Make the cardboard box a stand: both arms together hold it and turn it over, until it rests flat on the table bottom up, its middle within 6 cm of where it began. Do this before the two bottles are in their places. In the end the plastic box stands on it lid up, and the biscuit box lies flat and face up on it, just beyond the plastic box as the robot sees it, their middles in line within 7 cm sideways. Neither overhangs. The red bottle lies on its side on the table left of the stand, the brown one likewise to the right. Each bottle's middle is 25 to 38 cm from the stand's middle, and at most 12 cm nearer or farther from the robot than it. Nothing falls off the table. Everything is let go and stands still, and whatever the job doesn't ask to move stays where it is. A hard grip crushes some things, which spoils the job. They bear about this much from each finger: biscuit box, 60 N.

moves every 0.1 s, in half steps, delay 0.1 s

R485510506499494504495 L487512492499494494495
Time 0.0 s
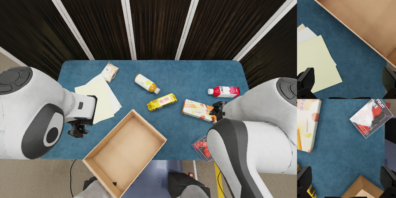C569 R566639270500600501493501400085e560554153 L441639276501600499496499400085e435554158

R471520512495488509495 L473524482498486486495
R455532522494484513488 L459538469495480478488
R450536529494482515492 L457540466495480477492
R443536528494480517486 L461540463493478477486
R445538526493480519492 L461540463493476477492
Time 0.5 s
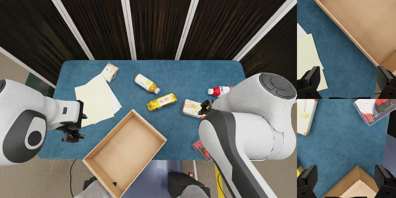C569 R555647274489599496508497400069e562550162 L432648269518598495513493401069e434555156

R447538526495480519486 L464542459492478475486
R449538525497480519492 L466542456490478475492
R446538522497478519485 L469542452488478475486
R446540522497480519491 L471540454487478478492
R451540525497480521485 L475540451485478476486
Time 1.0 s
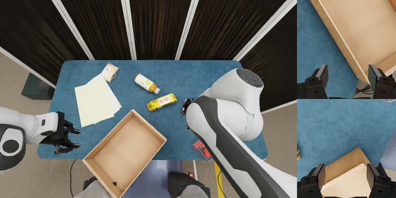C569 R541657279475596488528495404046e564547178 L423659256540591492532478408046e434555157

R451540523497480521492 L477540449485478476492
R452538519499480520486 L480540446485480476486
R452540519499482520492 L482538446485480478492
R454540517501482520486 L486536445483482478486
R458540518501482520492 L488536443483482478492
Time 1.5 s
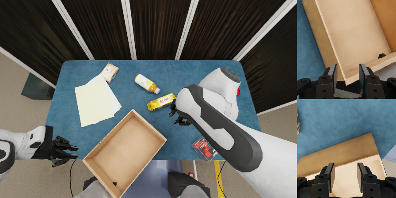C569 R529667283461590480546500411027e562547194 L418669242560579489542457420026e433552164

R458538516501482520486 L492536441481484478487
R460536514501484520492 L492534443481484480492
R475522510500490512494 L493522465488492488495
R483518508499492510493 L494516473490494489492
R482514504502492512493 L498514472488492489492
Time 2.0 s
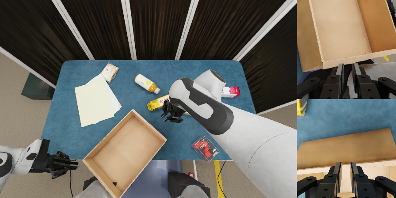C569 R521674286452584475556508418011e558549207 L417676230572568486543441432010e429549175

R479520507502492512494 L499518466488492489495
R483520506501494508500 L498516474493494493500
R489508506 L498506488497498496500
R492506503501498504495 L498506486497498494495
R494508501501496504495 L498506486495496495495
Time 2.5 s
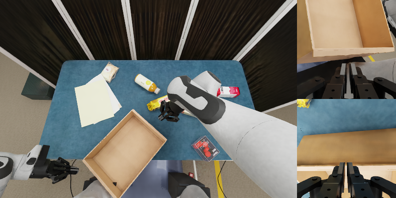C569 R517678287448581474559513420003e556551212 L417679225577562486542434438003e426548181

R492510501499496506500 L498508484493496495500
R490510503499496504500 L498506488495498497500
R491508505501498504500 L500506488495498497500
R490508503501498504500 L498506488495496495500
R494508503 L499504490
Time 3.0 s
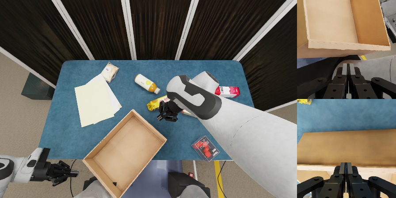C569 R515679287446579472561515422001e556551214 L417681221579559485541430442001e424548184

R498506502 L497502496
hold
hold
hold
R499516496501494508499 L508516497493496493499
R501534490502488516499 L517532494486492486499
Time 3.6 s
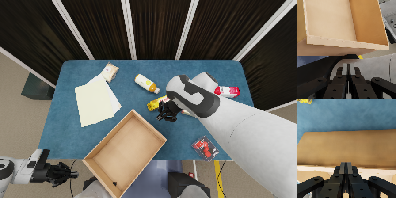C569 R515680287445579472562516423001e555552216 L417681220581557485541428444001e422549190

R504556483503486522499 L525552488477490481499
R504564485505486523499 L525558492475490479499
R498558482505486523499 L529560494475490479499
R496552482505486522499 L529556494477492481499
R495530491502492514499 L518534501486496490499
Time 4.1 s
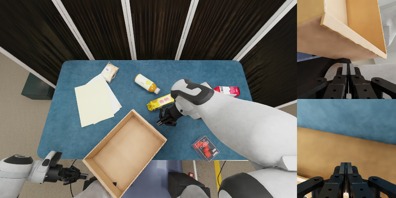C569 R515695281434567466567532433001e554558228 L426696217591537482530411466001e411558226

R492522489502492514499 L515522508486494488499
R488516486504490516499 L518518512482492486499
R489524481504492516499 L521526505482494484499
R490518485504494512499 L518522512486498490499
R488504488501496508499 L513504518491498493499
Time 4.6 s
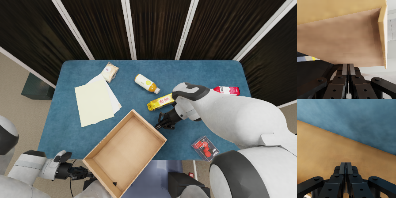C569 R513701278429560464567543439001e554562234 L431701218595525482521404480001e406571242

R488498489501498506499 L510500515493498495499
R493502493 L507502507495498497499
R495502493 L507504507
R493500491 L508500511
R490500489 L512500514
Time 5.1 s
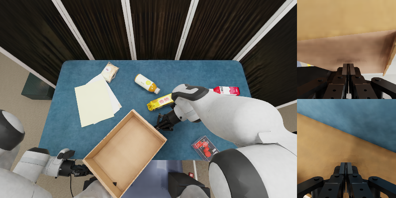C569 R511701276427558463566545440001e554563235 L432701220596522483519403483001e406573245

R488500486 L514500516
R488500486 L514500514
R486500486 L512500512
R486500486 L512500512
R486500486 L512500512
R486500486 L512500512
R486500486 L512500512
R486500486 L512500512
R486500486 L512500512
R486482484 L514482514
R486464484 L514464516
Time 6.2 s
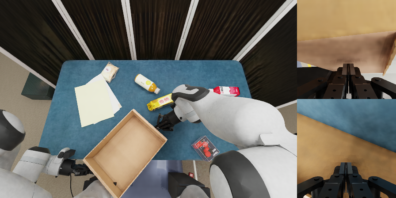C569 R512700276428559465566545440001e555561232 L432701221596523482520403483001e407572244

R491438481491502495499 L516442528495504491499
R497426478484506490499 L517434538490508485499
R503424477476510489499 L516444556483508478499
R507430479470514488499 L519452564478504475499
R507434479462514491499 L521456566476496473499
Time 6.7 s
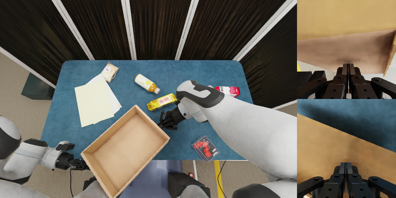C569 R516684276430562464563530428001e558555222 L432688229596510474508401493001e409569242

R506434483461512495499 L524458567474490475499
R502436488461512497499 L525458565473488480499
R500440488462514499499 L527458563473488480499
R496452486461514497499 L528474557471490482499
R494460489460514500499 L530482552469490482499
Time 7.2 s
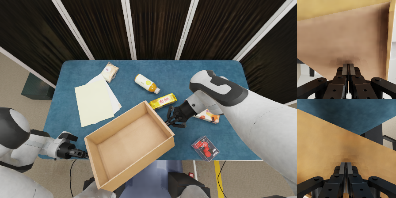C569 R523669276427553457551501414001e561553218 L434679242598488483491402517001e407576248

R491474493461514497499 L529492548468492486499
R489482495462514499499 L529496546466492487499
R489484495462514499499 L530498544466494489499
R487484496462514501499 L532500540464494491499
R488488500464516501499 L532498540465496493499
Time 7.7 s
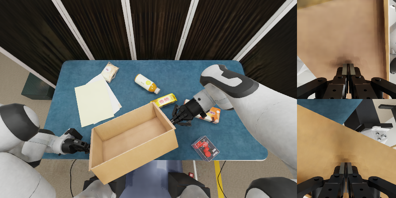C569 R527664276422540452538470412001e563555223 L436679252597476495481413545001e406582253

R486488500464516501499 L532496540465496495499
R486488500464518501499 L532496538465498497499
R488490502464518501499 L533496536465500499499
R488492500464518503499 L533492534466500501499
R488494502464518503499 L535490532466500503499
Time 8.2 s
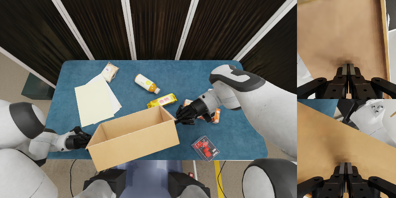C569 R530661278414526457522443421001e566558227 L439679260597477505480432570001e408583255

R486494504464518503499 L535490532464502505499
R488492504466518503499 L534490530464502505499
R488494502466520503499 L534490530467504507499
R488496500466520503499 L534490528467506509499
R488498500466520503499 L532488528467506511499
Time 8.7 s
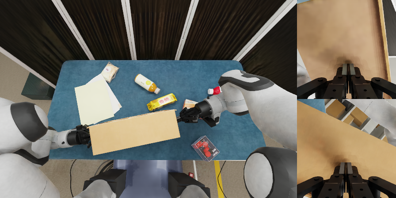C569 R533658280406513469509421439001e568559229 L442679268599488510485456589001e415577252

R488498502468520502499 L532486528467506511499
R486500500468520502499 L531486520467508511499
R485500496466520505499 L530486516465510509499
R481502495466518505499 L525488507465508509499
R477502495466516503499 L522490499465506509499
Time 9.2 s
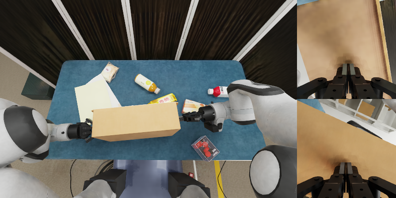C569 R535657281401503486502406465001e570559229 L444677273600502507494485599001e421569247

R474504500464512501499 L521492489465502509499
R474504504462510501499 L520488487463502507499
R476506503462508501499 L522488483462502505499
R477508505462508499499 L522486485462502505499
R475510506463508497499 L522486485462504505499
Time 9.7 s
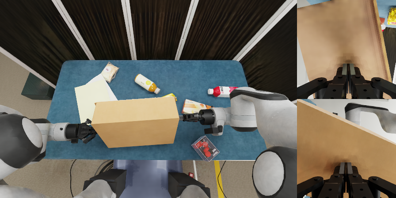C569 R534658283400500498500400498001e571558228 L443677270599513504493519598001e424563240

R474508504463506497499 L522486485462504505499
R474506502461506497499 L520484487462504505499
R474508502461506497499 L522486487462504505499
R474510502463506495499 L521484489460506504499
R473510498463504495499 L521482491460508504499
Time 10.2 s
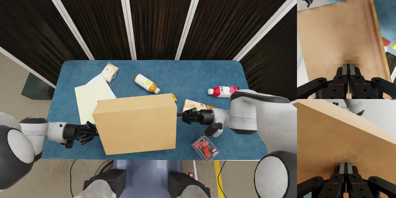C569 R534660287400504506498406533001e570557225 L443675267598521496493551586001e426558234

R473510496463504495499 L519484491462508503499
R473510494463504495499 L519482491462508503499
R463518479463504493499 L509490479462508501499
R455524468462504491499 L502496467462510501499
R444532449464504489499 L490506455462510501499
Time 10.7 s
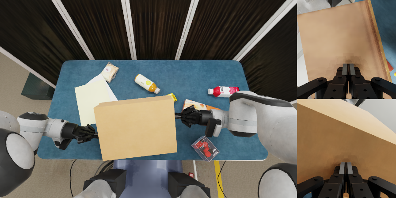C569 R532663287401513511496420560001e569555221 L442674262596523483493575566001e427558234

R441536442466504489499 L487510449464512501499
R439536438466502489499 L485514448466512501499
R439536438466502489499 L485514450466512501499
R444542445470502488499 L490522459468514500499
R448550449474504487499 L494532469472514500499
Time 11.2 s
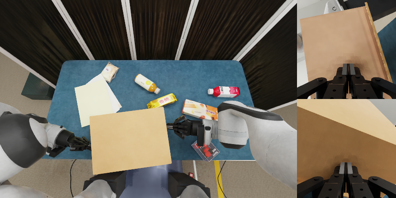C569 R524674275405528512493443582001e566551214 L433678248592520466495592540001e427564243

R463562465482504486499 L507550491480516501499
R471564478488502488499 L515558504486516500499
R476540487493500495499 L520536511494510499499
R474534487495498497499 L520530511496506499499
R474532487495500497499 L522528511496506499499
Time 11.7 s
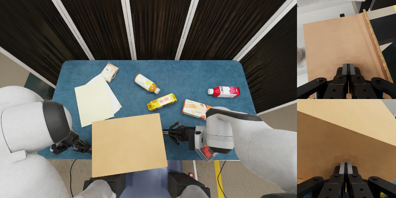C569 R521688271410540514493453588001e563553218 L430690244586517451497596527001e429577256

R476540487495500495499 L521538509494508499499
R476532487 L521534509496506499499
R474520489498496500499 L522520511
R474514487 L520510511
R476512487 L519512509
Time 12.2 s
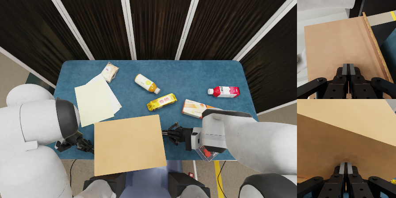C569 R521696271412545515492455589001e561556224 L430698244582518446496597526001e430583260

R478510487499494504499 L519514509
R480510489499496504499 L519512509
R481508491 L518510510
R482508490 L515510508
R482510490 L515512508
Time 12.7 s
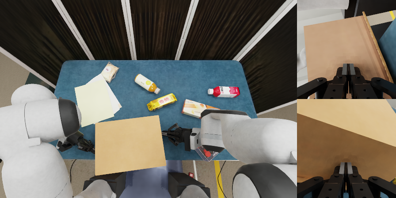C569 R522699271412545515492455589001e561557227 L430701244583517446497597526001e429585262

R482506490 L515508506
R481500491 L515506504
R482500490 L515506504
R482500490 L515506504
R482500490 L515506504
R482500490 L515506504
R482500490 L515506504
R482500490 L515506504
R491500491 L498506502
R501500492 L482506501
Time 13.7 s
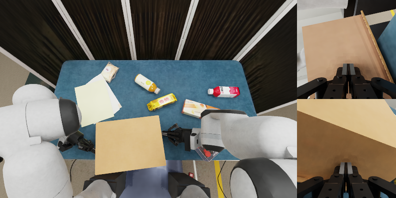C569 R522700271412545515493455589001e561558228 L430701245583516446497597525001e429586262

R516496496500496500499 L469488506509504495499
R535494503 L465466509521508491499
R532478510509492495499 L476444517531510488499
R518466510517486492499 L490440516535508487499
R506460511519486489499 L500446514533510487499
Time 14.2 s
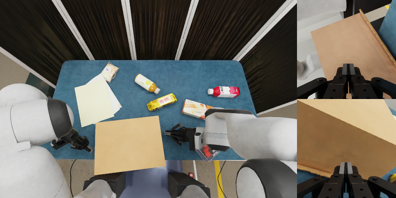C569 R527696272412546513486449585001e563556225 L424693248582520446507589545001e426579257

R507462509517488490499 L502454518533512487499
R511466507517486492499 L511460523535514487499
R514468510519486489499 L517464524535512487499
R516472510519486489499 L528472524533512487499
R518474510517486490499 L532476528532514485499
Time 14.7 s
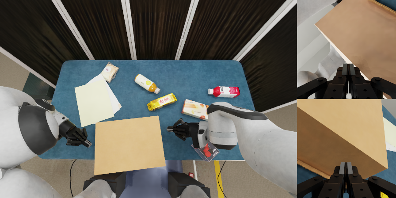C569 R529687276415552511471437572001e564551213 L427682255579528445524569569001e427568247

R523478509517486492499 L541482533532516485499
R528482510517486490499 L545484536535514487499
R529488508517484490499 L545486536535514487499
R530490510517484492499 L545486534532514485499
R534494511517484492499 L547490534530516486499
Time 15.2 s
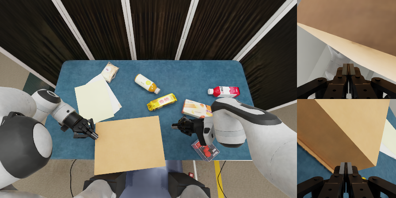C569 R535683279419557508456430556001e565549207 L438677264575534444542540581001e430562240

R540498509517484492499 L547490536533516487499
R538500509515484492499 L549488536533516487499
R538502509515484492499 L547488534532516485499
R537504507515482492499 L547494532530518486499
R537504507517482492499 L549494534530518486499
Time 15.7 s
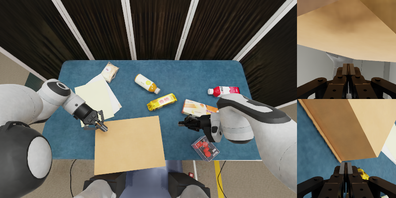C569 R545682281422563506444426537001e567550208 L450675273571541443559509580001e434559237

R538504509515482494499 L551492535530518486499
R540504509515482492499 L551492533530518486499
R542504508515482492499 L551494531530520486499
R542502508515482492499 L553494531528520486499
R542502508515482494499 L551496533528520486499
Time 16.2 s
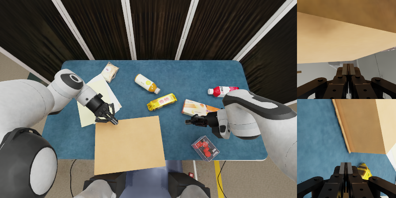C569 R555683284426567504434427516001e568550210 L463673282567547443572478566001e437559235

R542504510513482494499 L551498533528520486499
R544504508513482494499 L553500531528520486499
R544502508513480492499 L555500531528522484499
R544502508513480492499 L555502531526522484499
R546502510513480494499 L553502533526524486499
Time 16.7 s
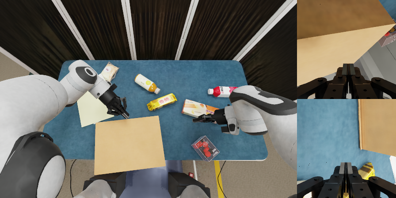C569 R566683286430572501428431494001e569552213 L477672290563553443578453542001e441559236

R546502510513480494499 L555504533526524486499
R548502509513482494499 L555502531526524486499
R546500508513482494499 L555504531526524484499
R543502506511480494499 L553504531526524484499
R546502508509480495499 L557504530524524485499
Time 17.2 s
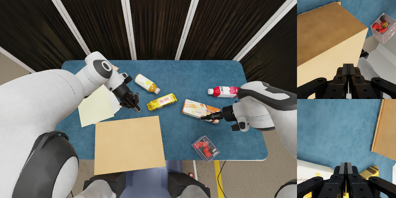C569 R577684288434576499427437472001e571553217 L491672298558559443576435510001e446562239

R546502512509482495499 L559504530524526487499
R548502509511482494499 L559506532524526485499
R547502506511482494499 L557506530522526487499
R543502506509480495499 L553510529522526487499
R544504510509480495499 L554510529522528487499
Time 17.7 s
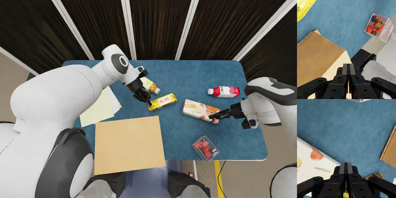C569 R588684291438579497430444456001e573555221 L505673304553563443566427480001e450566243

R546504510511478494499 L556512526522530485499
R547504508512478496499 L554514527522530485499
R545504506510478497499 L552516525522528485499
R544506508509478495499 L554514523520528487499
R539506507509478495499 L553516521520530487499
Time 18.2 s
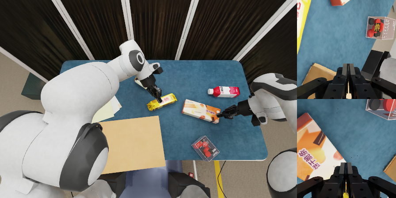C569 R601685293443582494439454435001e576558226 L520676311547568444543427447001e456573249

R537504507511478494499 L554518523520530487499
R537506505509478495499 L551520521518530485499
R537508505509478495499 L549522519518530485499
R533510505509478495499 L549524519518532485499
R535510505510478497499 L551524517518532487499
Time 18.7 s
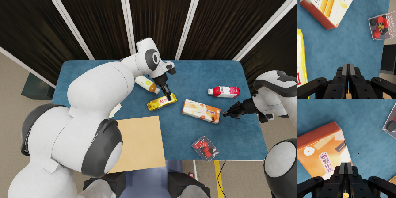C569 R610687295449585492452463420001e578561229 L534681316541572444515434426001e462582254

R535512505508476497499 L551524515518532487499
R535514507507476495499 L549526515516532486499
R531518508507478495499 L546530514516532486499
R525522505508480497499 L544532514514530486499
R516516502504488497499 L529520506509518493499
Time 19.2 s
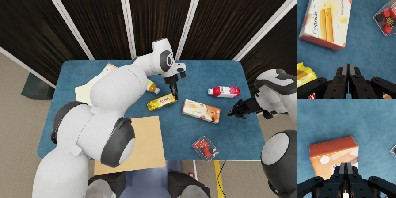C569 R617690296453588489469472409001e580564233 L546688319534576444483447417001e468592259

R510518503 L519520505506510497499
R506518503 L511522505504510497499
R506522501 L517528504503510495499
R508522503 L518526501502508498499
R505510503 L508512503
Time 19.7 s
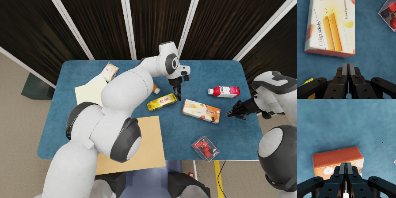C569 R619695296454588488470472409001e582567236 L551694320532577444474450417001e471600261

R503506504 L505508503
R500508502 L502512500
R500510502 L504516499
R500510502 L506516501
R500508502 L506514501
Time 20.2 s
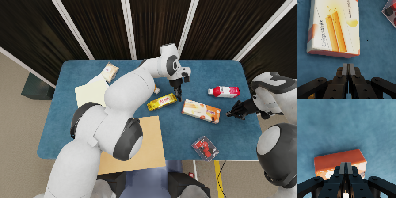C569 R619697297454588488470472409001e582568237 L552697320531577444474450417001e472603261

R500508502 L504514501
R502506502 L502508502
R502504502
hold
hold
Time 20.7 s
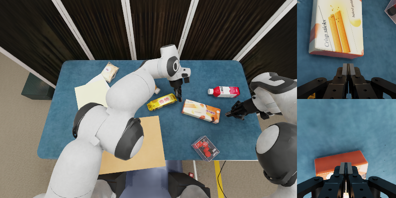C569 R619698297454588488470472409001e582568237 L552698320531577444474451417001e472604262

hold
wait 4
R496518501 L506518499502502498499
R490534501 L512534496
R486548502 L516548496
R484546504 L516546496
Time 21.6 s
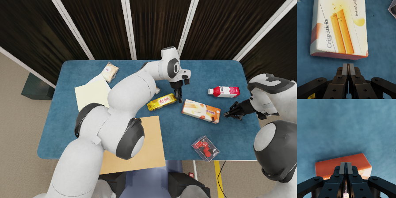C569 R618704297454588488470472409001e582570239 L554704319532577444473451417001e473607262

R481524507 L520522497
R477506507 L525506494
R473496508 L529496492
R471496508 L527498490
R470496504 L525498488
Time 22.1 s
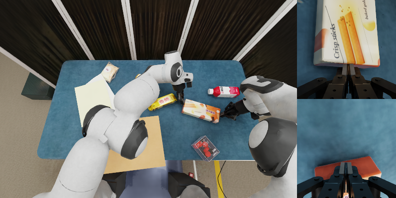C569 R615707299456589488470473409001e582572241 L557708319531578445473452417001e476611262

R473496506 L525498488
R473496506 L523498489
R473488506 L523490489
R473480506 L523482489
R473468506 L523470489
R472462504 L523462489
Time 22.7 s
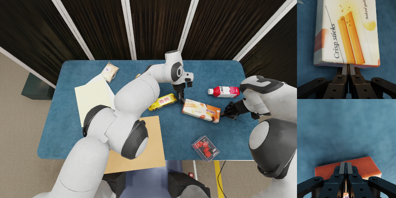C569 R615705299456589488470473409001e582571240 L558706319530578445473452417001e476611262

R470474504 L522474487
R470490504 L522490487
R472498504 L522498487
R473496506 L525496488
R475494506 L525492490
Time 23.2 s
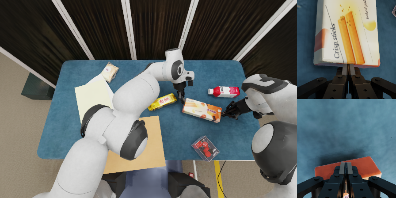C569 R615702298456589488470473409001e581568238 L557703319530578445473451417001e475608261

R473494506 L525494488
R473494506 L525494488
R473494506 L525494488
R469480506 L523478489
R466464505 L518462487
R446446505501498506499 L499444480497496496499
R432440503499496506499 L484440474497492496499
R422444503499494504499 L474444471497492496499
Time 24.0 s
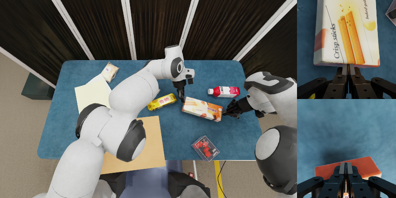C569 R611694299456589488471473408001e579564234 L553695318530578445475451416001e472601260

R424446503498494502499 L476448471499492496499
R425448500499494504499 L478448473500494498499
R425448498499494504499 L476446473499494496499
R423450499499494504499 L474448473497494496499
R421452499499494504499 L472452472498492498499
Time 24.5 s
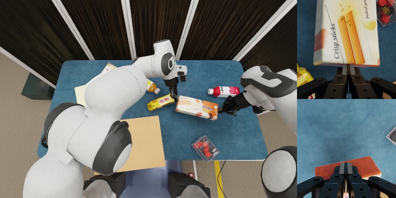C569 R599682299457589485476473407001e573557225 L540682315532579447480451415001e465582254

R419456497499494504499 L470456472500494498499
R421456495498494502499 L472454470500494498499
R418460493498494502499 L468458470500494498499
R416460493498494502499 L468462470500492498499
R416466492499494504499 L465464468499492496499
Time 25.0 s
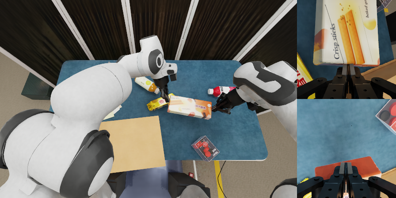C569 R585672297459589483482473405001e569552216 L525673310532580449485451414001e457570245

R416468492498492502499 L465468468499494496499
R413472488499492504499 L463472467500494498499
R413474488498494502499 L463474469500494498499
R413480486498494502499 L461476467500494498499
R413482486498494502499 L461480467500492498499
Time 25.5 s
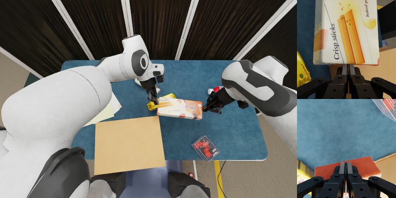C569 R569666295460590480488473404001e566550209 L509667304533581451490451413001e450560235

R413488486498494502499 L459486465500492498499
R413490484498494502499 L461488465500494498499
R413492482498494502499 L459492465500494498499
R413494482501494504499 L459494467500494500499
R413496482501496504499 L459496467502494498499
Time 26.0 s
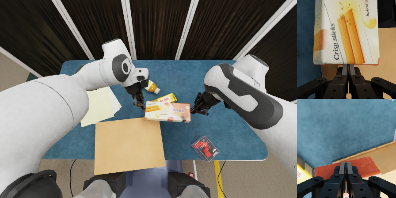C569 R553665291463590476494473404001e563548204 L492665296533581452496450413001e445554226

R412498480500496502499 L459496467502494498499
R412498480498494502499 L459498465500494498499
R412500478498494502499 L459498465500494498499
R416502477499496504499 L461500465500494498499
R416502477501496504499 L461500465502494498499
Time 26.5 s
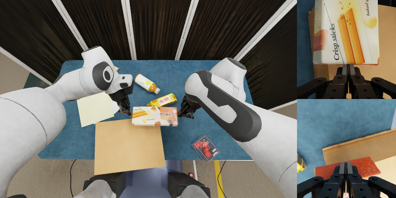C569 R537666287464590474500472404001e561548201 L476666289533582454501451413001e440550217

R416502475500494502499 L461502463502494500499
R416502475500494502499 L461502463
R416504473500494502499 L461504463500494498499
R418506475500496502499 L461504465500494498499
R419508473498494502499 L463508463500494498499
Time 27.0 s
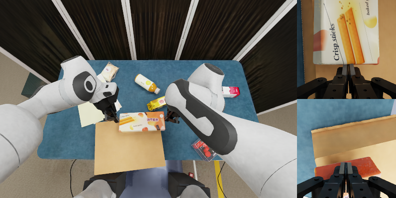C569 R520668282466590473505473404001e558548199 L460668280533583455505451413001e436548208

R421508473498494502499 L462508461500494500499
R426510474498494502499 L469510464502492498499
R434510477 L475510469502494498499
R445508479500498502499 L487508476501496496499
R458514486 L498512484
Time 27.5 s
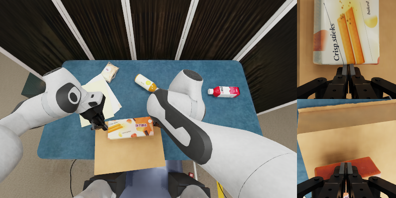C569 R508671277468590471510473404001e556548200 L447671272534584457510451413001e434547203

R466516489 L505516489499496496499
R470518490499498504499 L509518493
R471512492 L511514494
R473508494 L512510496
R475504493 L516504498
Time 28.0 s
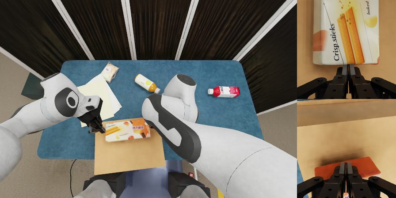C569 R505675275468590471511473404001e554548202 L444675270534584457511451413001e433547204

R477506493 L516506500
R479508495 L518510499
R481512495 L520514499
R481508495 L520508499
R481500495 L520500501
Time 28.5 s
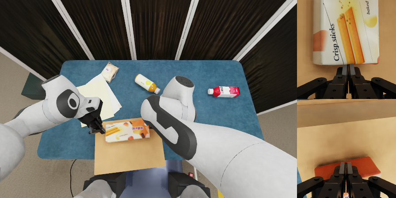C569 R504678275468590471511473404001e554549204 L444678270534584457511451413001e433547205

R481496495 L520498501
R481496495 L520498501
R481496495 L520498501
R481496495 L520498501
R481496495 L520498501
R481496495 L520498501
R481496495 L520498501
R499494496 L498496498
R518494499 L477496497
R532476500504488501514 L467472495502496498514
R540458500508478501505 L463448495502496502512
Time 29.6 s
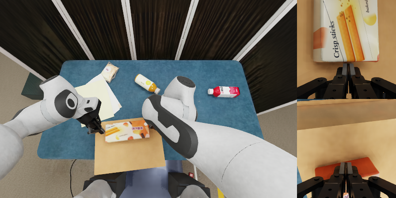C569 R508677276468590471515474404003e555548202 L440677270535584458512451413004e433547203

R531440494510470501512 L486428504505496503526
R525438488512466502500 L500428512505496505516
R526450482512464502515 L518442526503496506531
R529460476510464503508 L527448535503496506522
R530478472510464501514 L534452542503496504527
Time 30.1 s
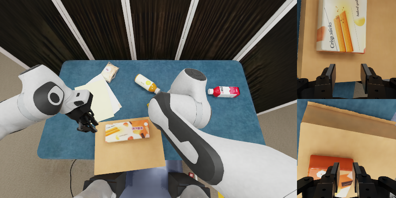C569 R513664274474592472541485410021e558547192 L440662274532587463516456412037e433547194

R529486476510462501509 L534456544504496501518
R537492473510462501515 L534456544502496502529
R545492472510464501509 L535458546503494504523
R558494468508464501514 L532462540503496504524
R564494465508464501509 L527468535502496502515
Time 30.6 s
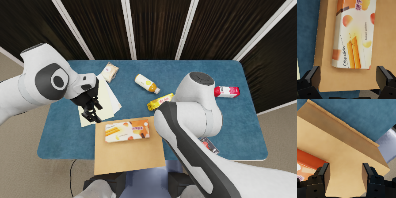C569 R524661267483595474572494431044e562547181 L449649287529590468522461411078e434547196

R568496468506468501513 L514484516500498500507
R570498468506470501507 L507496505
R565502471506468499513 L501502496
R561502473506466499508 L499500496
R555504476506464501514
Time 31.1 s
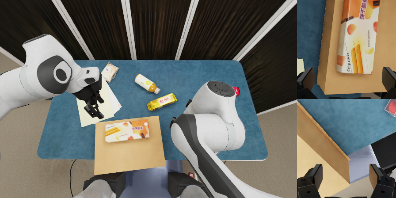C569 R541661261490596475590498456065e566548170 L451647289529590468523461411085e435547197

R556508478504462501508
R556514482504462499514
R554518484504462499508
R553522487504462501510
R553526487504462501500
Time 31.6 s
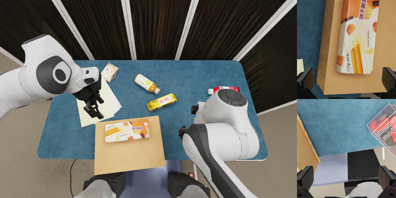C569 R554664257497597477600500490082e569550165 L451647289529590468523461411085e435547197

R549530489502462500500
R550534493502462500500
R548538495502460500500
R550544499502460500500
R546548500500462498500
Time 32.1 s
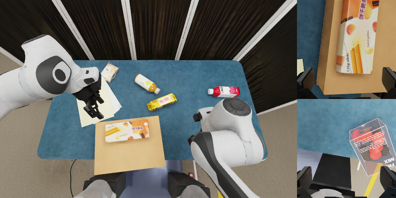C569 R567673256505598479596500527085e570549167 L451647289529590468523461411085e434547197

R547550502500462498500
R543552502498462498500
R539552503498464500500
R522532501498478500500
R514528500500488500500
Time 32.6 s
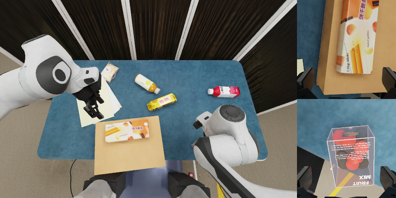C569 R577685256512597480584501554085e569548177 L451647289529590468523461411085e434547197

R512528496500490498500
R516536496500492498500
R514532496500492500500
R508520499
R505516495
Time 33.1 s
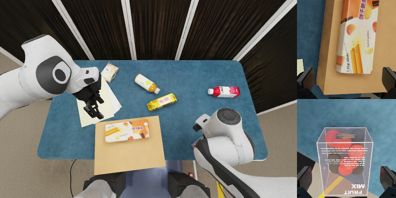C569 R579691256514597481580500560085e569547184 L451647289529590468523461411085e434547197

R503516495
R504516497
R503516495
R503516495
R503510495
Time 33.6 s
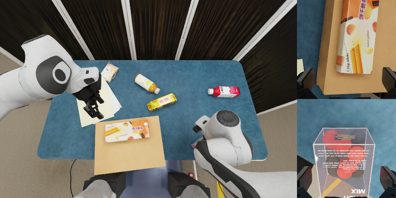C569 R580695255514597481580501560085e568547187 L451647289529590468523461411085e434547197

R502504498
hold
hold
hold
R500506498
R499512496
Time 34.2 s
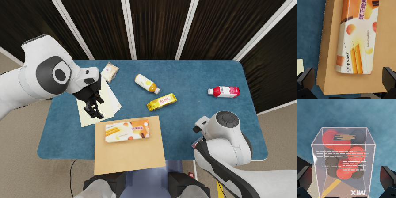C569 R580695255514597481580500560085e568547189 L451647289529590468523461411085e434547197

R501516496
R501518496
R501516496
R501516496
R502514498
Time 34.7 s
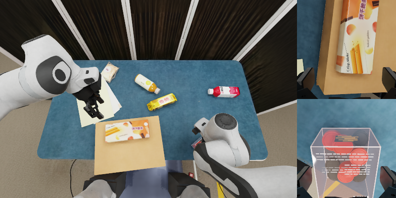C569 R580699254514597481580500560085e568547193 L451647289529590468523461411085e434547197

R504514497
R504514497
R504516497
R504516497
R504516497
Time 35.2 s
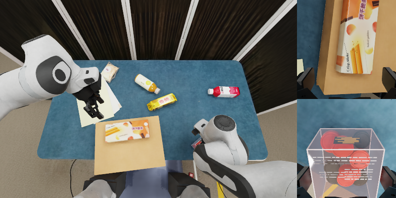C569 R581703253514597481580500560085e567547197 L451647289529590468523461411085e434547197

R504516497
R502514498
R502508498
hold
R500498500500500500460
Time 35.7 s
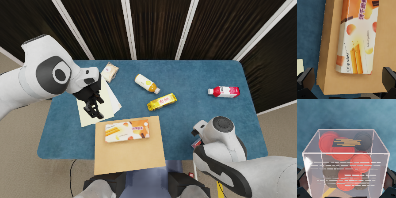C569 R581705253514597481580500560085e567548200 L451647289529590468523461411085e434547197

R500494500500500500460
R500496500500500500460
R500500498500500500460
R500496500500500500460
R500488502500500500460
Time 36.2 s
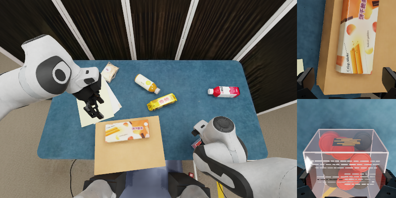C569 R581704253514597481580500560074e567548198 L451647289529590468523461411085e434547197

R500482500
R500486498
R500488498
R500488498
R500484500
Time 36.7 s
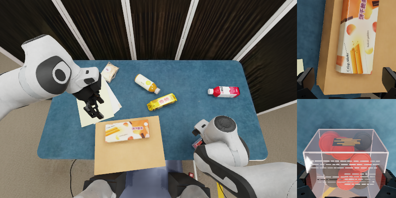C569 R581701253514597481580500560074e568547195 L451647289529590468523461411085e434547197

R500486500
R500494498
hold
hold
hold
hold
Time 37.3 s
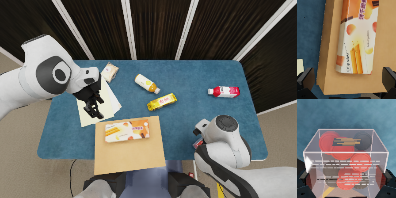C569 R581699253514597481580500560074e568547190 L451647289529590468523461411085e434547197

R496482501
R492466503500504500490
R479446511502516500490
R468442517504526499490
R461442522506528499490
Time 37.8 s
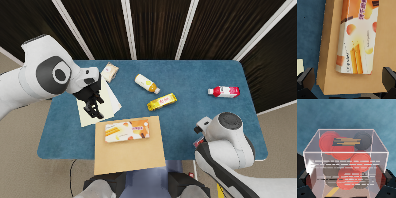C569 R578690255512598481586499551074e569547181 L451647289529590468523461411085e434547197

R463444521506528499490
R462444519504528499490
R460446518504530499490
R454448517504530501490
R454450515504530501490
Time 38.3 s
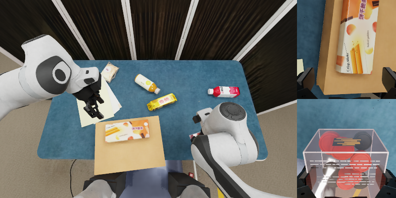C569 R569677259508598484596497529074e570549171 L451647289529590468523461411085e434547197

R449450511504532501490
R447452511504534499490
R442458506502534502490
R440462504502534502490
R438466503502534502490
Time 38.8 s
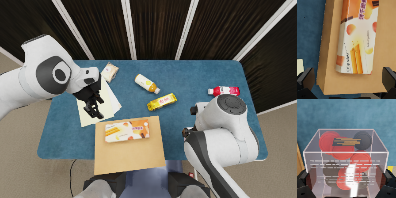C569 R554664262501599486600498495074e570550164 L451647289529590468523461411085e434547197

R435468499502534500490
R434476493502534502490
R432480493502534502490
R432484489502534502490
R432488487500532502490
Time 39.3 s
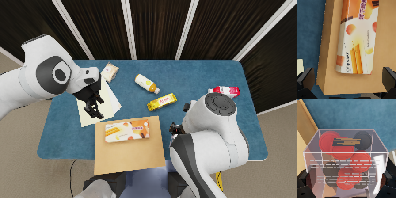C569 R536658261496599489593500464074e569551160 L451647289529590468523461411085e434547197

R431492483500530502490
R431496483500530502490
R429498484502530502490
R431500481501530504490
R433502481501530504490
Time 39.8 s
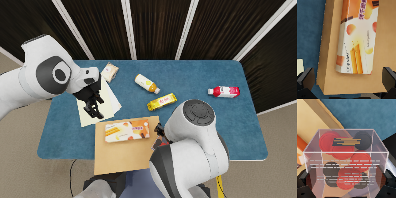C569 R518656256491599491580502440074e568552159 L451647289529590468523461411085e434547197

R433502481501530504490
R431502481500526502490
R429502482498522502490
R429502484498520502490
R429504486498520502490
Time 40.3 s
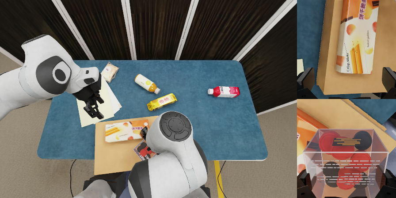C569 R503657251487599492565503424074e566552159 L451647289529590468523461411085e434547197

R431506483500524502490
R431508483499526504490
R431512483499530504490
R431516485497534505490
R442522488497536505490
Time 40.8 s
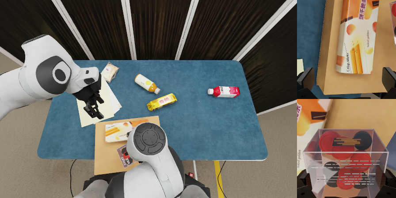C569 R484659245482598495542503409074e562550163 L451647289529590468523461411085e434547197

R454524490495536507490
R477536497497536505490
R488544500497532505490
R496532501498518502490
R496524503500508502490
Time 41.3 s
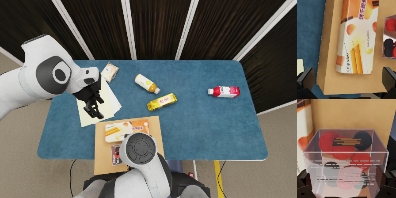C569 R478667244477597497515500401074e558549167 L451647289529590468523461411085e434547197

R496520503500506502490
R498528502
R498526502
R494516503500502502490
R496512501
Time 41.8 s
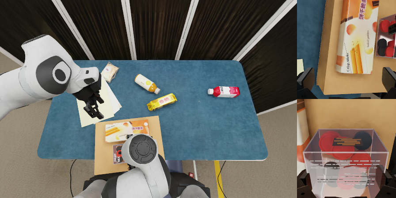C569 R478672244477597497513500401074e556548171 L451647289529590468523461411085e434547197

R498514500
R498514500
R496516501
R496512503
R498506502
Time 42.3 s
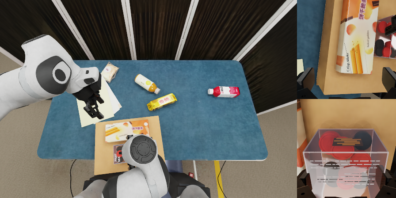C569 R477675244476597497512500401074e555548174 L451647289529590468523461411085e434547197

hold
hold
hold
R498500500500502500514
R498500500500502500512
R498500500500500500512
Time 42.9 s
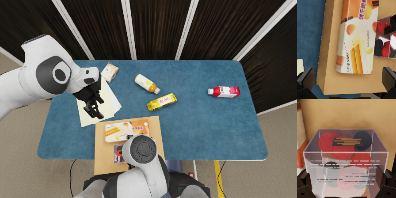C569 R477675244476597498512500401079e555548174 L451647289529590468523461411085e434547197

R500500500500500500506
hold
hold
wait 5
R504482499
R508464501
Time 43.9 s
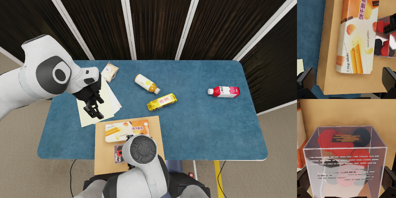C569 R477675244476597497512500401085e556548172 L451647289529590468523461411085e434547197

R515440506
R519432509
R521450535500506498500
R520470556497512496500
R518494570497512494500
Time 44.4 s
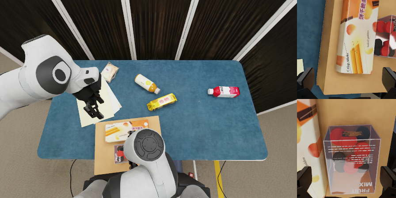C569 R481662249476597498508500400085e560549165 L451647289529590468523461411085e434547197

R514498573497512494500
R512498571499512496500
R512498571499512496500
R514500573497514496500
R512500573497514496500
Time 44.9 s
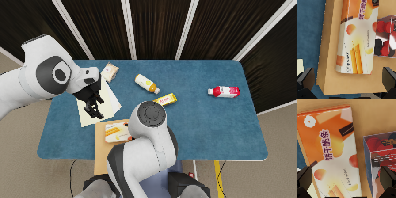C569 R485662269480598499495498400085e554547179 L451647289529590468523461411085e434547197

R512500571499512496500
R512498569499512496500
R512498571499512496500
R512498573499510496500
R512498573499510496500
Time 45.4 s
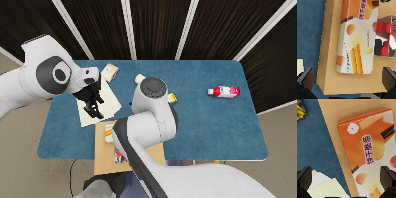C569 R489662287482598501483498401085e551548194 L451647289529590468523461411085e434547197

R510498571497512496500
R512500571497512496500
R512500571499512496500
R510502571499514496500
R510504569499514496500
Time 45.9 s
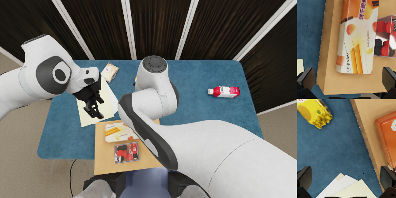C569 R492662305485599502471497404085e551551209 L451647289529590468523461411085e434547197

R510510571499514496500
R512514571499512496500
R510516569499512496500
R510518569500514498500
R509522567499514496500
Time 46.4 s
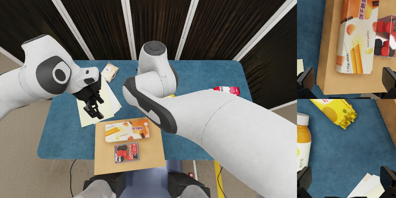C569 R495667324488599503459498409085e551557224 L451647289529590468523461411085e434547197

R509524565499512496500
R507524568499512496500
R507526568500512498500
R509532565500512498500
R507534562502512498500
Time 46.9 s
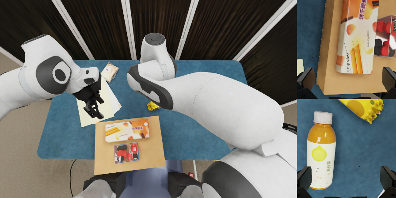C569 R498675340491599504449498414085e549566238 L451647289529590468523461411085e434547197

R506536560501512496500
R506534556501512496500
R503520536500508498500
R501520524
R501520518500504500500
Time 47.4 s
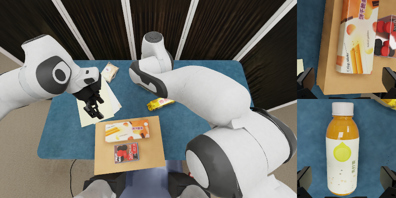C569 R499683351493600505442500419085e547575247 L451647289529590468523461411085e434547197

R499530520
R501526518502504500500
R500510512
R499504506
R499508504
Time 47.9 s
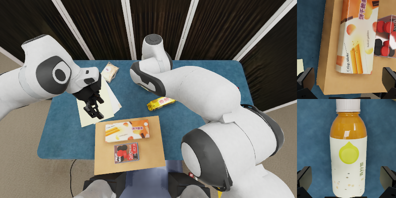C569 R500689354494600505440500420085e546579250 L451647289529590468523461411085e434547197

R499514506
R499512506
R499510506
R499510506
R499506506
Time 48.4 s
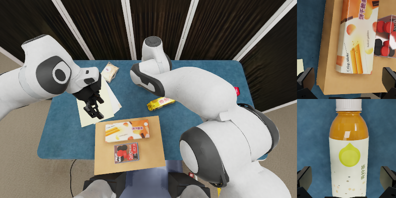C569 R499692354494600505440500420085e545581251 L451647289529590468523461411085e434547197

R499500504
R498494502
R500494502
R500496502
R500496502
hold
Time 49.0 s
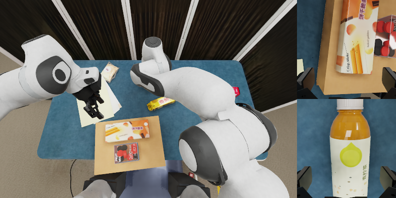C569 R499693355494600505440500420085e545582252 L451647289529590468523461411085e434547197

hold
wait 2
R492518497
R483536494498498500500
R482560499
R489564506
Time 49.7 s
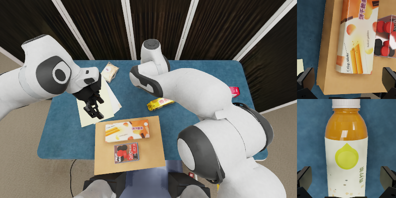C569 R497699354493600504441499420085e544584253 L451647289529590468523461411085e434547197

R499544508
R499532506
R497526505
R497532505
R499524504
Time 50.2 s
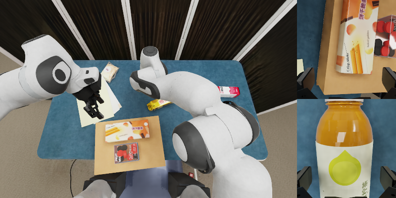C569 R496708354493600504440499420085e543589256 L451647289529590468523461411085e434547197

R499506504502500500460
R499498504502500500460
R500500502500500500460
R500502500500500500460
R500502500500500500460
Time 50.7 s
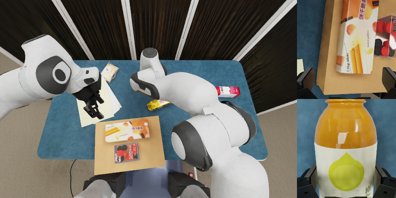C569 R496710355493600505440500420065e543591257 L451647289529590468523461411085e434547197

R500502502500500500460
R500502502500500500460
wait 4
R500492500
R500482500
R500472500
R500464500
R498474498
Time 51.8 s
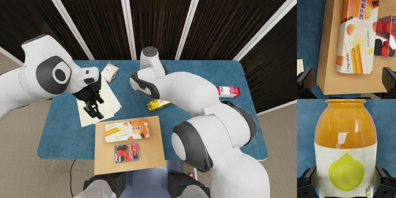C569 R497707355494600505440500420065e543590256 L451647289529590468523461411085e434547197

R498490498
R498498498
R498494500
R498490500
R498492500
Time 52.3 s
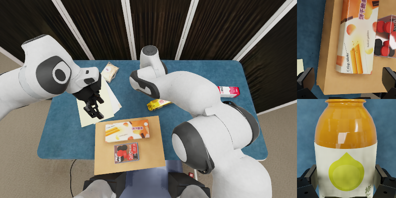C569 R497706355494600505440500420065e543589256 L451647289529590468523461411085e434547197

R498494498
hold
hold
hold
hold
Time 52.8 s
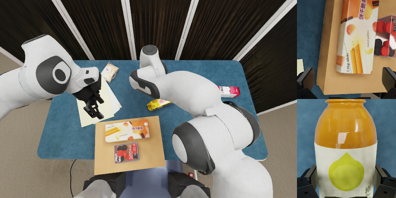C569 R496705355494600505440500420065e543588255 L451647289529590468523461411085e434547197

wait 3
R504482499
R506466499
R521448489
R531446479500502500490
R542456468500504500490
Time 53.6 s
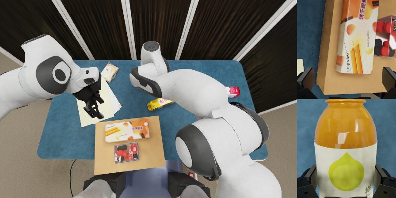C569 R500696353494600505440500420065e545582251 L451647289529590468523461411085e434547197

R541464462500504500490
R538474454500504500490
R539478450
R541484448500504500490
R541488448
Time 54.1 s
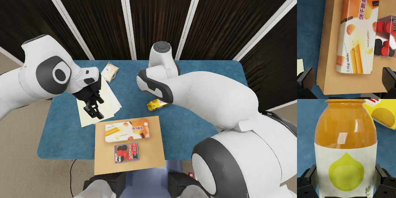C569 R510689343494600505437500422065e550570243 L451647289529590468523461411085e434547197

R537492446
R537494444502502502490
R537494444
R537496444502502500490
R535498445
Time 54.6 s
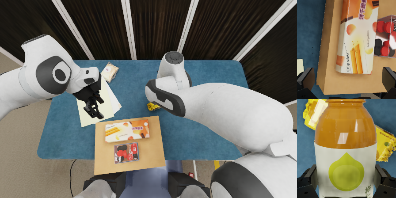C569 R521687328494600505436500423065e554560231 L451647289529590468523461411085e434547197

R534500443500502500490
R536502442500504502490
R537504444
R533506445502502500490
R530508443
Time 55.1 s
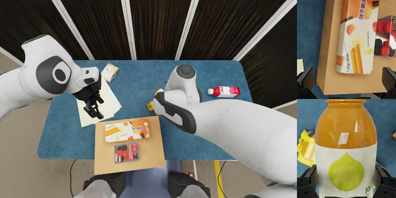C569 R530688313494600505434500425065e556554220 L451647289529590468523461411085e434547197

R531508445502504500490
R533510445
R533514445500502500490
R528518444500504502490
R527520446
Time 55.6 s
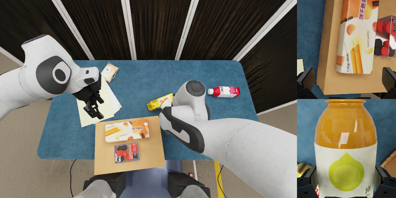C569 R538692298494600504432499427065e557551212 L451647289529590468523461411085e434547197

R529522446
R527526446502502500490
R523528448502504500490
R520530453
R517528459502502500490
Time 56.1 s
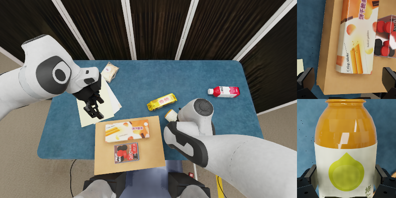C569 R544699283494600505430500428065e557550209 L451647289529590468523461411085e434547197

R513520474
R508522485
R505524493
R503526495500502500490
R503522494
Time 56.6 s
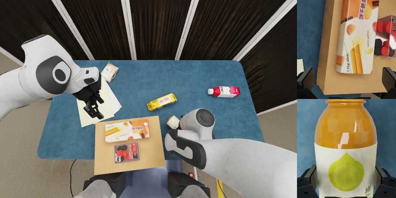C569 R547705278495600505429500429065e558550211 L451647289529590468523461411085e434547197

R502514498
R502510500
R500512502
R500514502
R498516502
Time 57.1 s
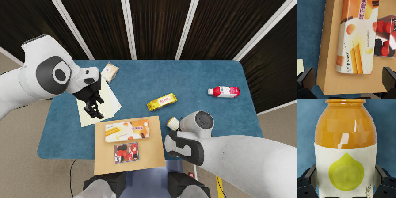C569 R547708277495600505429500429065e558552215 L451647289529590468523461411085e434547197

R499512504
R499506506
R499502504
hold
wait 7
R500500500500500500520
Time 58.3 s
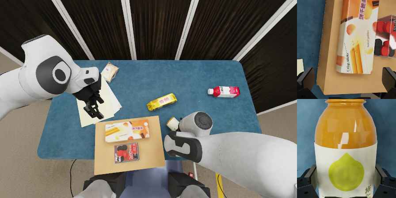C569 R547710277495600506429500429065e558553217 L451647289529590468523461411085e434547197

R500500500500500500520
R500500500500500500520
R500500500500500500513
hold
hold
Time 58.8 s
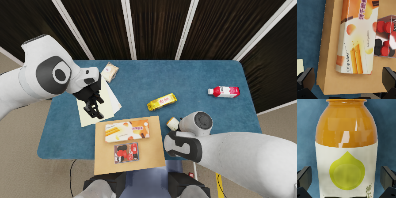C569 R547710277495600506429500429085e558552216 L451647289529590468523461411085e434547197

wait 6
R502482498 L480496501
R502464498 L460492504
R503438495 L438486505500498500500
R505426493 L434484503
R509426495 L432486503502500502500
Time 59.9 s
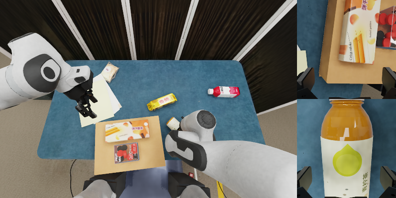C569 R547699277494600506429501429085e558549206 L440645290530590469524462411085e433547197

R514428498 L432486503
R533450518498494498500 L430486506
R549468534497486496500 L432486503500500502500
R561488546497484494500 L430486508
R559494546499484494500 L434486503500498502500
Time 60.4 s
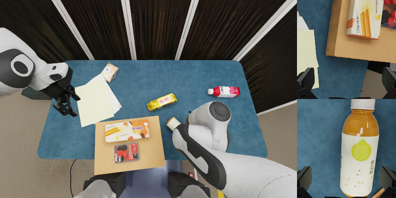C569 R556688282496600505435501424085e559547194 L422642291528592471525464410085e431547198

R555494545499484494500 L430484506
R559494544497484494500 L430486506
R561496546497486494500 L432486505500500502500
R559498548497486494500 L432486505
R557498547499486494500 L432486503
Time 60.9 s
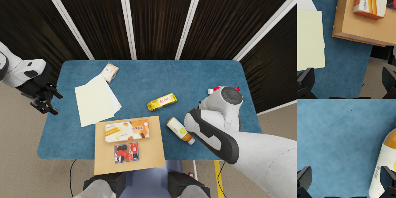C569 R570687294499600504447503416085e562549204 L404638292527592473528465410085e429547202

R559498544497486494500 L430486504500500500500
R561498544497486494500 L430486506
R561498544497488496500 L432484505500498502500
R559498546499488496500 L430486506
R559500544497488496500 L430486506502500502500
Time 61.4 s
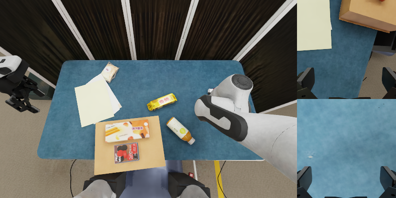C569 R585686306502600504458504410085e566552214 L386634293526593474530467410085e426548207

R559500544497488494500 L440488504
R561500546497488494500 L450488503
R561498544497488496500 L474494502
R561498544497488496500 L490500503
R561498544497488496500
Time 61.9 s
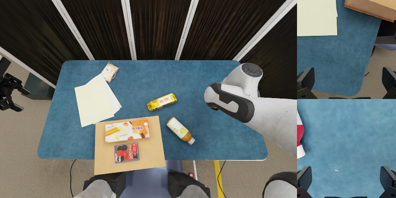C569 R599686317505600503468504405085e571556223 L376632294525593475530467410085e424550212

R561498544497488494500
R561498544495486495500
R561498544495486495500
R561498544495486497500
R563496544497484494500
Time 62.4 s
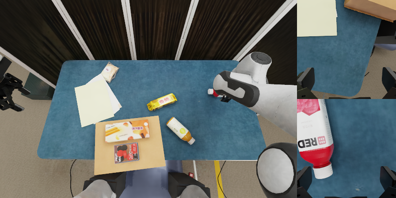C569 R614686329509600501481503402085e576563232 L376632294526593475529467410085e424550212

R563496544495484495500
R558498538495484495500
R538498525497490496500
R530508516497494496500
R526514513497494496500
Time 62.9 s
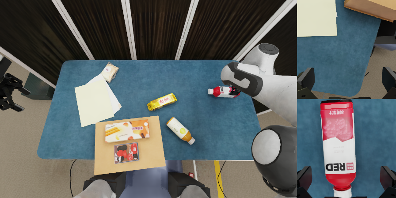C569 R625687337512599500493501400085e580569239 L376632294526593474529467410085e424550212

R533518518498494498500
R530516514
R517504506500498498500
R506506503
R504510501
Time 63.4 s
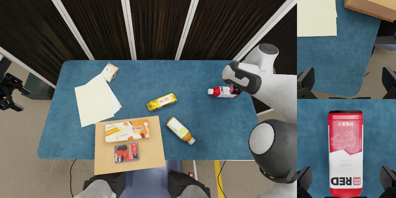C569 R629690340512599500496500400085e583573242 L376632294526593474529467410085e424550212

R510514501
R512514500
R512510502
R510510503
R510506501
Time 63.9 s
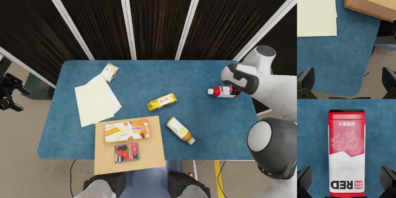C569 R630694340512599500496500400085e583575244 L376632294526593474529467410085e424550212

R508502499
R508498499
R506498499
R506498499
R506498499
R504498499
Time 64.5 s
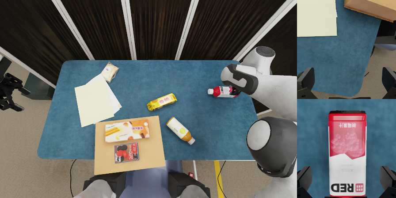C569 R631694340513599500496500400085e583575244 L376632294526593474529467410085e424550212

hold
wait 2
R498518498
R494538497
R498562498
R504562501
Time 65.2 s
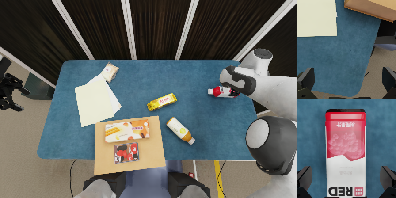C569 R630701339513599500496500400085e584577246 L376632294526593474529467410085e424550212

R508540503
R508528503
R504526501
R506532499
R504520501
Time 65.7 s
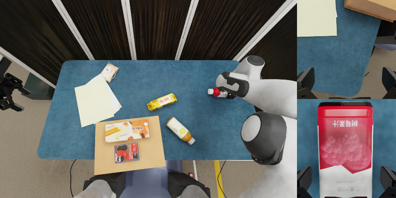C569 R631710339513599500496500400085e585582249 L376632294526593474529467410085e424550212

R504504501500500500460
R500496502500500500460
R500500498498500500460
R500500498498500500460
R500500500500500500460
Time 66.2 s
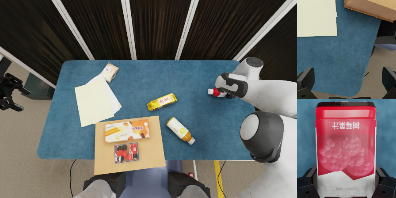C569 R632711339513599499496500400058e586583250 L376632294526593474529467410085e424550212

R500500502500500500460
R500500502500500500460
R500500500500500500460
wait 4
R500490500
R500480500
R500470500
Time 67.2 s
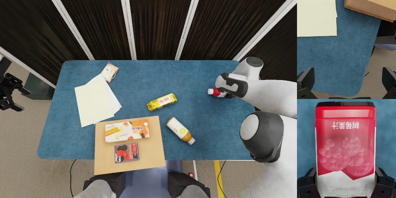C569 R632711340513599500496500400058e586583250 L376632294526593474529467410085e424550212

R500468498
R498482498
R497494496
hold
hold
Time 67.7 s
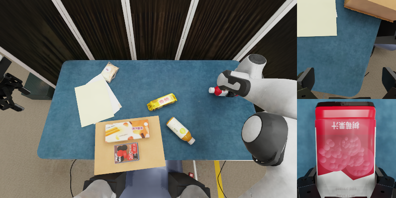C569 R632707339513599499496500400058e585581248 L376632294526593474529467410085e424550212

hold
hold
hold
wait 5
R496488499
R492474499
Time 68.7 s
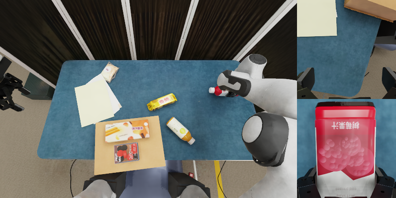C569 R632706339513599500496500400058e585580248 L376632294526593474529467410085e424550212

R469464492500498500490
R448464487
R433472483500496500490
R435474483
R439474482500496500490
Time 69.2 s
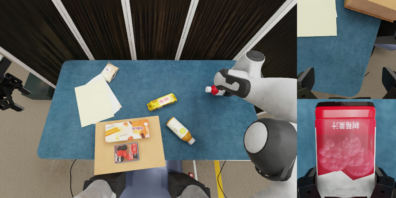C569 R619697337512599500499501400058e579572242 L376632294526593474529467410085e424550212

R439472482
R438472486500498498490
R437472485500496498490
R437474483
R439472482500498500490
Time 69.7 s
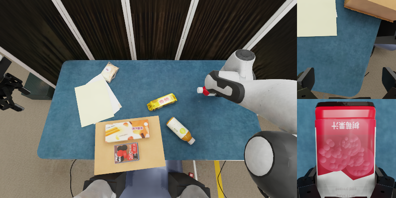C569 R602690333512599501502501400058e573564236 L376632294526593474529467410085e424550212

R441472482498496498490
R437472485
R437472485500498498490
R439472484500496500490
R441474482
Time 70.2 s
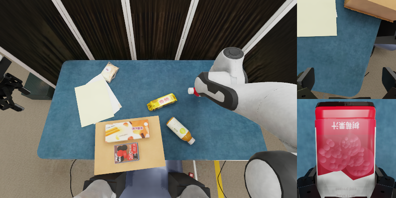C569 R587684330512599501505500400058e568559229 L376632294526593474529467410085e424550212

R439472484500498498490
R435472485500496498490
R437472483
R441472484500498500490
R442472486500498500490
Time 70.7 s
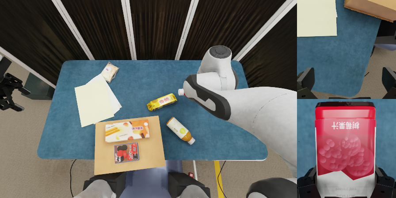C569 R570676325512599502509501400058e563555222 L376632294526593474529467410085e424550212

R437472485500496500490
R435472483
R435474483498498500490
R437474483498498498490
R437476485500498498490
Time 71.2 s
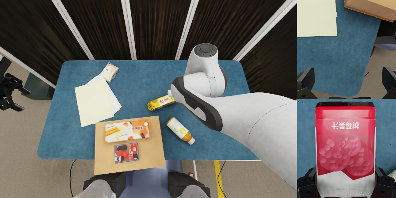C569 R553669321512599502512500401058e559552215 L376632294526593474529467410085e424550212

R437476485500496500490
R437480481
R437480481500498500490
R434482479
R434484477500496498490
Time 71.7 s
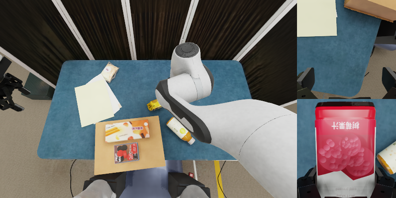C569 R536664316512599503515501401058e556550211 L376632294526593474529467410085e424550212

R436486477
R436486479500498500490
R436488479500498500490
R436488477500496500490
R434492477
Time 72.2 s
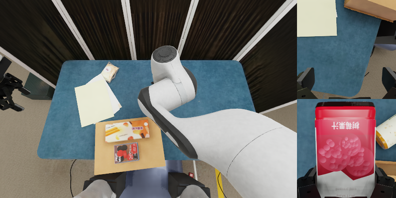C569 R519661310512599503519501402058e553550208 L376632294526593474529467410085e424550212

R434492477500498500490
R436494477
R436496475498498498490
R434496475498496498490
R432498477
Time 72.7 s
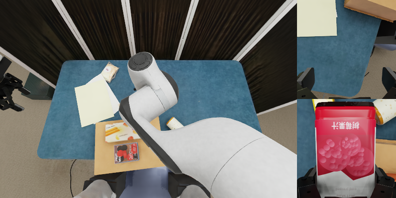C569 R502660303512599503522500403058e550550207 L376632294526593474529467410085e424550212

R434500477500498500490
R438500476500496500490
R436498477
R434498477500498498490
R434500477
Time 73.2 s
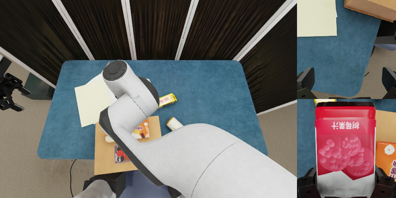C569 R485660295511599503525500403058e547551208 L376632294526593474529467410085e424550212

R434500479502498498490
R436498479502496500490
R436498477
R434498477500498498490
R434500479500496498490
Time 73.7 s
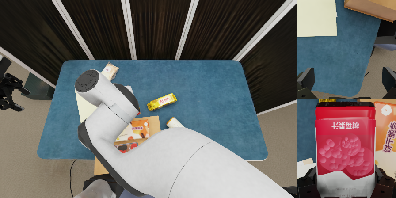C569 R468660288511599504528501404058e542553211 L376632294526593474529467410085e424550212

R434498477
R434498477500498498490
R434498477
R432500479500498498490
R434500479502496500490
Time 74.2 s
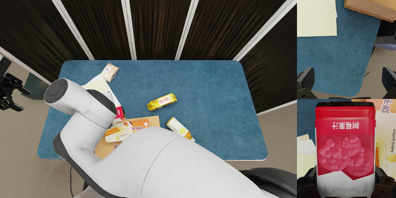C569 R451660281512599504531500405058e536556215 L376632294526593474529467410085e424550212

R436498477
R434498475500498498490
R434500477500496498490
R433502481
R434504479502498498490
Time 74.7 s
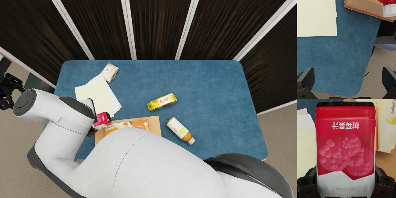C569 R436660275511599504535500406058e529560219 L376632294526593474529467410085e424550212

R436512477500496498490
R434518479
R441528482500496500490
R443532482
R447542483502496498490
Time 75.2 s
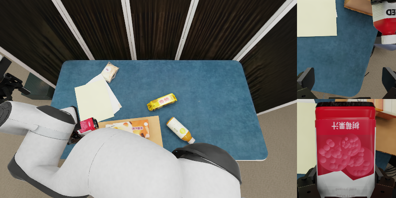C569 R418666267511599504539500408058e519569224 L376632294526593474529467410085e424550212

R454550486
R465558493502496498490
R469562494
R477566497502496500490
R482568499502496500490
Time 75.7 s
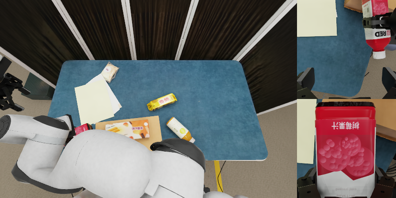C569 R410682264512599505543500409058e510578227 L376632294526593474529467410085e424550212

R488568502
R493568505500498500490
R495566505502496500490
R497560505
R496542503
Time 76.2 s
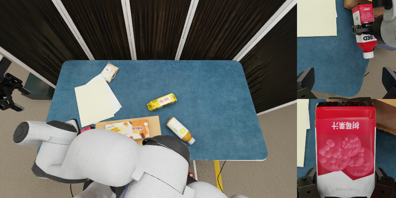C569 R409698264512599506545500411058e506585229 L376632294526593474529467410085e424550212

R498532502500500500490
R499528504
R496528503
R496524503
R496516503502498502490
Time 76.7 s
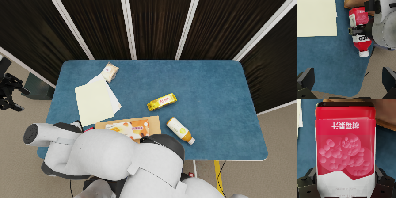C569 R409707263512599505546499411058e504590230 L376632294526593474529467410085e424550212

R497512505
R498516502
R500516502
R498516502
R498512502
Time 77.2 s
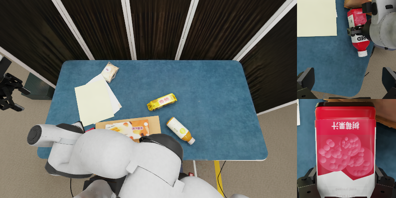C569 R409710264511599506547500412058e503591231 L376632294526593474529467410085e424550212

R496508503
R496502503
R498502502
R498502502
hold
hold
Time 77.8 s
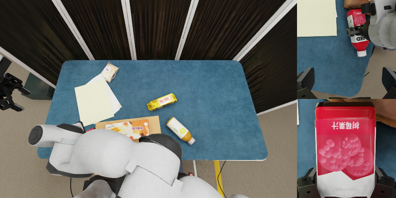C569 R408711264511599506547500412058e503592231 L376632294526593474529467410085e424550212

hold
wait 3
R496496501
R492490499
R488492498
R485498496
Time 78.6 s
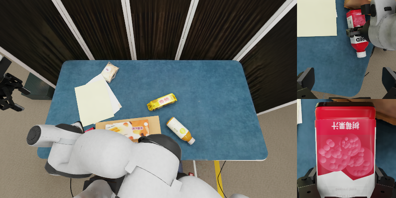C569 R407709264511599507547501412058e502593230 L376632294526593474529467410085e424550212

R485504496
R490502499
R494502499
R494504499
R495506497
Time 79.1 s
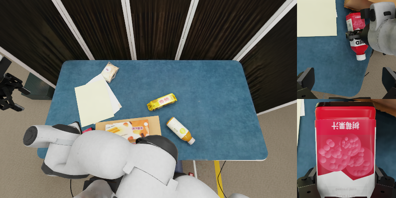C569 R404710264511599507547501412058e500595230 L376632294526593474529467410085e424550212

R498504498
hold
hold
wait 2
R500500500500500500527
R500500500500500500527
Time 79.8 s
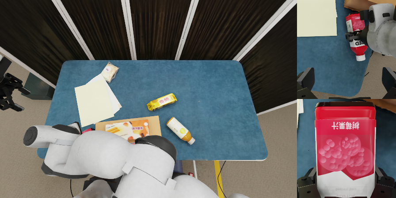C569 R404711263511599507546501411058e500595230 L376632294526593474529467410085e424550212

R500500500500500498527
R500502498500500498520
R500504500500500500511
R500506500
hold
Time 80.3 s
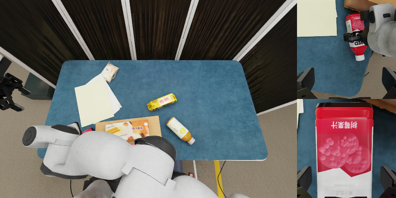C569 R404711263512599507547501411085e500595230 L376632294526593474529467410085e424550212

hold
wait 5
R498482500
R496466499
R495446497
R495440495
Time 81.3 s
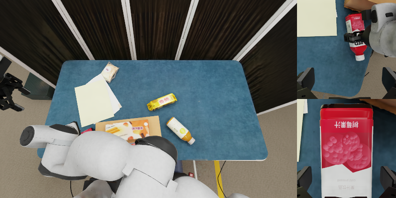C569 R403705263511599507546501411085e501593229 L376632294526593474529467410085e424550212

R495440495
R495442495
R497442496
R498442500
R501440506
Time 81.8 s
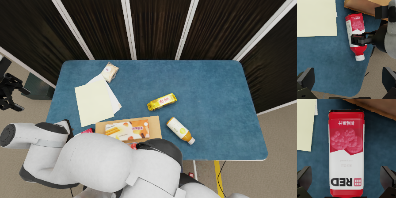C569 R401689263511599507546501411085e503587227 L376632294526593474529467410085e424550212

R501440508
R501450508
R501458506
R502480502
R502494500
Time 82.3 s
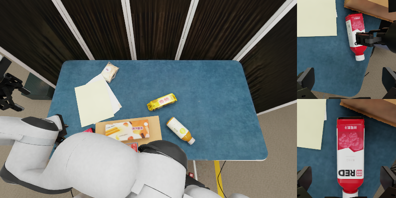C569 R401677265511599507546501411085e504584225 L376632294526593474529467410085e424550212

R502504498
hold
hold
hold
hold
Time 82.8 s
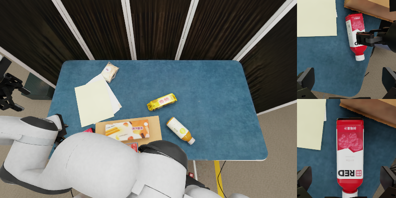C569 R401678265512599507546501411085e505583225 L376632294526593474529467410085e424550212

hold
hold
hold
hold
hold
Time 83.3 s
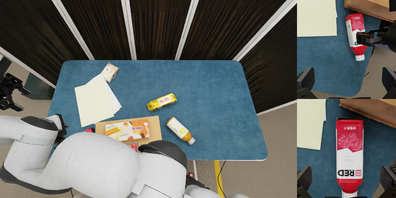C569 R402678264512599507546501411085e505583225 L376632294526593474529467410085e424550212

hold
hold
hold
hold
hold
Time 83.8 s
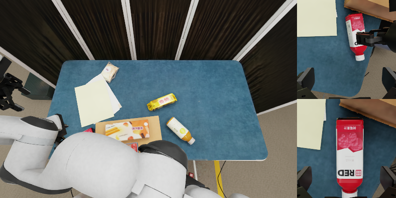C569 R401678265512599507546501411085e505584225 L376632294526593474529467410085e424550212

done
